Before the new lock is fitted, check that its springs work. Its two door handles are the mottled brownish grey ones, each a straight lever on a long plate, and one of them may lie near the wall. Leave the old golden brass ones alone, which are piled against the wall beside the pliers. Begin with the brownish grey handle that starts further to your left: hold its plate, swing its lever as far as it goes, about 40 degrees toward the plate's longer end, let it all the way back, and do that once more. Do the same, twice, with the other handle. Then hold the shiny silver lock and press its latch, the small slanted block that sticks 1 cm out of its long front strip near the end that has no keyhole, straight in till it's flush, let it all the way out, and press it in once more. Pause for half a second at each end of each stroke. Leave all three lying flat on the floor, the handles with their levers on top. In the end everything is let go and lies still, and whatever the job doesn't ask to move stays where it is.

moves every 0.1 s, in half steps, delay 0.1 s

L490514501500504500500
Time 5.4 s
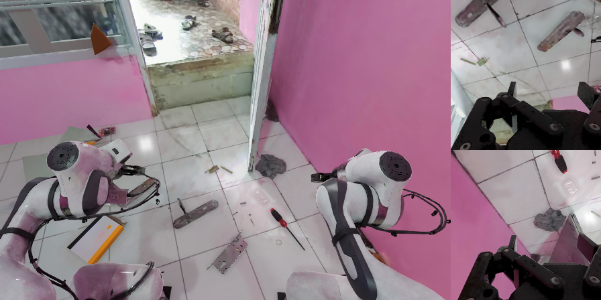C548 R597669365502587549400500505088e573627216 L414667372500586550400499502088e420629220

L480526505502508498500
L467544510504512496500
L463552512506514496500
L461558512506514498500
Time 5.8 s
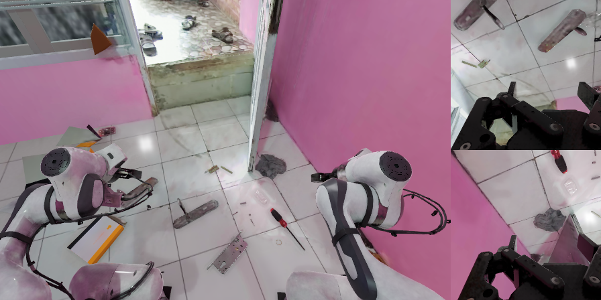C548 R597669365502587549400500505088e573627216 L409674373505586552400501508088e418629221

L461556512506514498500
L461554512504514498500
L461554512504516496500
L463554514506516496500
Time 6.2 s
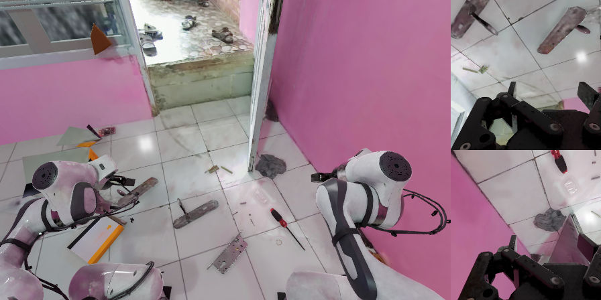C548 R597669365502587549400500505088e573627216 L401685375511584554402502518088e414628223

L465556512508514496500
L465556512508512498500
L465556510506512498500
L465558512506514498500
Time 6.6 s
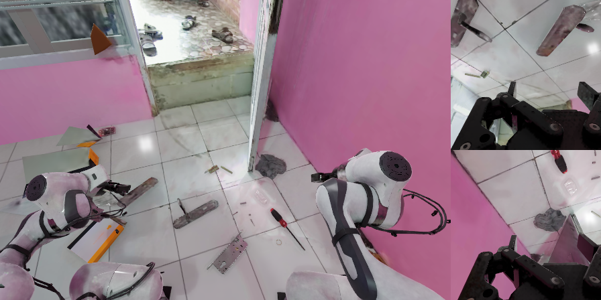C548 R597669365502587549400500505088e573627216 L394697377519581556404503528088e407625227

L465558514506514498500
L465556514506512498500
L465556512506512498500
L467558510508512498500e436510529
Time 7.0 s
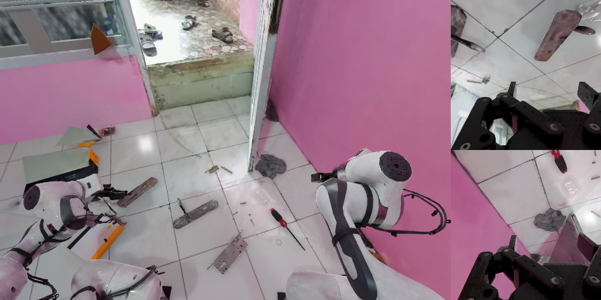C548 R597669365502587549400500505088e573627216 L387709379525578557407503537088e397624234

L467560510508512498500e434516529
L469560510508510498500
L467560512506510498500
L469556510506510500500
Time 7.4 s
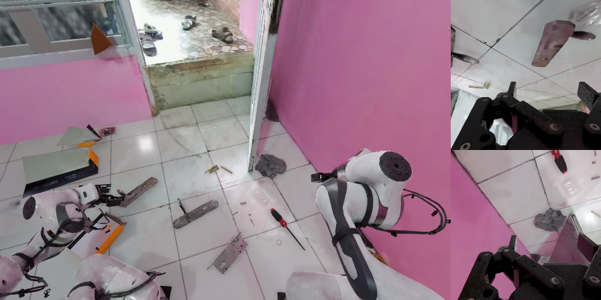C548 R597669365502587549400500505088e573627216 L381721380531575559410502544088e386626239

L473546511506508500500
L480536507504506500500
L490520503
L492516506502504498500
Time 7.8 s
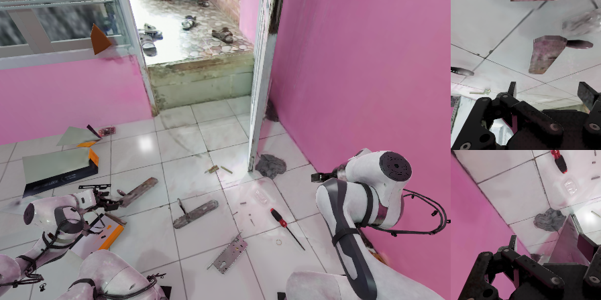C548 R597669365502587549400500505088e573627216 L376730381534573559413501549088e377630243

L492514506
L490520503504504498500
L492514504e480522499
L494512504
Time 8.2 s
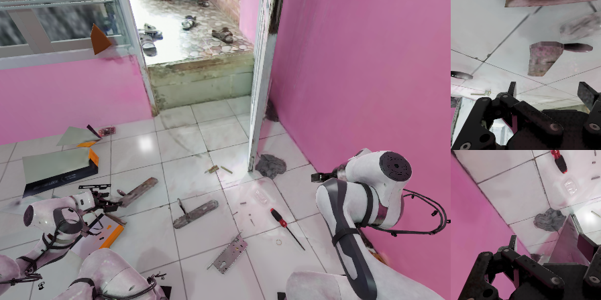C548 R597669365502587549400500505088e573627216 L374733382536572560414501550088e374632245

L494512504502502500500
L494514506
L492512506502504500500
L496506504
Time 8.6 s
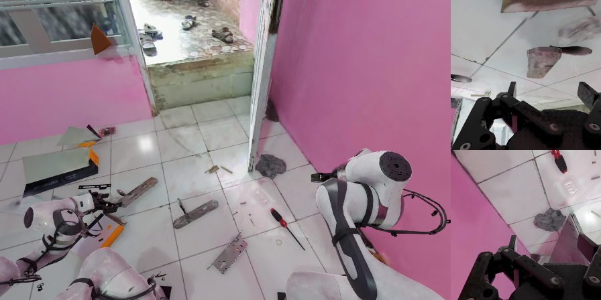C548 R597669365502587549400500505088e573627216 L373736382537571560414501552088e371635245

hold
hold
hold
L504512506
L507524510
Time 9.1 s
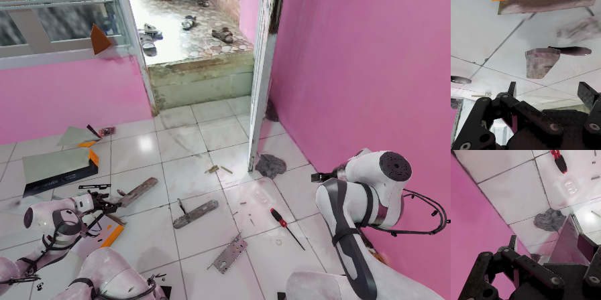C548 R597669365502587549400500505088e573627216 L373736383537571560415501552088e370636246

L511540521
L511546525
L505530518
L501526514
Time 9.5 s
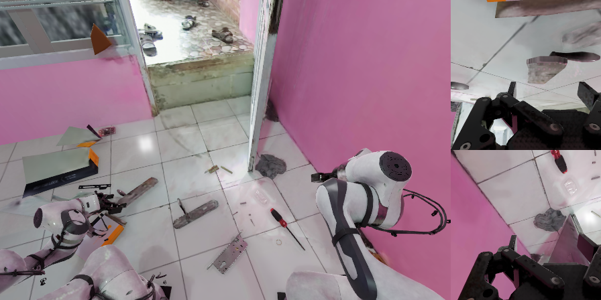C548 R597669365502587549400500505088e573627216 L375744386538571560415501553088e365638252

L500526508
L503534510
L505518512502498500500
L500514508
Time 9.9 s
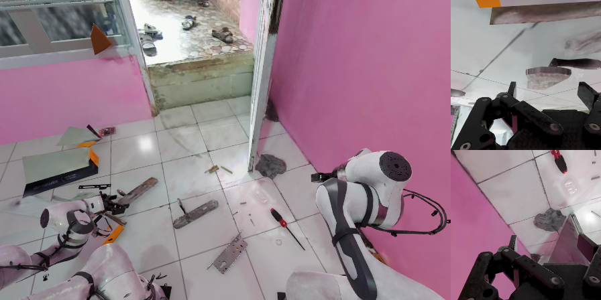C548 R597669365502587549400500505088e573627216 L376749387538571560415501553088e362639256

L498516502
L502518504
L503514510
L502514508
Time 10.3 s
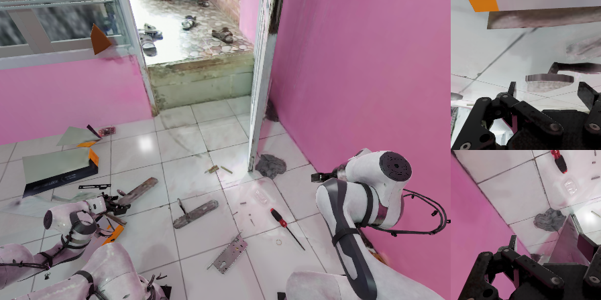C548 R597669365502587549400500505088e573627216 L377752389537570560415501552088e360641259

L500516504
L500514504
L498508504
L498502504
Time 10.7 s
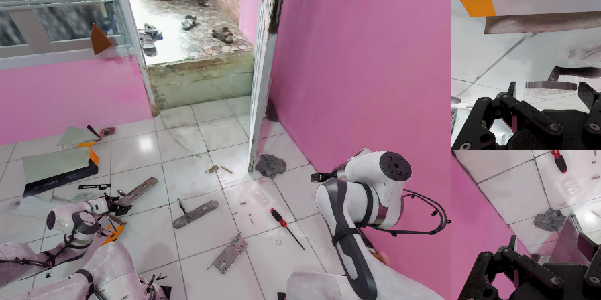C548 R597669365502587549400500505088e573627216 L377754389537571560415501552088e358642261

hold
hold
hold
L500500500500500500460
L500500500500500500460
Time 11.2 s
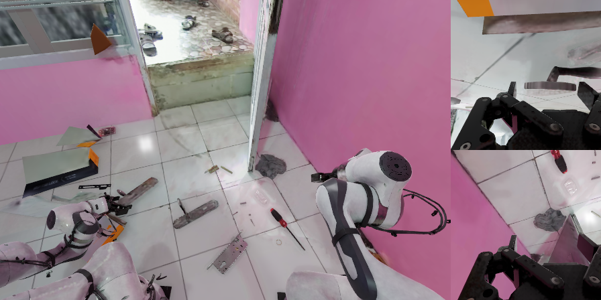C548 R597669365502587549400500505088e573627216 L377755390537571560414500552086e358642261

L500500500500500500460
L500500500500500500460
L500500500500500500460
L500500500500500500460
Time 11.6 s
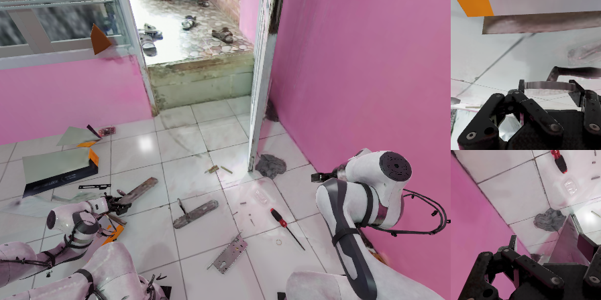C548 R597669365502587549400500505088e573627216 L377755390537571560414500552066e358642261

L500500500500500500460
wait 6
L502482506498502508490
L505464510497504516490
L511446519493506528490
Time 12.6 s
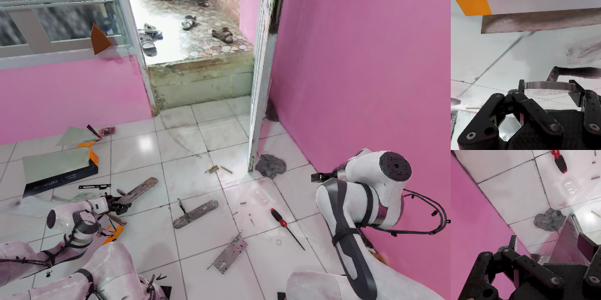C548 R597669365502587549400500505088e573627216 L377753390536572560415498553066e360639263

L517442523492508534490
L517442525490510538490
L515444525490510536490
L511448521488510533490
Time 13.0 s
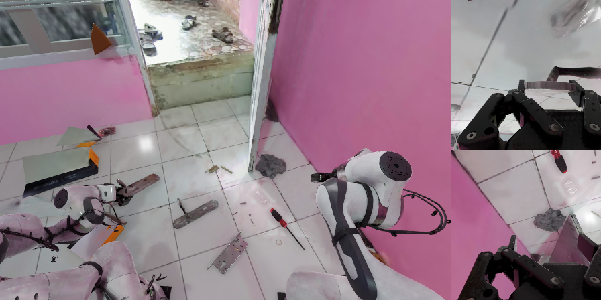C548 R597669365502587549400500505088e573627216 L380741395521582554422480560066e374620275

L511452521488512533490
L511454519488512533490
L511452523488512533490
L511454521486512533490
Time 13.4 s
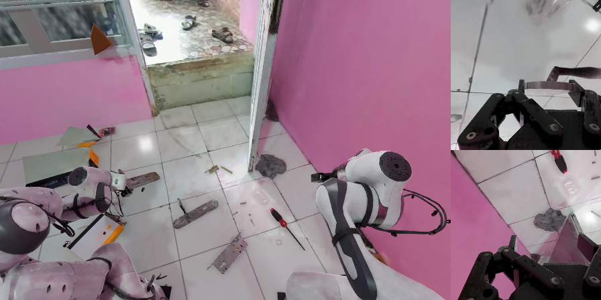C548 R597669365502587549400500505088e573627216 L382733400507588547434469568066e391608283

L509456520484512533490
L507460520484512533490
L509460522484512533490
L509462522482512533490
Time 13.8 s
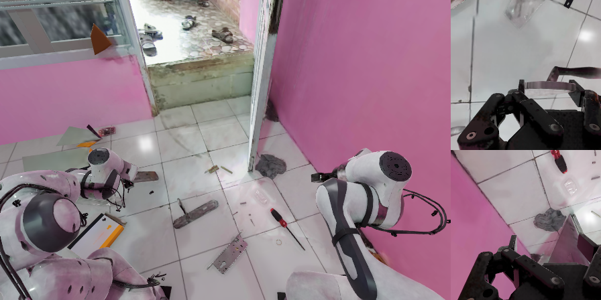C548 R597669365502587549400500505088e573627216 L386723405487592537452462579066e407602286

L511466523480510533490
L511470525480510531490
L511474527480512531490
L511476525480512529490
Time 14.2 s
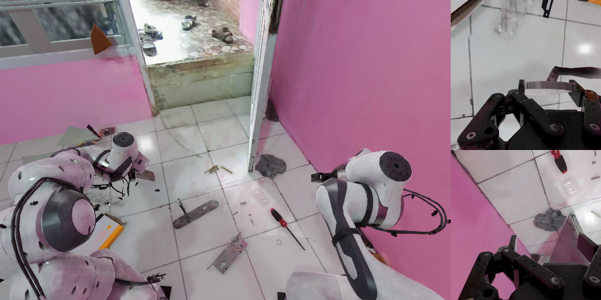C548 R597669365502587549400500505088e573627216 L388716410469591526469464588066e413602290

L511478523479512529490
L511482523479512529490
L511486525477512529490
L513494527477512529490
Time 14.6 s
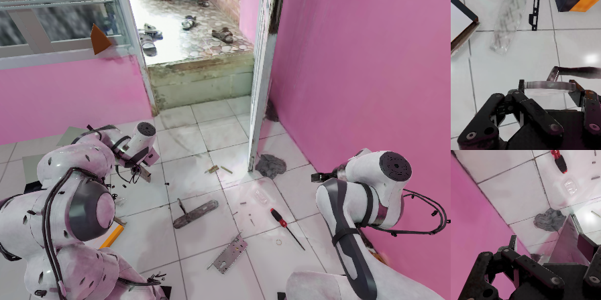C548 R597669365502587549400500505088e573627216 L391712415452586517485473595066e420602298

L513498525475512527490
L515506525475510527490
L513510523473508525490
R486506507500496500500 L521518521477508523490
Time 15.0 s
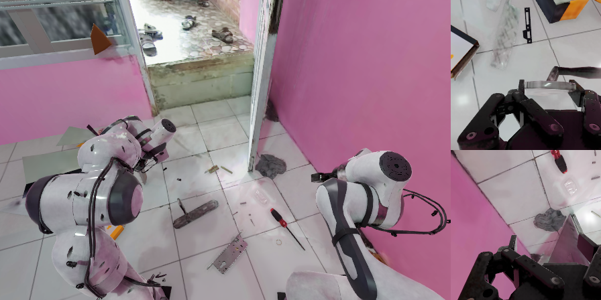C548 R597669365502587549400500505088e573627216 L394712420437577508499489599066e432605309

R471512515498492498500 L529524518481506517490
R451520528498488498494 L548522504490502509490
R444524533498488498494 L558520497
R440524533498486498492 L569528491
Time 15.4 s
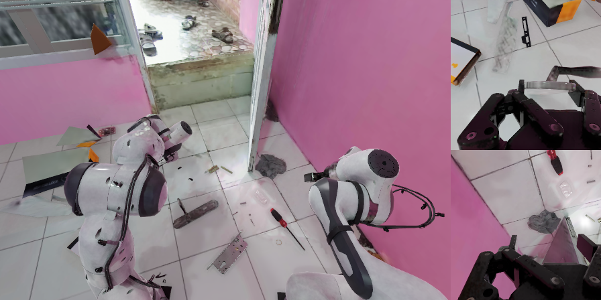C548 R590672368500588547400501498084e575624219 L401716423429570503503499600066e442610318

R440524531498486496500 L565534491
R440522533500486498494 L562538493
R442524533500486498500 L560542493
R442524533498486498493 L558546493
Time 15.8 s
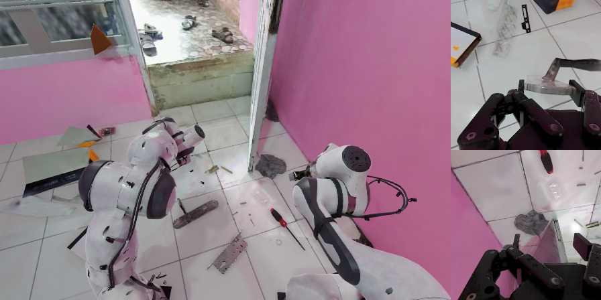C548 R578677375498589546401504488077e579618225 L415721423429570503504499600066e447612320

R440524533498486498500 L554548493
R440522533498486498493 L552550493e523522523
R442524533500484498500 L550552495e521522523
R442524531500484498493 L546554494
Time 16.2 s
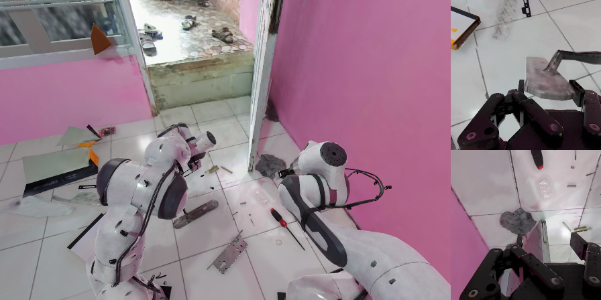C548 R566682381495589545403506477069e581612234 L426730422429570503504499600066e453616323

R440524533500486498500 L544558494
R440524533498486498494 L544564494
R440524533498486498500 L540564494
R442524533500486498493 L534564496
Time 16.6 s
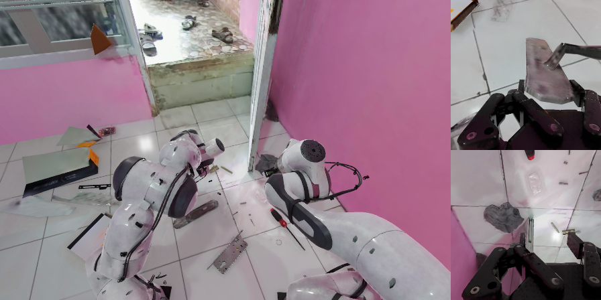C548 R553688387492590543406508466063e582606245 L436741422429570503503499600066e459622328

R440524533500484498500 L530566496
R465516518500490500500 L516544497
R471512519500494500500 L512540497
R471512517500492498500 L510538497
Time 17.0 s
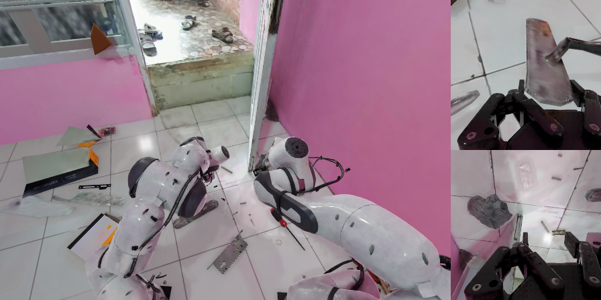C548 R544692392489590542410509458057e580603256 L441752422429570503503499600065e464628332

R461518520500490498500 L512548497
R479512517 L508536496
R485504511500496500493 L502524498
R484504507500496500493 L500520498
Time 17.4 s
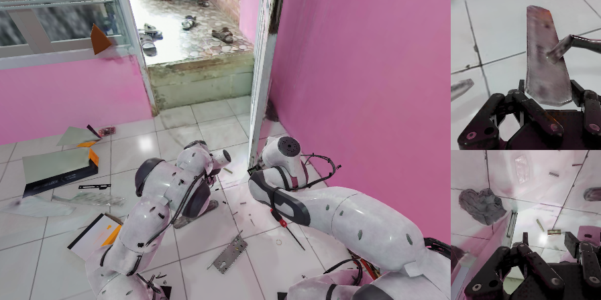C548 R538694395488590542412510453056e579601262 L443758422429570503503499600065e466632334

R480508509500496500495 L502526496
R484510509 L504528496
R486506507500496500500 L502522496
R488504507 L502520496
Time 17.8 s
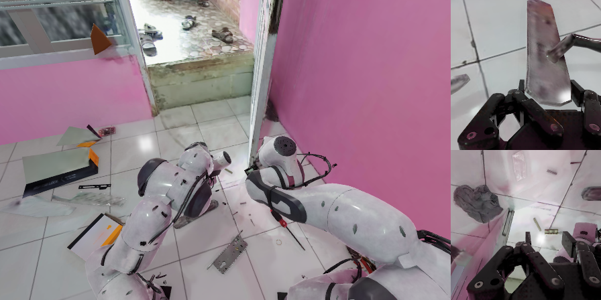C548 R535696397487590541413510451050e579601264 L443761422429570503503499600065e467634335

R488504509500496500500 L502520496
R488506509 L502522496
R490504505 L500516496
R496502502 L500510496
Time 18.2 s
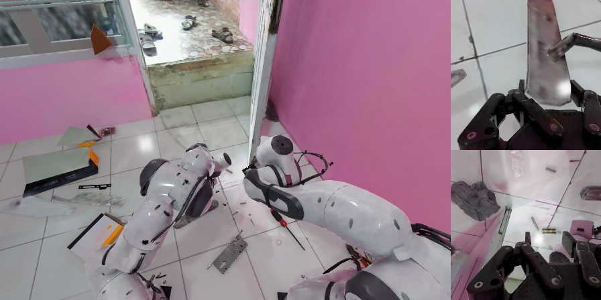C548 R533697398486590541415510449050e578601267 L443764422429570503503499600065e468635336

L500506496
L500506496
L500506496
L500504496
hold
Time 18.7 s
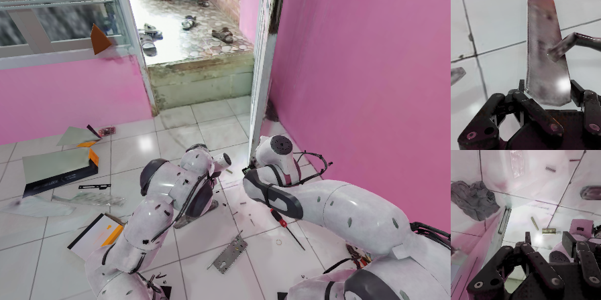C548 R533697398486590541414510449050e578601267 L443765421429570502503500600065e468636336

hold
hold
L498500500498500500523
L498498500500500500523
L500498500500500500523
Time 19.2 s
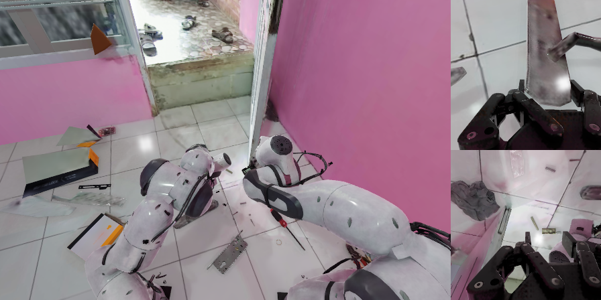C548 R533697398486590541414510449050e578601267 L443765421429571502503500600065e468636336

L500496500500500500515
R486506507502496498500 L500482500500500500506
R471512515502492498500 L500470500
R451520526504488498495 L502452500
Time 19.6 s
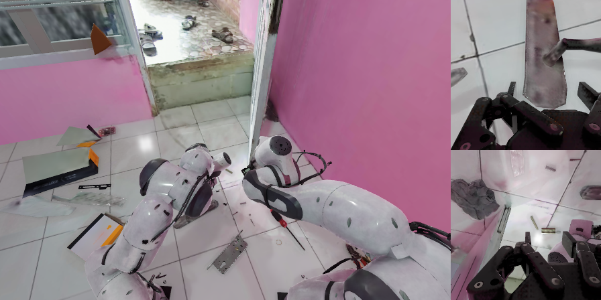C548 R531697398486590542416511448050e577600269 L444763421429571501502500600088e467635336

R446522535504486498495 L502446498
R442524535504486498492 L504442496
R442524533504486498500 L504444496500502498500
R442524533506486498493 L488458499500502492500
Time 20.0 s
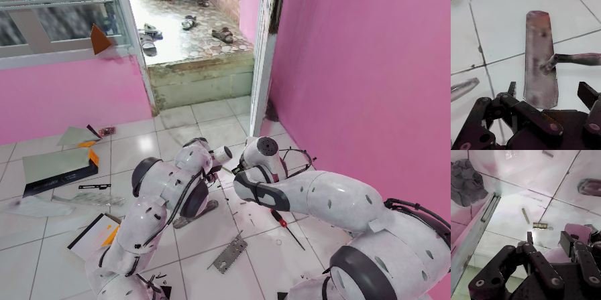C548 R519702404483589543421514440043e574600279 L445753421430571501502500600088e464629332

R442524533506488498500 L470470500499502486500
R442526533506488498494 L458484500499500482500
R442524533506488498500 L462490500499500482500
R444526533506488498494 L468492498499502484500
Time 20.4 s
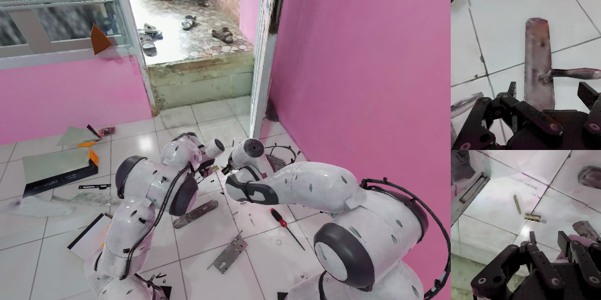C548 R507707410480587545428518433037e570602291 L439747422437578501502500600088e457622329

R446526533506488498500 L470494498499502484500
R444526535506486498494 L466494498499500484500
R444526533506486496500 L464492500499500482500
R444528533504488496493 L466494500499502482500
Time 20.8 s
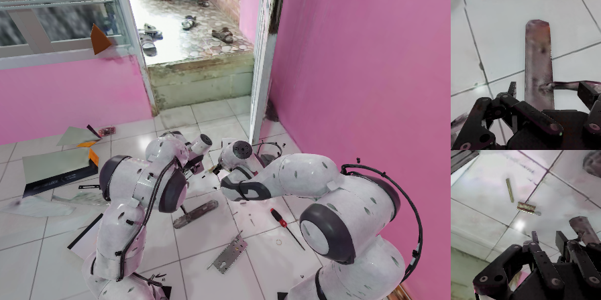C548 R495712416476585546435522427030e566605302 L433745422446584501503501600088e450618328

R444528533506490496500 L466494498501502482500
R444528535506488498494 L466496498501500484500
R444530533506488498500 L466496498499500484500
R448530535506488498494 L466496500499502484500
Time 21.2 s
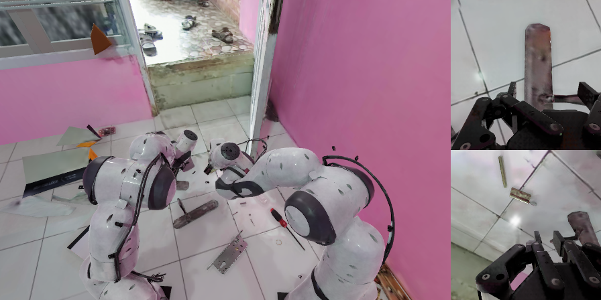C548 R483718421473584547443526422023e561611313 L425744422457590501503500600088e444614326

R446530535508488496500 L466498500499502482500
R444534533508488496493 L466500498499502482500
R446534533508490496500 L468500500499500482500
R448534535506490496494 L468502500501500482500
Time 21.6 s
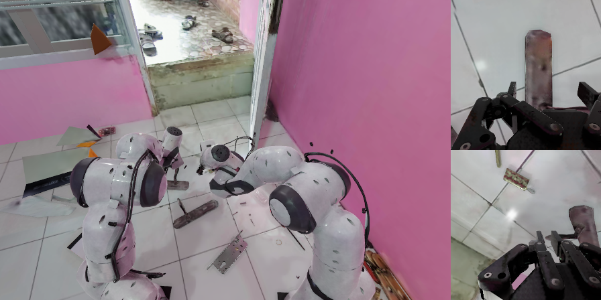C548 R472724427471582549451531419016e554618321 L418743423468595500504501600088e438613325

R448532535506488496500 L468502500501502482500
R446534535508488496495 L466506498501502482500
R448536533508490498500 L468506500499502482500
R446538531508490498494 L470508500499502484500
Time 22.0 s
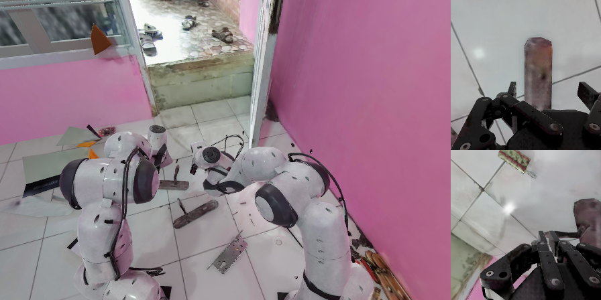C548 R461731433468580550459536416011e547627328 L410744423479598500504501600088e433612326

R448536533508490496500 L468508502499500484500
R454532532508490496493 L470508504501500484500
R459528526506492496500 L476506505501502486500
R471522523504494498500 L480504503501502490500
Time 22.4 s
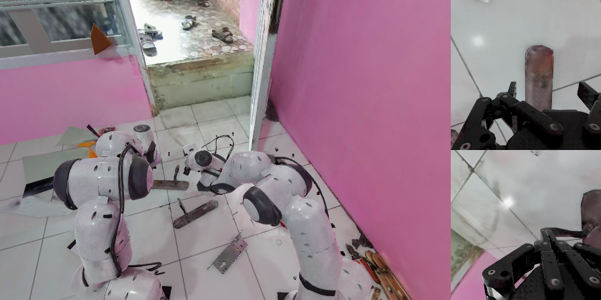C548 R450738438466578552466541416004e541637333 L404745423491600500504500600088e429613327

R485512517 L492504502
R487510513502496498500 L494504502498500496500
R487510511 L492502502500500494500
R483514513502496498490 L488502501500500494500
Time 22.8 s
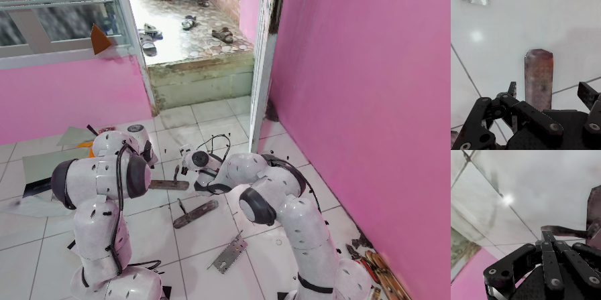C548 R446740440464577552469543415003e539642335 L402745423495600500505500600088e427614328

R487514511 L488504499
R490510509 L494504500500500496500
R492508510502498498500 L496502502
R490510509 L490502501500500496500
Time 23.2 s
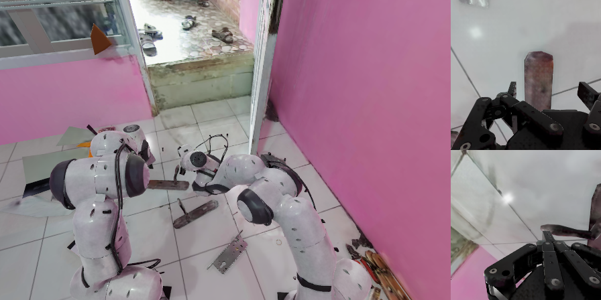C548 R443742442464577553470544415000e537646337 L400746423498600500504500600088e426614329

R492512510502498498500 L492502502498502496500
R496508508
R500502506
R502500504
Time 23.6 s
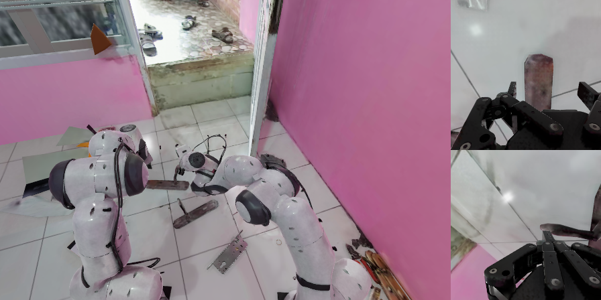C548 R441744443463577553472545415000e536648337 L398746423500600499505501600088e425614329

R504502502
R504502502
hold
hold
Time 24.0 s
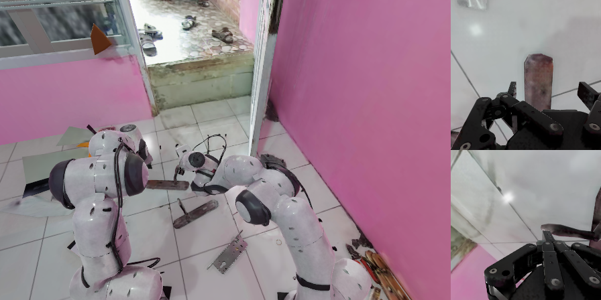C548 R442744443464577553472545415000e536648338 L398746423500600499505501600088e425615329

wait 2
R498514506 L500512498
R495528510 L502526496
R493548514 L502546496
R493554514 L502554498
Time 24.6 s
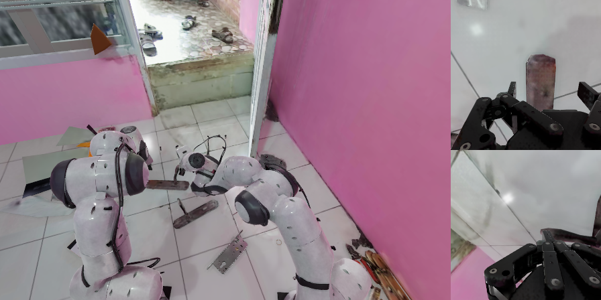C548 R442748444464577553472545415000e536651338 L399749422500600499505501600088e425615331

R493532510 L502534500
R496524504 L500526502
R498524502 L502524502
R498536500 L500534500
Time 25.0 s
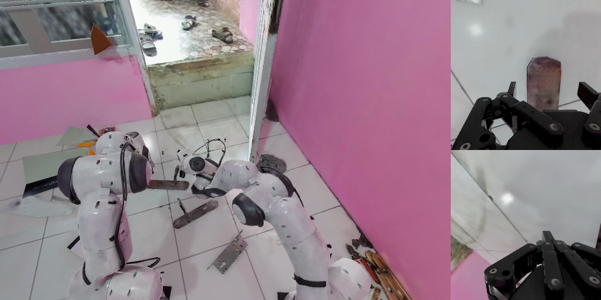C548 R441755446464577553472545415000e534657340 L399757422500600499505501600088e425618334

R496524502 L500526502
R498504502 L502514502
R498494500 L502512502
L502518502
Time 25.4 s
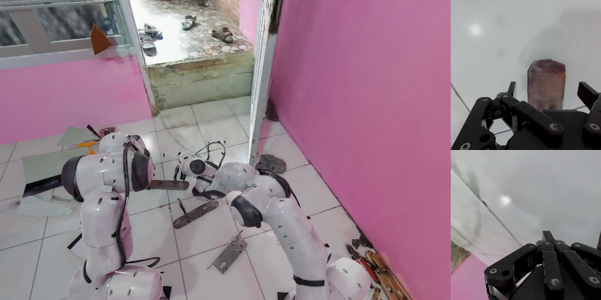C548 R441759446464577553472545415000e533661341 L399761422500600499505501600088e425620337

L500520504
L500516504
L500514504
L500514502
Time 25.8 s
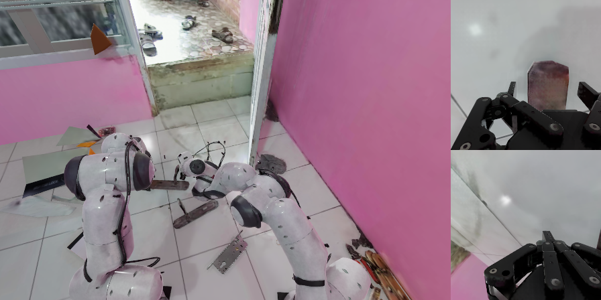C548 R441759446464577553472545415000e533661341 L399765422500600499505501600088e425622339

L500510504
L500504504
hold
hold
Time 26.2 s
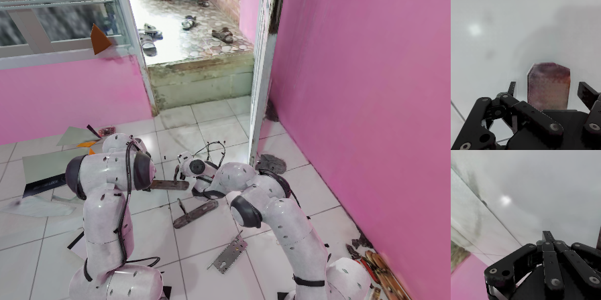C548 R441759445464577553472545415000e533660340 L399766422500600499505501600088e425623339

hold
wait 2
L500500500500500500460
L500500500500500500460
L500500500500500500460
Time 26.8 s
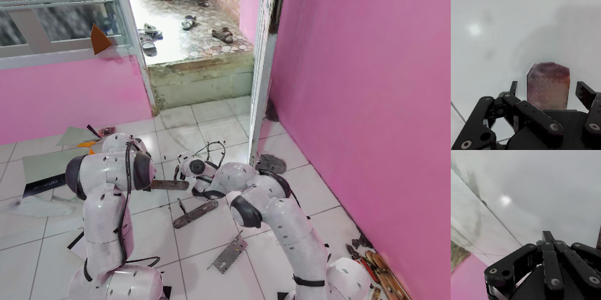C548 R441759445464577553472545415000e533660340 L399766422500600499505501600084e425623339

L500500500500500500460
L500500500500500500460
L500500500500500500460
R482500503 L500498500500500500460
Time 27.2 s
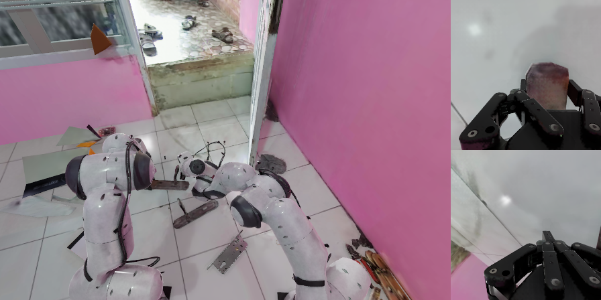C548 R441759445464577553472545415000e533661340 L399766422500600499505501600061e425623339

R464500506 L500496500500500500460
R448502507 L500496500
R446504507 L502496500
R444498501 L510496501
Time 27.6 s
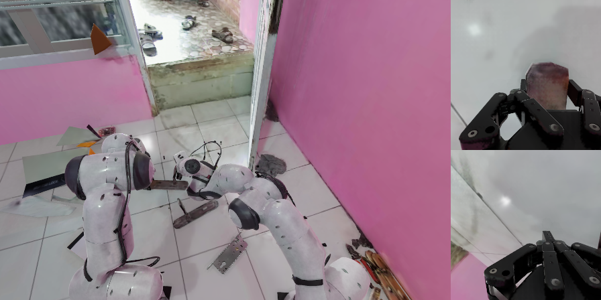C548 R435760446465577553472545415000e531665340 L397766422500600500504500600061e425623339

R450496495 L514498501
R458496492 L514498501
R470500492 L514496501
R476502491 L514496501
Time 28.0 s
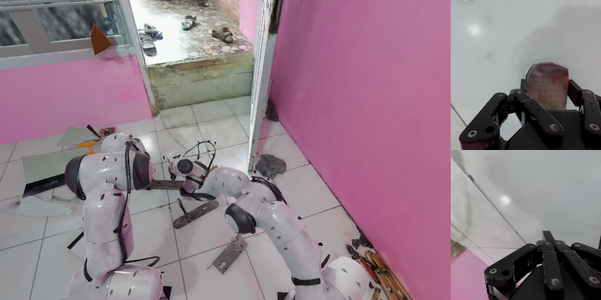C548 R427759446465577553472546416000e528671339 L397766422500600500504500600061e425623340

R477504489 L514496501
R475504485 L514496501
R473504485 L514496501
R475506485 L514496501
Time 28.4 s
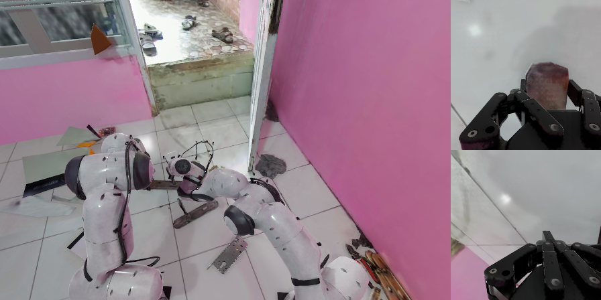C548 R425758446464577554472546416000e527672339 L397766422500600499505501600061e425623340

R477508485 L514496501
R479510485 L514496501
R485510487 L514496501
R487512487 L516496501
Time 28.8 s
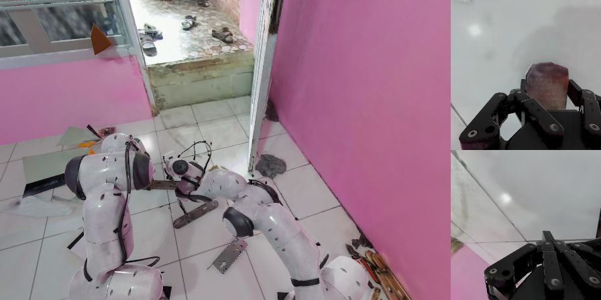C548 R423758445464576554472546416000e526673338 L397766422500600499505501600061e425623340

R489512487 L516496501
R489512487 L516496501
R489512487 L516496501
R489512487 L516496501
R489512487 L516496501
R489512487 L516496501
R489512487 L516496501
R489512487 L516496501
R489512487 L516496501
R489512487 L516496501
R489512487 L516496501
R508512496 L516496501
R528512505 L516496501
R546512508 L514496501
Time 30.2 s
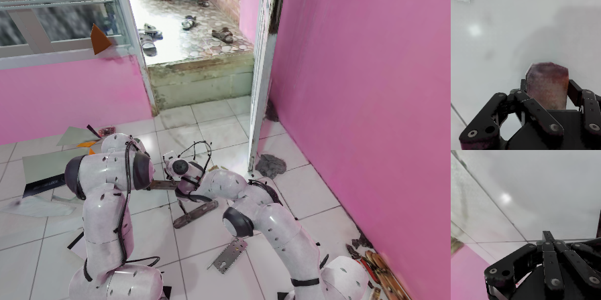C548 R424758445464576554471546416000e526673338 L397766422500600499505501600061e425623340

R548508504 L512496503
R542504494 L508496502
R541500490 L506496502
R541498488 L504496500
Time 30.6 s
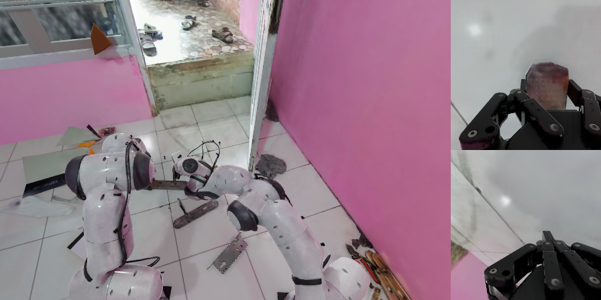C548 R435760447465577553472545416000e530666340 L399766422500600499505501600061e425623339

R541496486
R522498491
R510500499 L492500500
R496500500 L494500500
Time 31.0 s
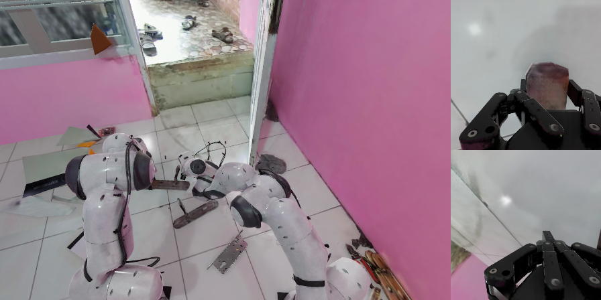C548 R441759446464577553472545415000e533660340 L400766422500600499505501600061e425622339

hold
hold
hold
hold
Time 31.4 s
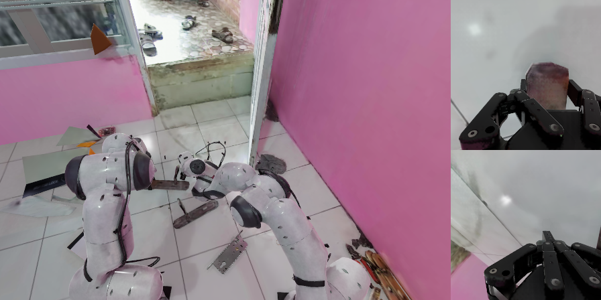C548 R441759445464577553472545415000e533660340 L399766422500600499505501600061e425622339

hold
R480500503
R462500506
R448502507
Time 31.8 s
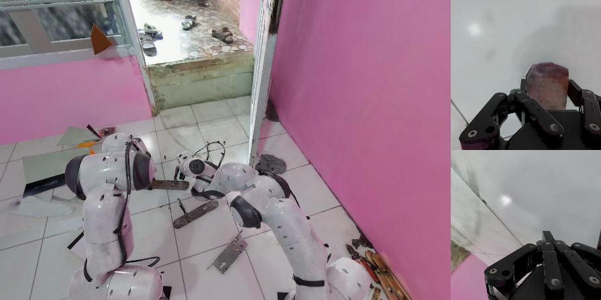C548 R439759446464577553472545415000e532662340 L399766422500600499505501600061e425622339

R446500505
R444496497 L510502499
R448494491 L510502501
R457500488 L510500501
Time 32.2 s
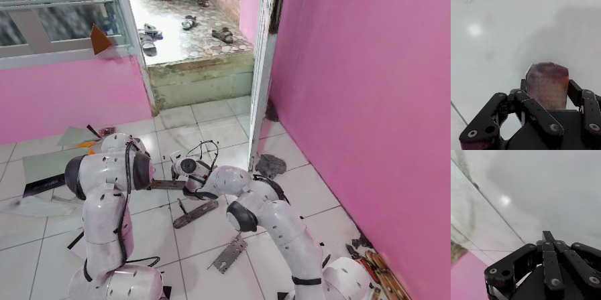C548 R430759447465577553472546416000e529669340 L398766422500600500505501600061e425622339

R471502488 L510500503
R477504487 L510498503
R477506485 L512498503
R473504483 L512498503
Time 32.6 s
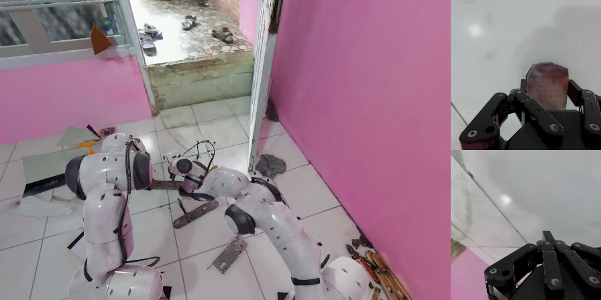C548 R427759447465577554472546416000e528672339 L397766422500600499505501600061e425623339

R473506481 L512498503
R475508481 L512496503
R475508481 L512496503
R477510481 L512496503
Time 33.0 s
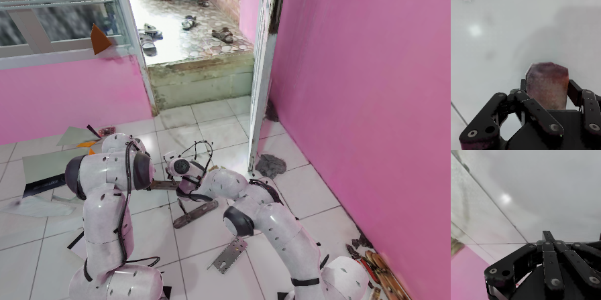C548 R424758446464576554472546416000e526673339 L397766422500600499505501600061e425623339

R483510483 L512496503
R487512483 L512496503
R489512483 L512496503
R489512483 L512496503
R489512483 L512496503
R489512483 L512496503
R489512483 L512496503
R489512483 L512496503
R489512483 L512496505
R489512483 L512496503
R489512483 L512496505
R489512483 L512496503
R489512483 L512496505
R508512494 L512496505
R528512503 L512496503
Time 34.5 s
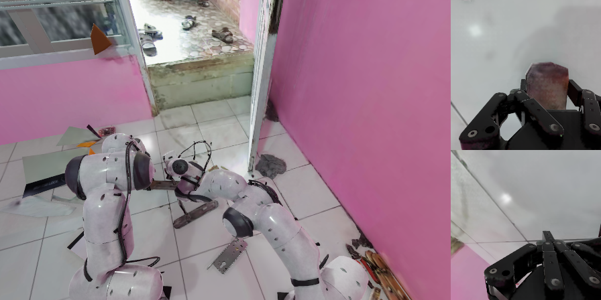C548 R423758445464576554471546416000e526673338 L397766422500600499505501600061e425623339

R546512506 L512496503
R546508500 L508496502
R541504488 L504496502
R541502484
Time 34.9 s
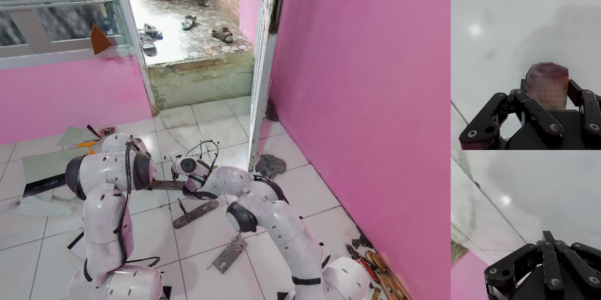C548 R432759448465577553472546416000e530669340 L399766422500600499505501600061e425622339

R541498484
R541494486
R525496489
R512498497 L492502500
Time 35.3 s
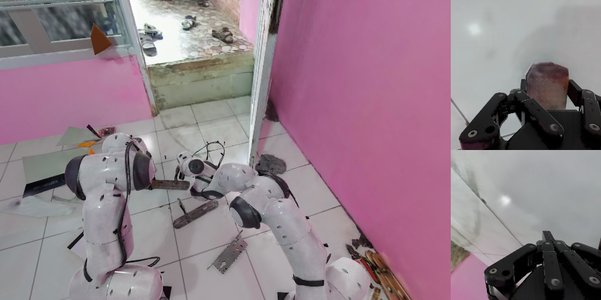C548 R440759446464577553472545415000e532662340 L400765422500600499505500600061e425622339

R496500498 L494502500
hold
hold
hold
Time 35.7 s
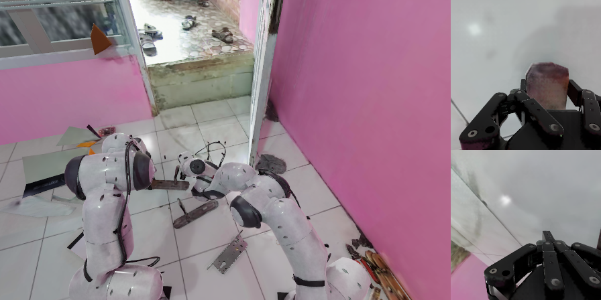C548 R441759446464577553472545415000e533660340 L399765422500600499505500600061e425622339

R500498500 L498500500500500500524
R500496500 L498500500500500500524
R500486500 L500498500500500500524
R500478498 L502498500500500500516
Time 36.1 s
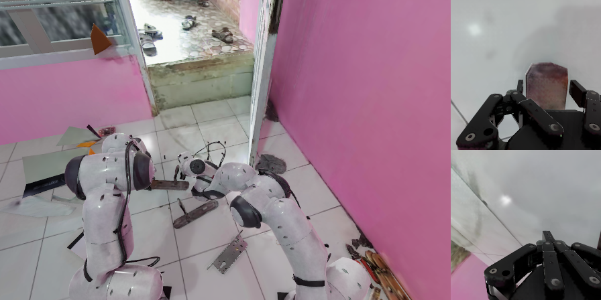C548 R441759446464577553472545415000e533660340 L399766422500600499505501600073e425622339

R506458492 L502474500500500500507
R509446486 L502452498
R523450473494494496514 L502430494
R532464462490488492507 L503426490
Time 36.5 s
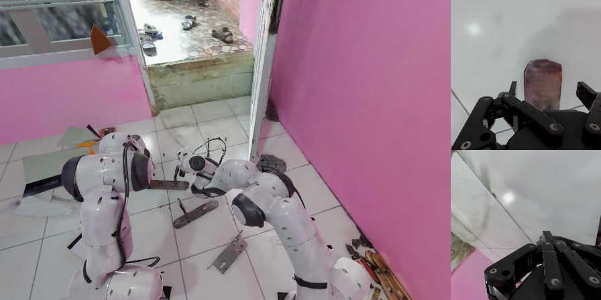C548 R441751445464576554472546416000e534654339 L399761423500600500505500600085e425620337

R532480464490488493505 L502444492
R536484462488484493504 L517458479500504502491
R539492450484480493508 L532468464500506502491
R549488444482478493514 L544472454500506500485
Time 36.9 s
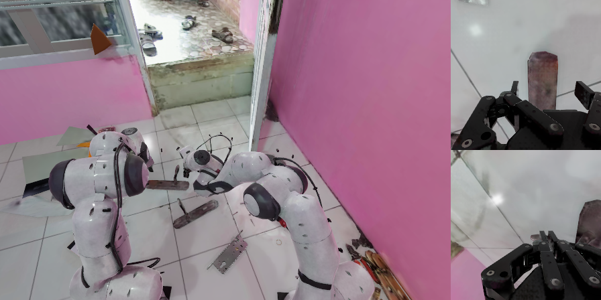C548 R448746437464582544483540410012e544643339 L401748420500600500507500600079e425614328

R553484447484476493507 L540476456500506500491
R545490442484476493515 L536486456500506502484
R543490442484476495508 L540488456500506502491
R547490444486476495515 L542486456502506500485
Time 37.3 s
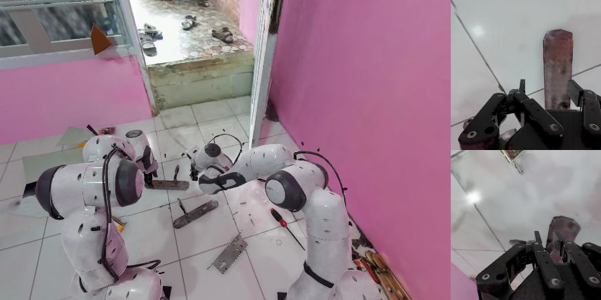C548 R458744427463588528500530405028e559636341 L410744411500600499512501599060e426608318

R547492444484476497508 L538488454500506500491
R547494444484476497515 L540490454500506500484
R547494444484476497508 L544492456500506502490
R545496442486476499515 L542494456502506500484
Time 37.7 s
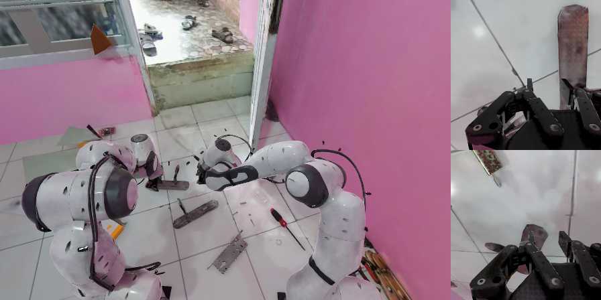C548 R467743417462591514515521403041e570632341 L418742403501600499517501599044e426605311

R545498442486476501508 L542498456502506500491
R547502446486476501514 L542502456502506500485
R547506446484476501507 L542504456500506502491
R539506450486478503515 L538506460500506502484
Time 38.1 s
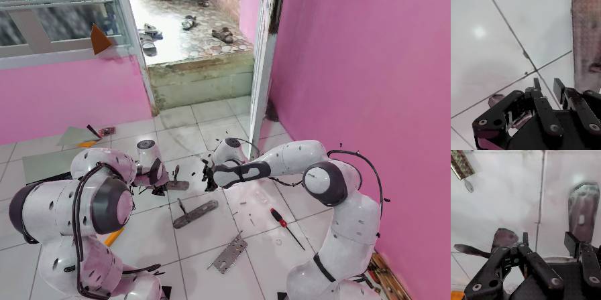C548 R478743405462592496533510406060e582630340 L428741394500600499522501598023e426602302

R532504458490482503508 L532504466502506500490
R526504465492486504507 L525504473502504500494
R513500479494490502500 L513502483
R511500485496492502508 L511502489500502500490
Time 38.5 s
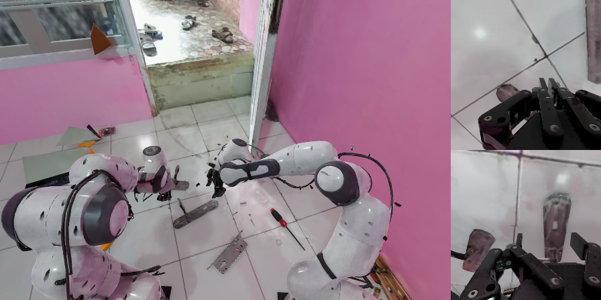C548 R485745397462591485544504410072e590631339 L434742387500600500526500597010e426601298

R511500485496492502508 L511502489500502500490
R513500481496492504506 L515502485500502500494
R513500485496494504500 L513502487
R511500487496494502500 L511502489
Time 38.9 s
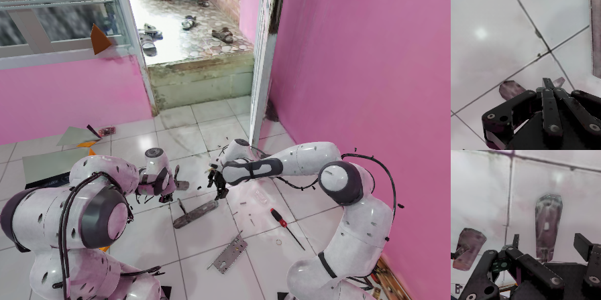C548 R487745395461590480548502412080e593632340 L436743385500600499527501596000e426601297

R509500486498494502500 L509502488502502500500
R507500486498494502500 L510500491
R509500486498494502500 L508500490
R504500492 L504500494
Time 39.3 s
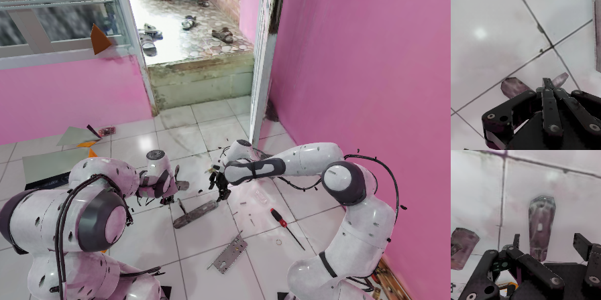C548 R489746392461589477551500414079e595632339 L438743383501600500528500596000e426601296

R500498496
hold
hold
hold
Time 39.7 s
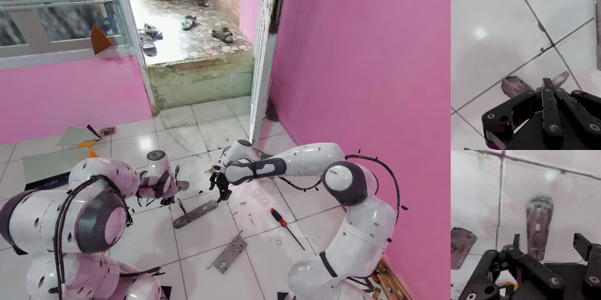C548 R490746392461589477552500415079e595632339 L439743383500600500528500596000e426601295

hold
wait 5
R494512498 L500516502
R490524495 L500532502
R484542495 L500556504
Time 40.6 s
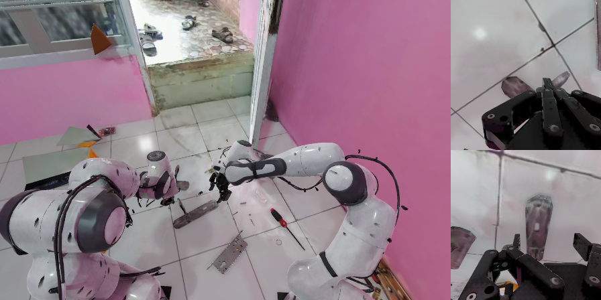C548 R489747391461589476553500415079e595633340 L438744383500600500528500596000e427601297

R482550495 L502564506
R488534497 L502542506
R492528502 L502532504
R496526504 L502528504
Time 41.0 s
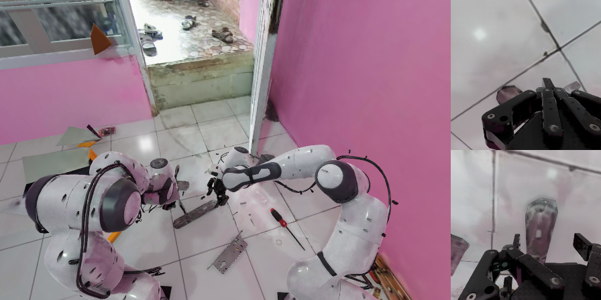C548 R486754389461589476553500415079e592637343 L438755383500600500528500596000e430604307

R492532500 L500540502
R490524499 L502532504
R498518504 L504510504
R502518504 L502498502
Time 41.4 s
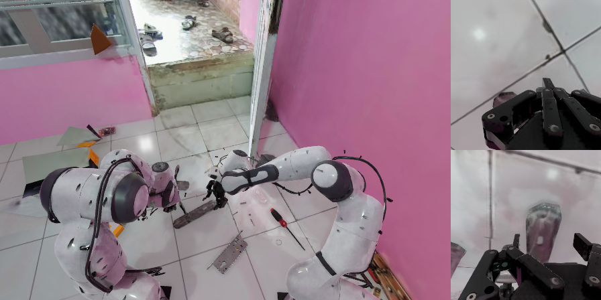C548 R485759389461589476553500415079e591639345 L438761383500600500528500596000e432606312

R500522502
R496518504
R498514506
R500516504
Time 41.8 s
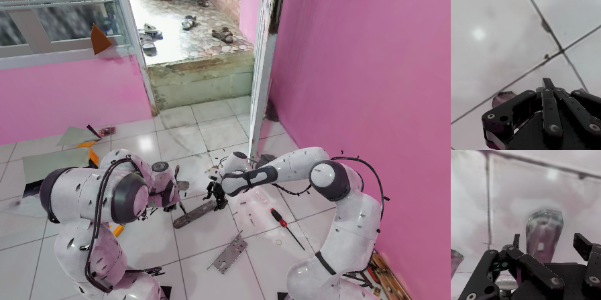C548 R485763389461589476553500415079e590641346 L438760383500600500528500596000e432606312

R500518502
R498510502
R498504504
R500500504
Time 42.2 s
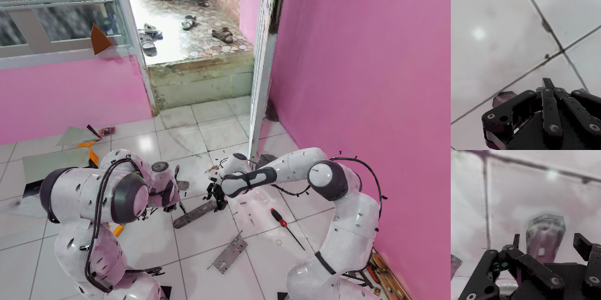C548 R485765389461589476553500415079e590642347 L438760383500600500528500596000e432606312

hold
hold
R502502502500500498460
R500502502500500498460
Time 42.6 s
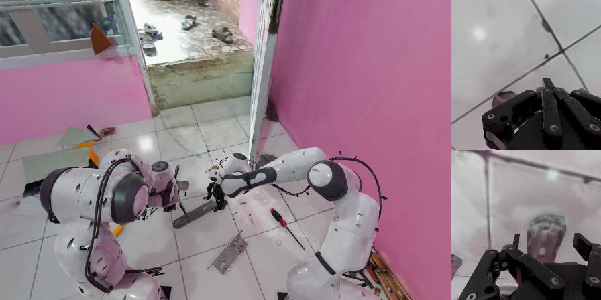C548 R485765389461589476553500415078e590642347 L438760383500600500528500596000e432606312

R500500502500500500460
R500500500500500500460
R502500500500502500460
R500500498500500500460
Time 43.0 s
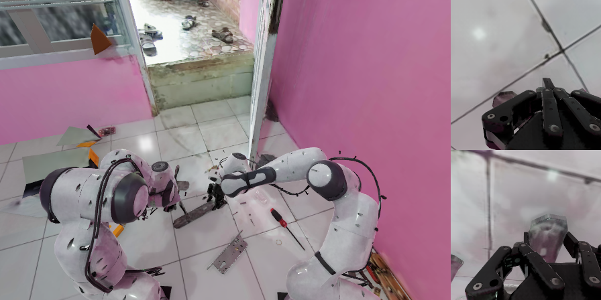C548 R485765389461589476553500415054e589642347 L438760383500600500528500596000e432606312

R500498500500500500460 L515502513
R500496500500500500460 L531502526
R500496500 L542502534
R500496500 L542502532
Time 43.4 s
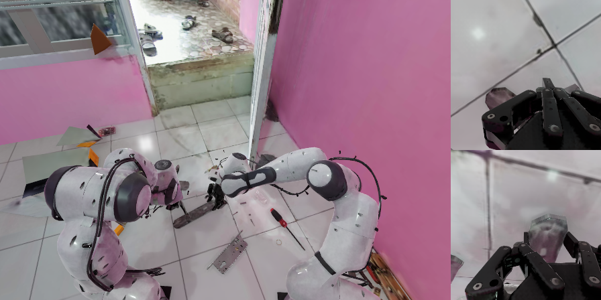C548 R485765390462589476552500415054e589642347 L442761386500600500528500596000e434606314

R492496494 L547498526
R488496491 L547498520
R490496495 L539500516
R494496500 L523500511
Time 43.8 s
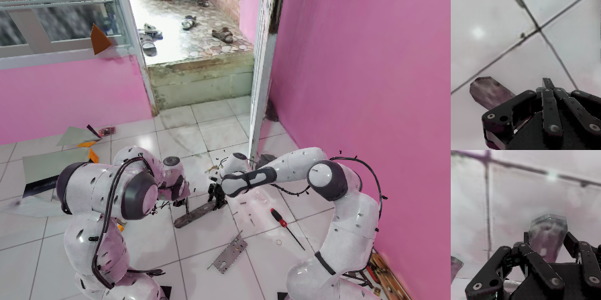C548 R486765390462589476552500415054e590641347 L449761390500600499528500596000e437608317

R492496498 L524500507
R492496498 L526498503
R492496500 L530498504
R494496500 L528500503
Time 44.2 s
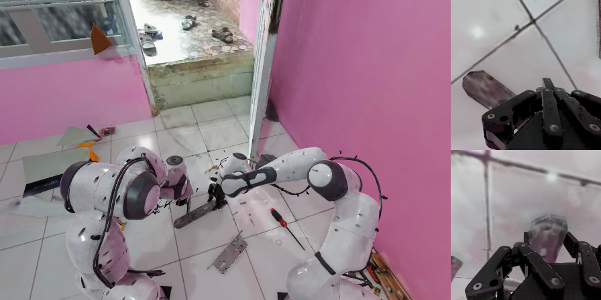C548 R486765389462589476552500415054e590641347 L452761391500600500528500596000e438608317

R494496502 L524500503
R494496502 L524500503
R494496502 L524500503
R494496502 L518500503
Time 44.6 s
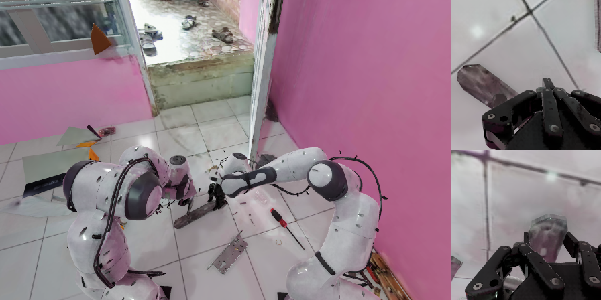C548 R486765389462589476553499415054e590641347 L455761392500600500528500596000e439609318

R492496502 L516498503
R492496502 L516498501
R490496501 L516498501
R490496501 L516498501
R490496501 L516498501
R490496501 L516498501
R490496501 L516498501
R490496501 L516498501
R490496501 L516498501
R490496501 L516498501
R490496501 L516498501
R490496501 L516498501
R490496501 L494498500
R490496501 L470498496
R492496502 L452498490
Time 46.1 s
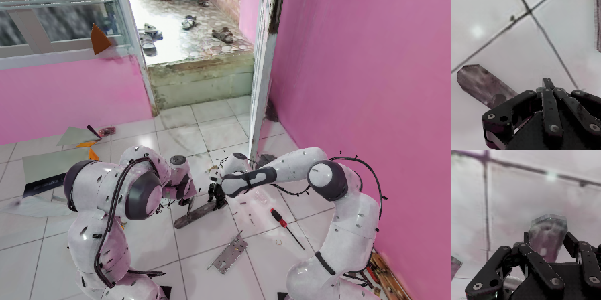C548 R486765389462589476553500415054e590641347 L454761392500600499528501596000e438609318

R498498504 L453498482
L465500474
L469500470
L468498468
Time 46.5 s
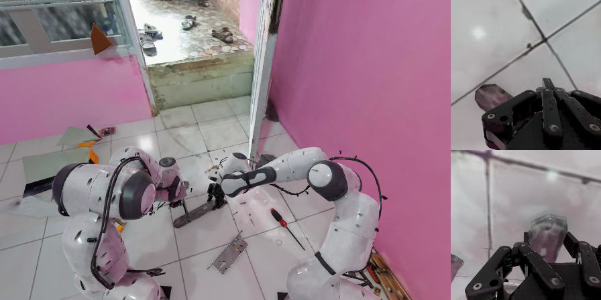C548 R485764389461589476552500415054e589641347 L443761388500600499528501596000e435607316

L470496468
L485498481
R508504502 L492500494
R506502502
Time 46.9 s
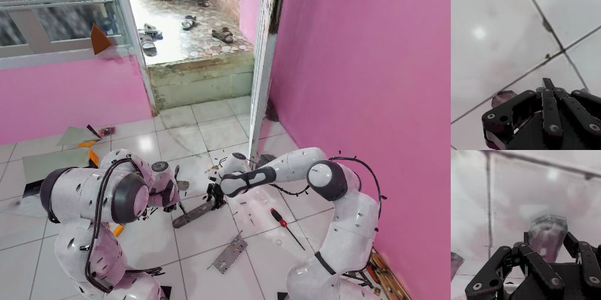C548 R484764389461589476552500415054e589642347 L438760383501600500528500596000e432606312

hold
hold
hold
hold
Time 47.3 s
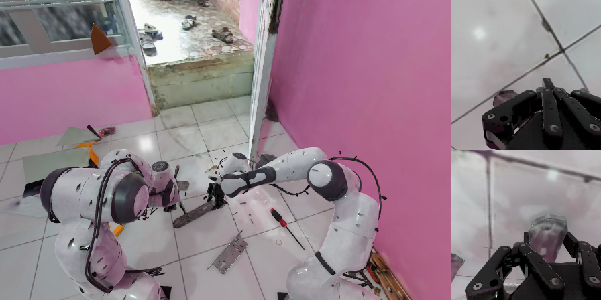C548 R485764389461589476552500415054e589642347 L438761383500600500528500596000e432606312

hold
L513500513
L529500525
L542500534
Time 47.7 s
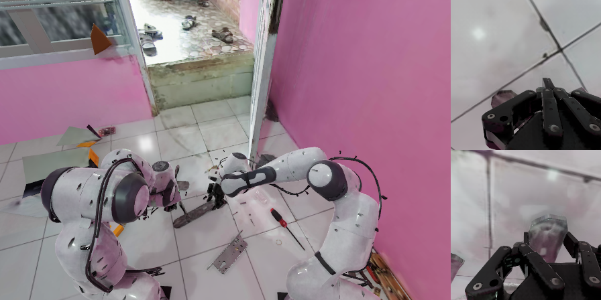C548 R485764389461589476552500415054e589642347 L440760385500600500528499596000e433606313

L545502530
R494498494 L549498527
R492498492 L547498520
R494498494 L539498514
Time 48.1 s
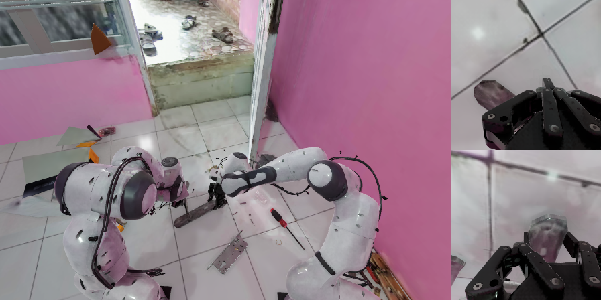C548 R486765390462589476552500415055e590641347 L447761390500600500528500596000e436608317

R494498496 L526496509
R492498496 L524496505
R492498496 L524496503
R492498496 L530498506
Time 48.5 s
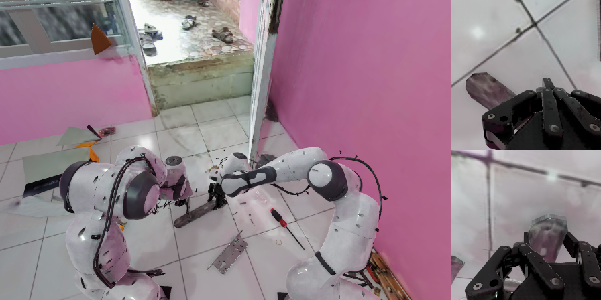C548 R486765390462589476552500415055e590641347 L451761391500600500528500596000e437608317

R494498498 L530498506
R494498498 L526498503
R494498498 L524498501
R494498498 L524498501
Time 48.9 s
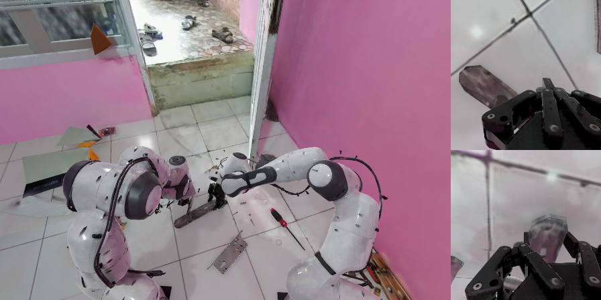C548 R486765390462589476552500415055e590641347 L454761392500600500528500596000e438609318

R494498500 L518498501
R492498500 L516496501
R490496499 L516496501
R490496499 L516496501
R490496499 L516496501
R490498499 L516498499
R490498499 L516498499
R490498499 L516498499
R490498499 L514496501
R490498499 L514496501
R490498499 L514496501
R490498499 L514496501
R490498499 L514496501
R490498499 L492496498
R490498499 L470496496
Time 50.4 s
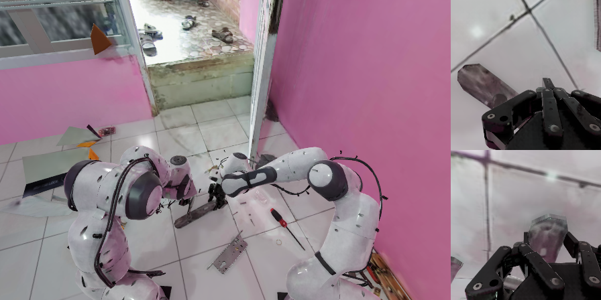C548 R486765389462589476552499415055e590641347 L455761392500600500528500596000e438609318

R492498502 L455496488
R498498502 L455496482
L465498472
L468498468
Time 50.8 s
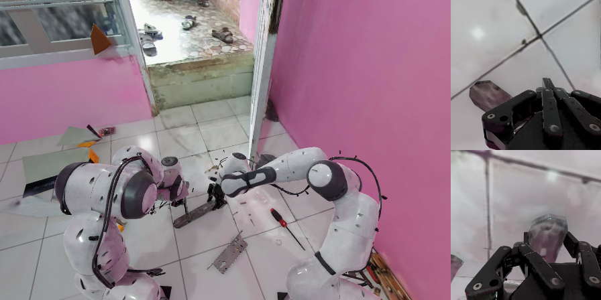C548 R485765389462589476552500415055e589641347 L446761390500600500527500596000e436608317

L470496468
L472496469
L485496481
R508504502 L490498493
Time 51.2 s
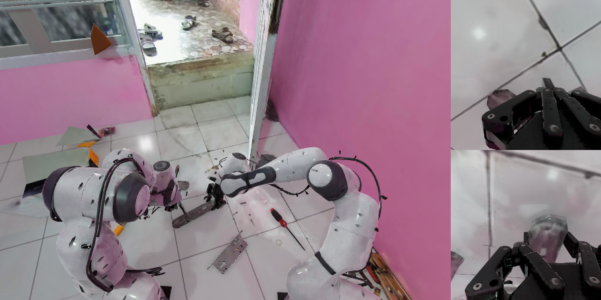C548 R484764389461589476552500415055e589642347 L440761384500600500528500596000e433606313

R506502502
hold
hold
hold
R502498500500500500525 L500498498
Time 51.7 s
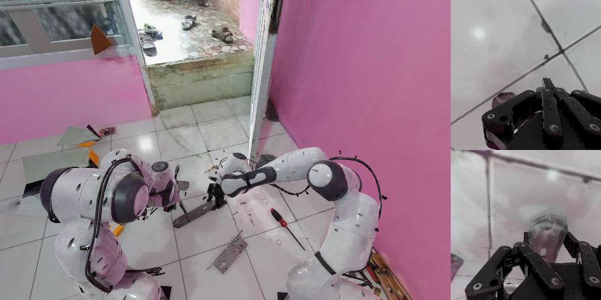C548 R485764389461589476552500415055e590642347 L438761383500600500528500596000e432606312

R500498500500500500525 L500496500
R500498500500500500525 L500486500
R500498498500500500518 L500476500
R502482498500500500509 L500456496
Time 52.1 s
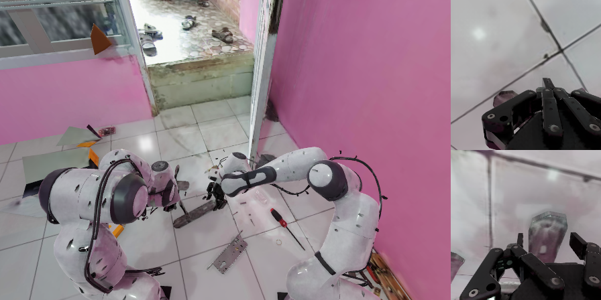C548 R485764390461589476552500415070e590641347 L438760384500600500528500596000e432605312

R502462500 L502444494
R506438500 L519444475498490502514
R508428500 L534454460498482504506
R517438489 L545474448498480504510
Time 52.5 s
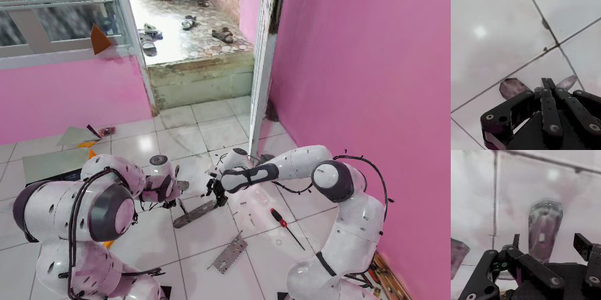C548 R485755390461589477552500415079e591637343 L441749381500600499523501597007e428602300

R525450479498496500500 L545484448498478502500
R530470465500494500500 L541492448498476502511
R528480463500494500500 L545490450500478504506
R528490457500494500500 L547490448500478504511
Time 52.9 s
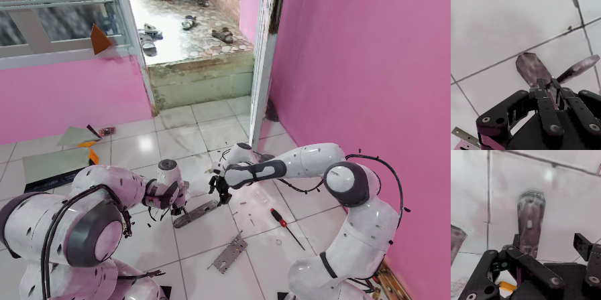C548 R490746386462589475555500416079e596630337 L450745371498600497507503600018e426600291

R528490459500494502500 L545490450498478504507
R530490463500494502500 L545492450498478502511
R530490461502494500500 L545492450498476502507
R528492459502494500500 L547492446500476502511
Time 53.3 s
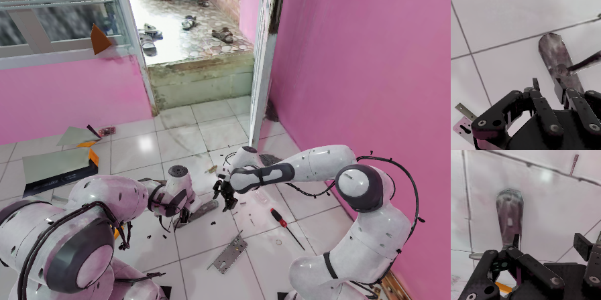C548 R496744378463589473558500419079e600626332 L458744362496600496492504600029e426600284

R528492459500494500500 L547492446500478504507
R528494461500494502500 L547494448498478504511
R530496461 L545496450498476504507
R530496459500494500505 L545498450500476502511
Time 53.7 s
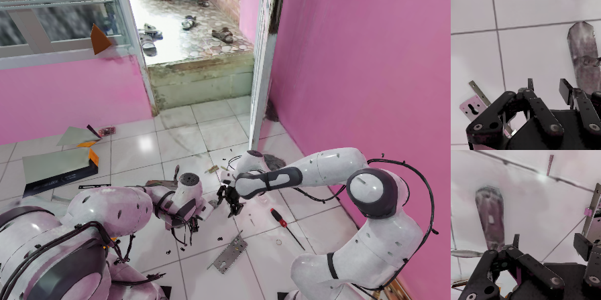C548 R502743369465589471562499422079e604621325 L469742350494600494473504596045e425600278

R530496461502494500505 L547498448500478504507
R528498463502494500505 L545500446500478504511
R530500459500494500500 L545500450500478504507
R528504461500494502500 L545502450500478504511
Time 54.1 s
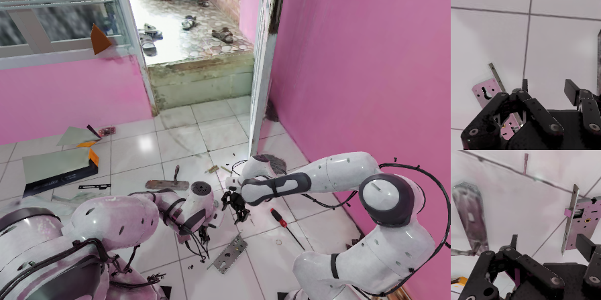C548 R509743361466589470565499424084e608619319 L478742340493599493457504590059e426600275

R528504463502494502500 L545504448498476504507
R530508463502494500500 L547506450498476504511
R528508461502494500500 L549508450500478504507e524500497
R526508467502494500500 L544508454500480504511e524500497
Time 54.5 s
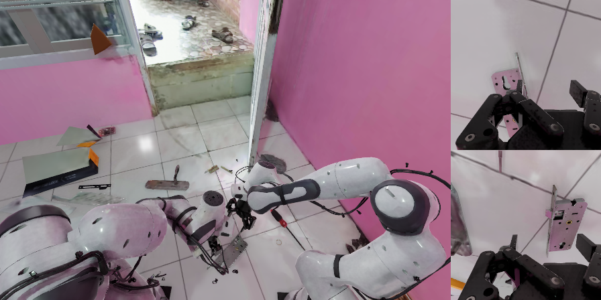C548 R515744352468589468569499428085e612617314 L488743329491599491443503582072e428600275

R521506473 L536506462500482504507
R517506479500498502500 L525506473500486502500
R507502488 L517504485500492502500
R504500492502498502500 L515502485500494500506
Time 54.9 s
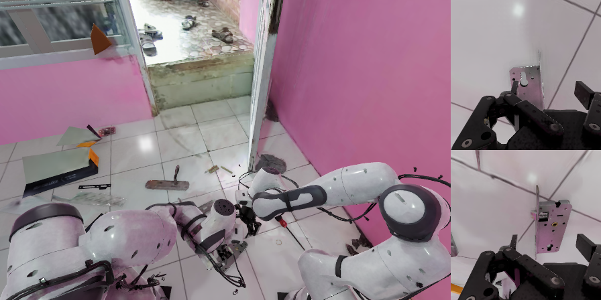C548 R519746347468589467571499429085e615617310 L494744322490599490434501575081e431601275

R507500490 L513502487500492500506
R509502488500498500500 L515504483500492502505
R506502492 L515504485500494502500
R504500494 L513502489
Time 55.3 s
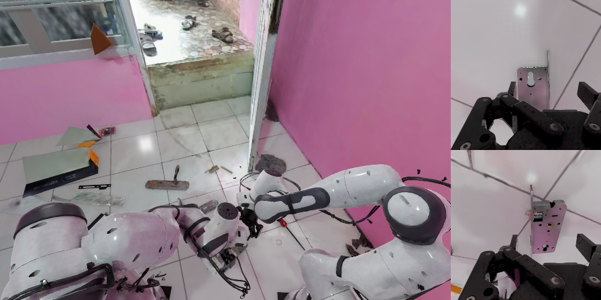C548 R521746345469589467571499430085e617617308 L497745319489599489430500572087e432601275

R504500492502498502500 L510502491500494500500
R506500492 L509502488500494500500
R504500494500498502500 L511502489500496500500
L508502494
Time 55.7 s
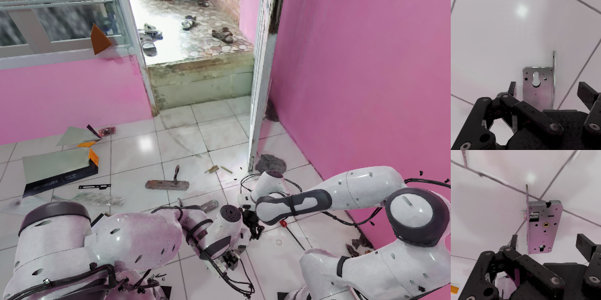C548 R522747343469589467572500431085e617617307 L498745317489599489428500570087e433601276

L504502498
hold
hold
hold
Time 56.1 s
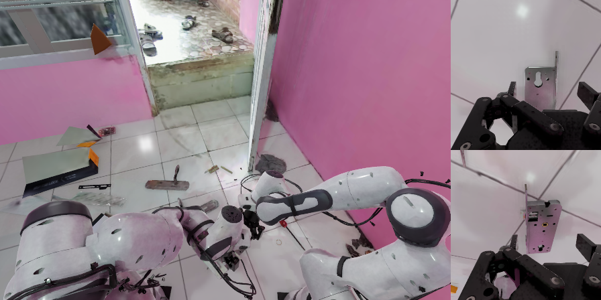C548 R522747343469589467573500431085e618617307 L499745317489599489428500569087e433601276

hold
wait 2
R496514498 L498514500
R492526494 L498528500
R486544491 L498546500
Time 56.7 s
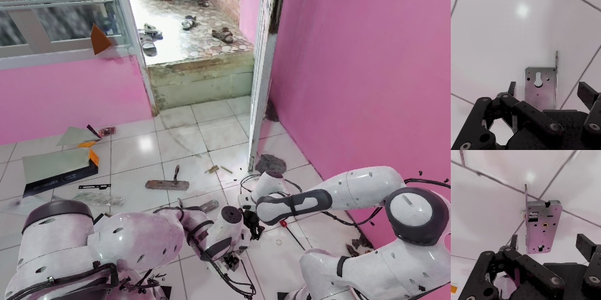C548 R522748342468589466573500431085e617618309 L499747316489599489427500569087e434601277

R488552491 L498554500
R490554495 L498552500
R492544498 L498542502
R496534502 L498532504
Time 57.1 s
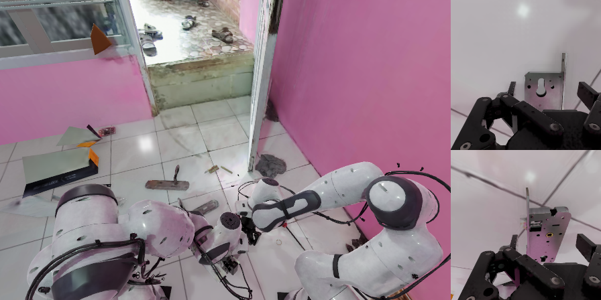C548 R519758340468589466573500431085e612619317 L499757316490599488427500569087e442602287

R498518502 L498516502
R500516502 L500514500
R500516502 L500514502
R498518502 L500518502
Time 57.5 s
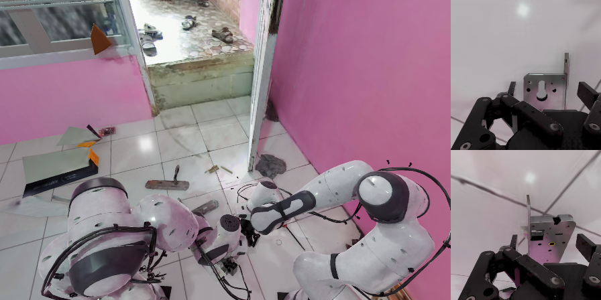C548 R519762340469589466573499431085e609620321 L499761316490599489427500569087e445603292

R496516502 L500518502
R500514504 L500514504
R500514502 L500514502
R498514502 L500514502
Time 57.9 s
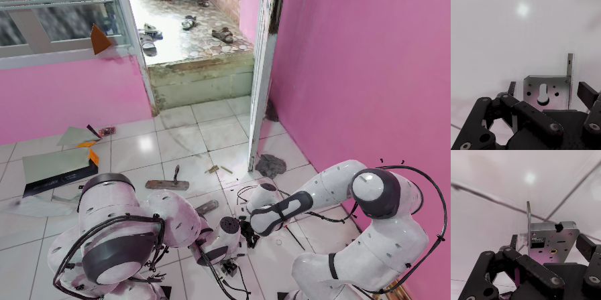C548 R519765340469589466573499431085e608622324 L498764316490599489427500569087e447604296

R498508502 L502508502
R498502504
R500498504
hold
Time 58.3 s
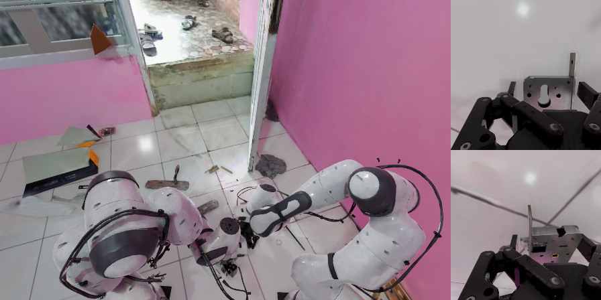C548 R519767340469589466573500431085e607623326 L499766316490599489427500569087e449605298

hold
hold
hold
hold
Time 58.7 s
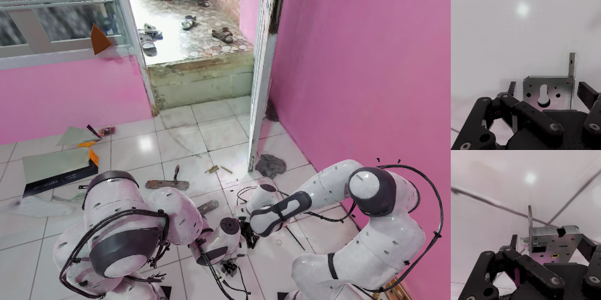C548 R519767340469589466573500431085e607623325 L499766316490599489427500569087e449605298

hold
hold
L500500500500500500460
L500500500500500500460
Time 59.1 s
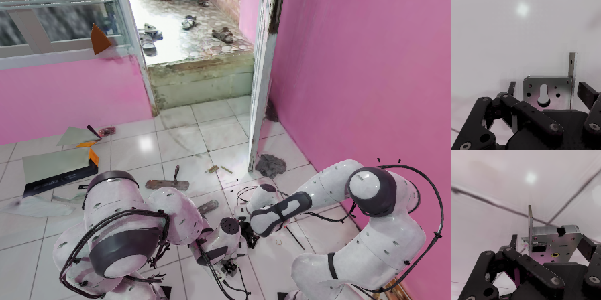C548 R519767340468589467573500431085e607623325 L499766316489599489427500569085e449605298

L500500500500500500460
L500500500500500500460
L500500500500500500460
L500500500500500500460
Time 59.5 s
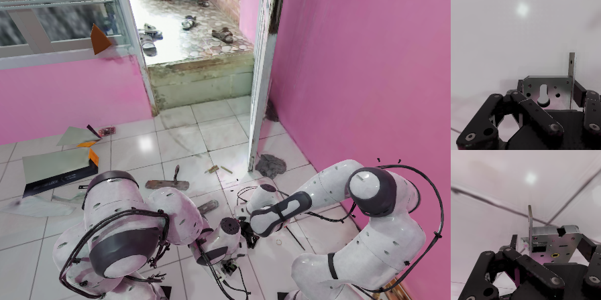C548 R519767340468589467573500431085e607623325 L499766316489599489427500569069e449605298

R502500498500500500487 L500500500500500500460
R504498496500500500487
R506498494502500500460
R502498496502500500460
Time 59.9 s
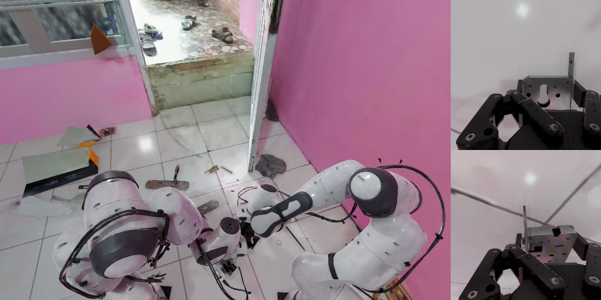C548 R520766340469589467573500431073e607622325 L498766316489599489427500569069e449605298

R500498498500500500460
R498500500500500500460
R498500500500500500460
R498500500500500500460
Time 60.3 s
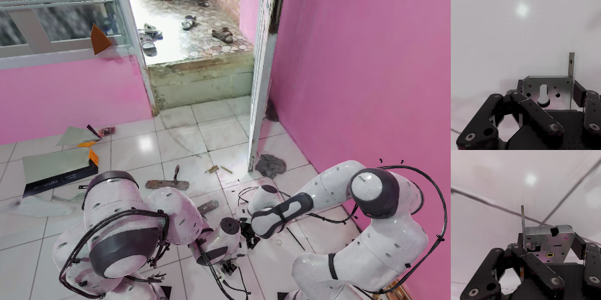C548 R520766339469589467572500431069e607622324 L498766316489599489427500569069e449605298

hold
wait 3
R496500502500498500514
R494502504500498500513
R492502506500500500519
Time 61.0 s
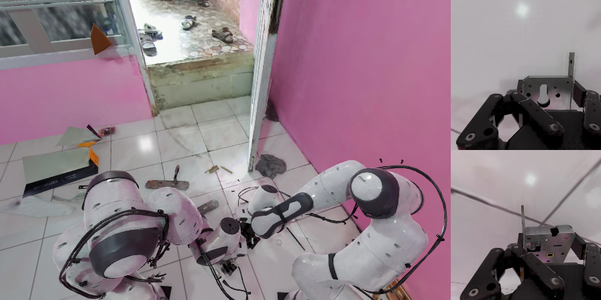C548 R520766339469589467572500431069e607622324 L498766316489599489427500569069e449605298

R492504506498500500513
R498502504 L496500500
R502502502 L496500502
R502502502 L496500502
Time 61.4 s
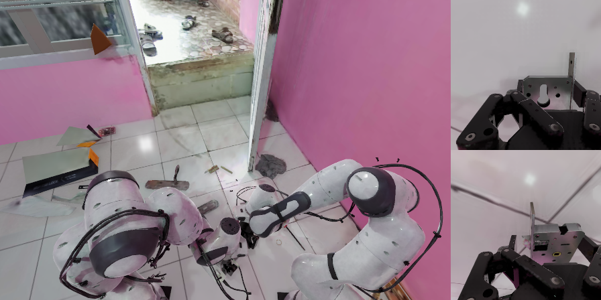C548 R518767340470589467573499432088e606622325 L499766316490599489428500569069e449605298

R502502502 L496500500
L496500500
L496500500
hold
hold
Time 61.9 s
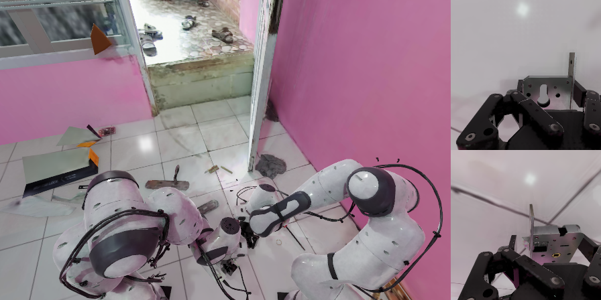C548 R519767340469589467573500431088e607623325 L499766316489599489427500569069e449605298

R504498498500500500484
R506498496500500500484
R506496494500500500460
R506496496502500500460
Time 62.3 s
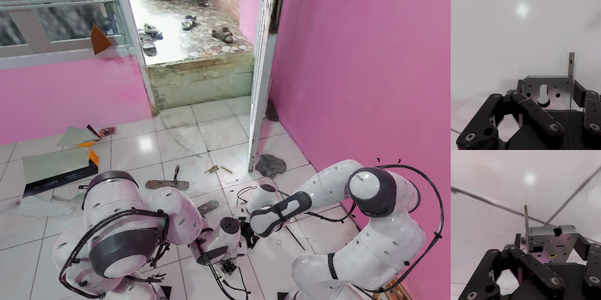C548 R519767340469589466573500432074e607622325 L498766316489599489427500569069e449605298

R504498496502500500460 L506500498
R502500498500500500460 L506500498
R500500500500500500460
R500500500500500500460
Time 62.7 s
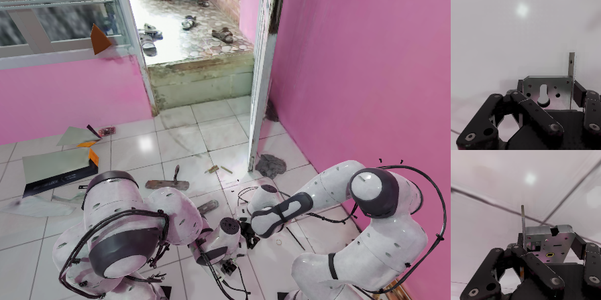C548 R520766339469589467573500431069e608622324 L498766316489599489427500569069e449605298

hold
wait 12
R498500502500500500514
R496502504500500500513
R494502506500500500519
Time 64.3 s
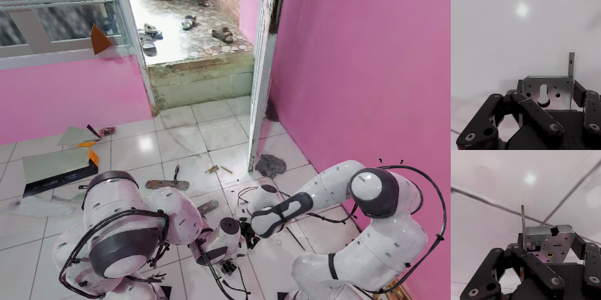C548 R520766339469589467573500431072e607622324 L498766316489599489428500569069e449605298

R492502508500500500513
R494500504500500500505 L492500500500498502519
L492498502500498502519
R500498500 L494496502500498502519
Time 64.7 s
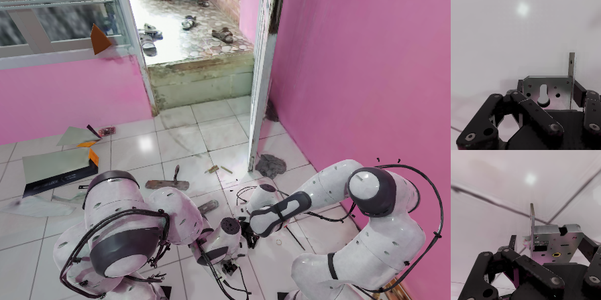C548 R519767340469589467573500432088e607622325 L499766316490599489428500569069e449605298

L494496500500500502512
R502476500 L498478500
R502456500 L498458498
R510430505 L498428500
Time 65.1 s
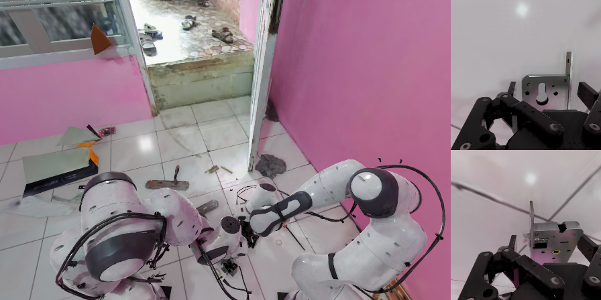C548 R518765340469589467573500432088e607622324 L499765317489599489428500569088e448604297

R512420505 L498416500
R516414509 L500414500
R518418509 L502416500
R516418509 L502416502
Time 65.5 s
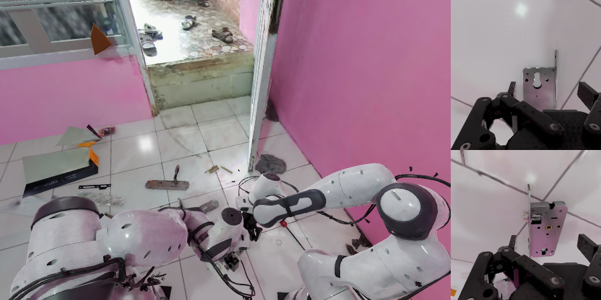C548 R520750343469589467573500432088e614617311 L499748317489599490428499569088e436601278

R513416511 L502416502
R510450505 L500450498
R504486498 L500488496
R496508492 L498512498
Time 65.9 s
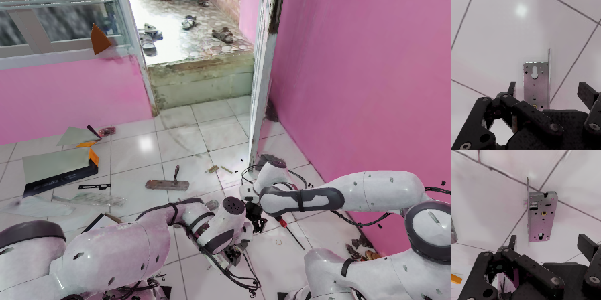C548 R523735345469589467573500431088e623617300 L500732318489599490428499569088e426602266

R498504498 L500506500
hold
hold
hold
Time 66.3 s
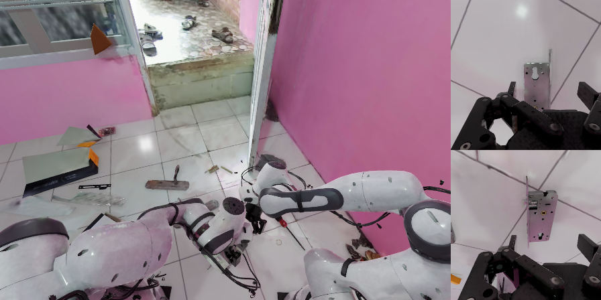C548 R523735345469589467573500432088e623617300 L500733318489599489428499569088e426601267

hold
hold
hold
hold
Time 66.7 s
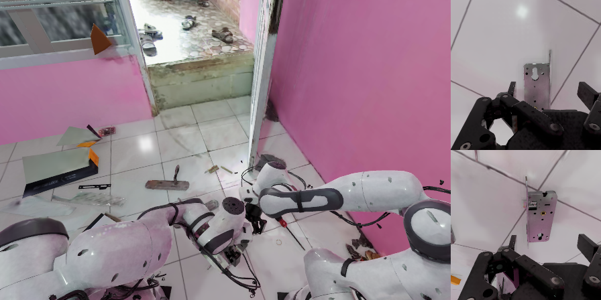C548 R523736344469589467573500432088e623617300 L500733318489599489427500569088e426601267

hold
hold
hold
hold
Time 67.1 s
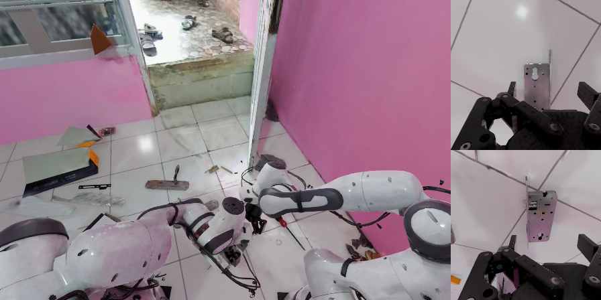C548 R523736344469589467573500432088e622617300 L500733318489599489427500569088e426601267

hold
hold
hold
hold
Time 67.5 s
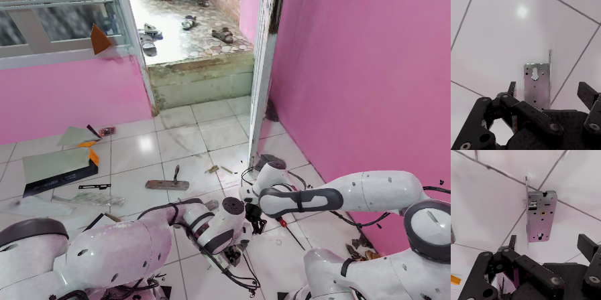C548 R523736344469589467573500432088e622617300 L500733318489599489427500569088e426601267

done
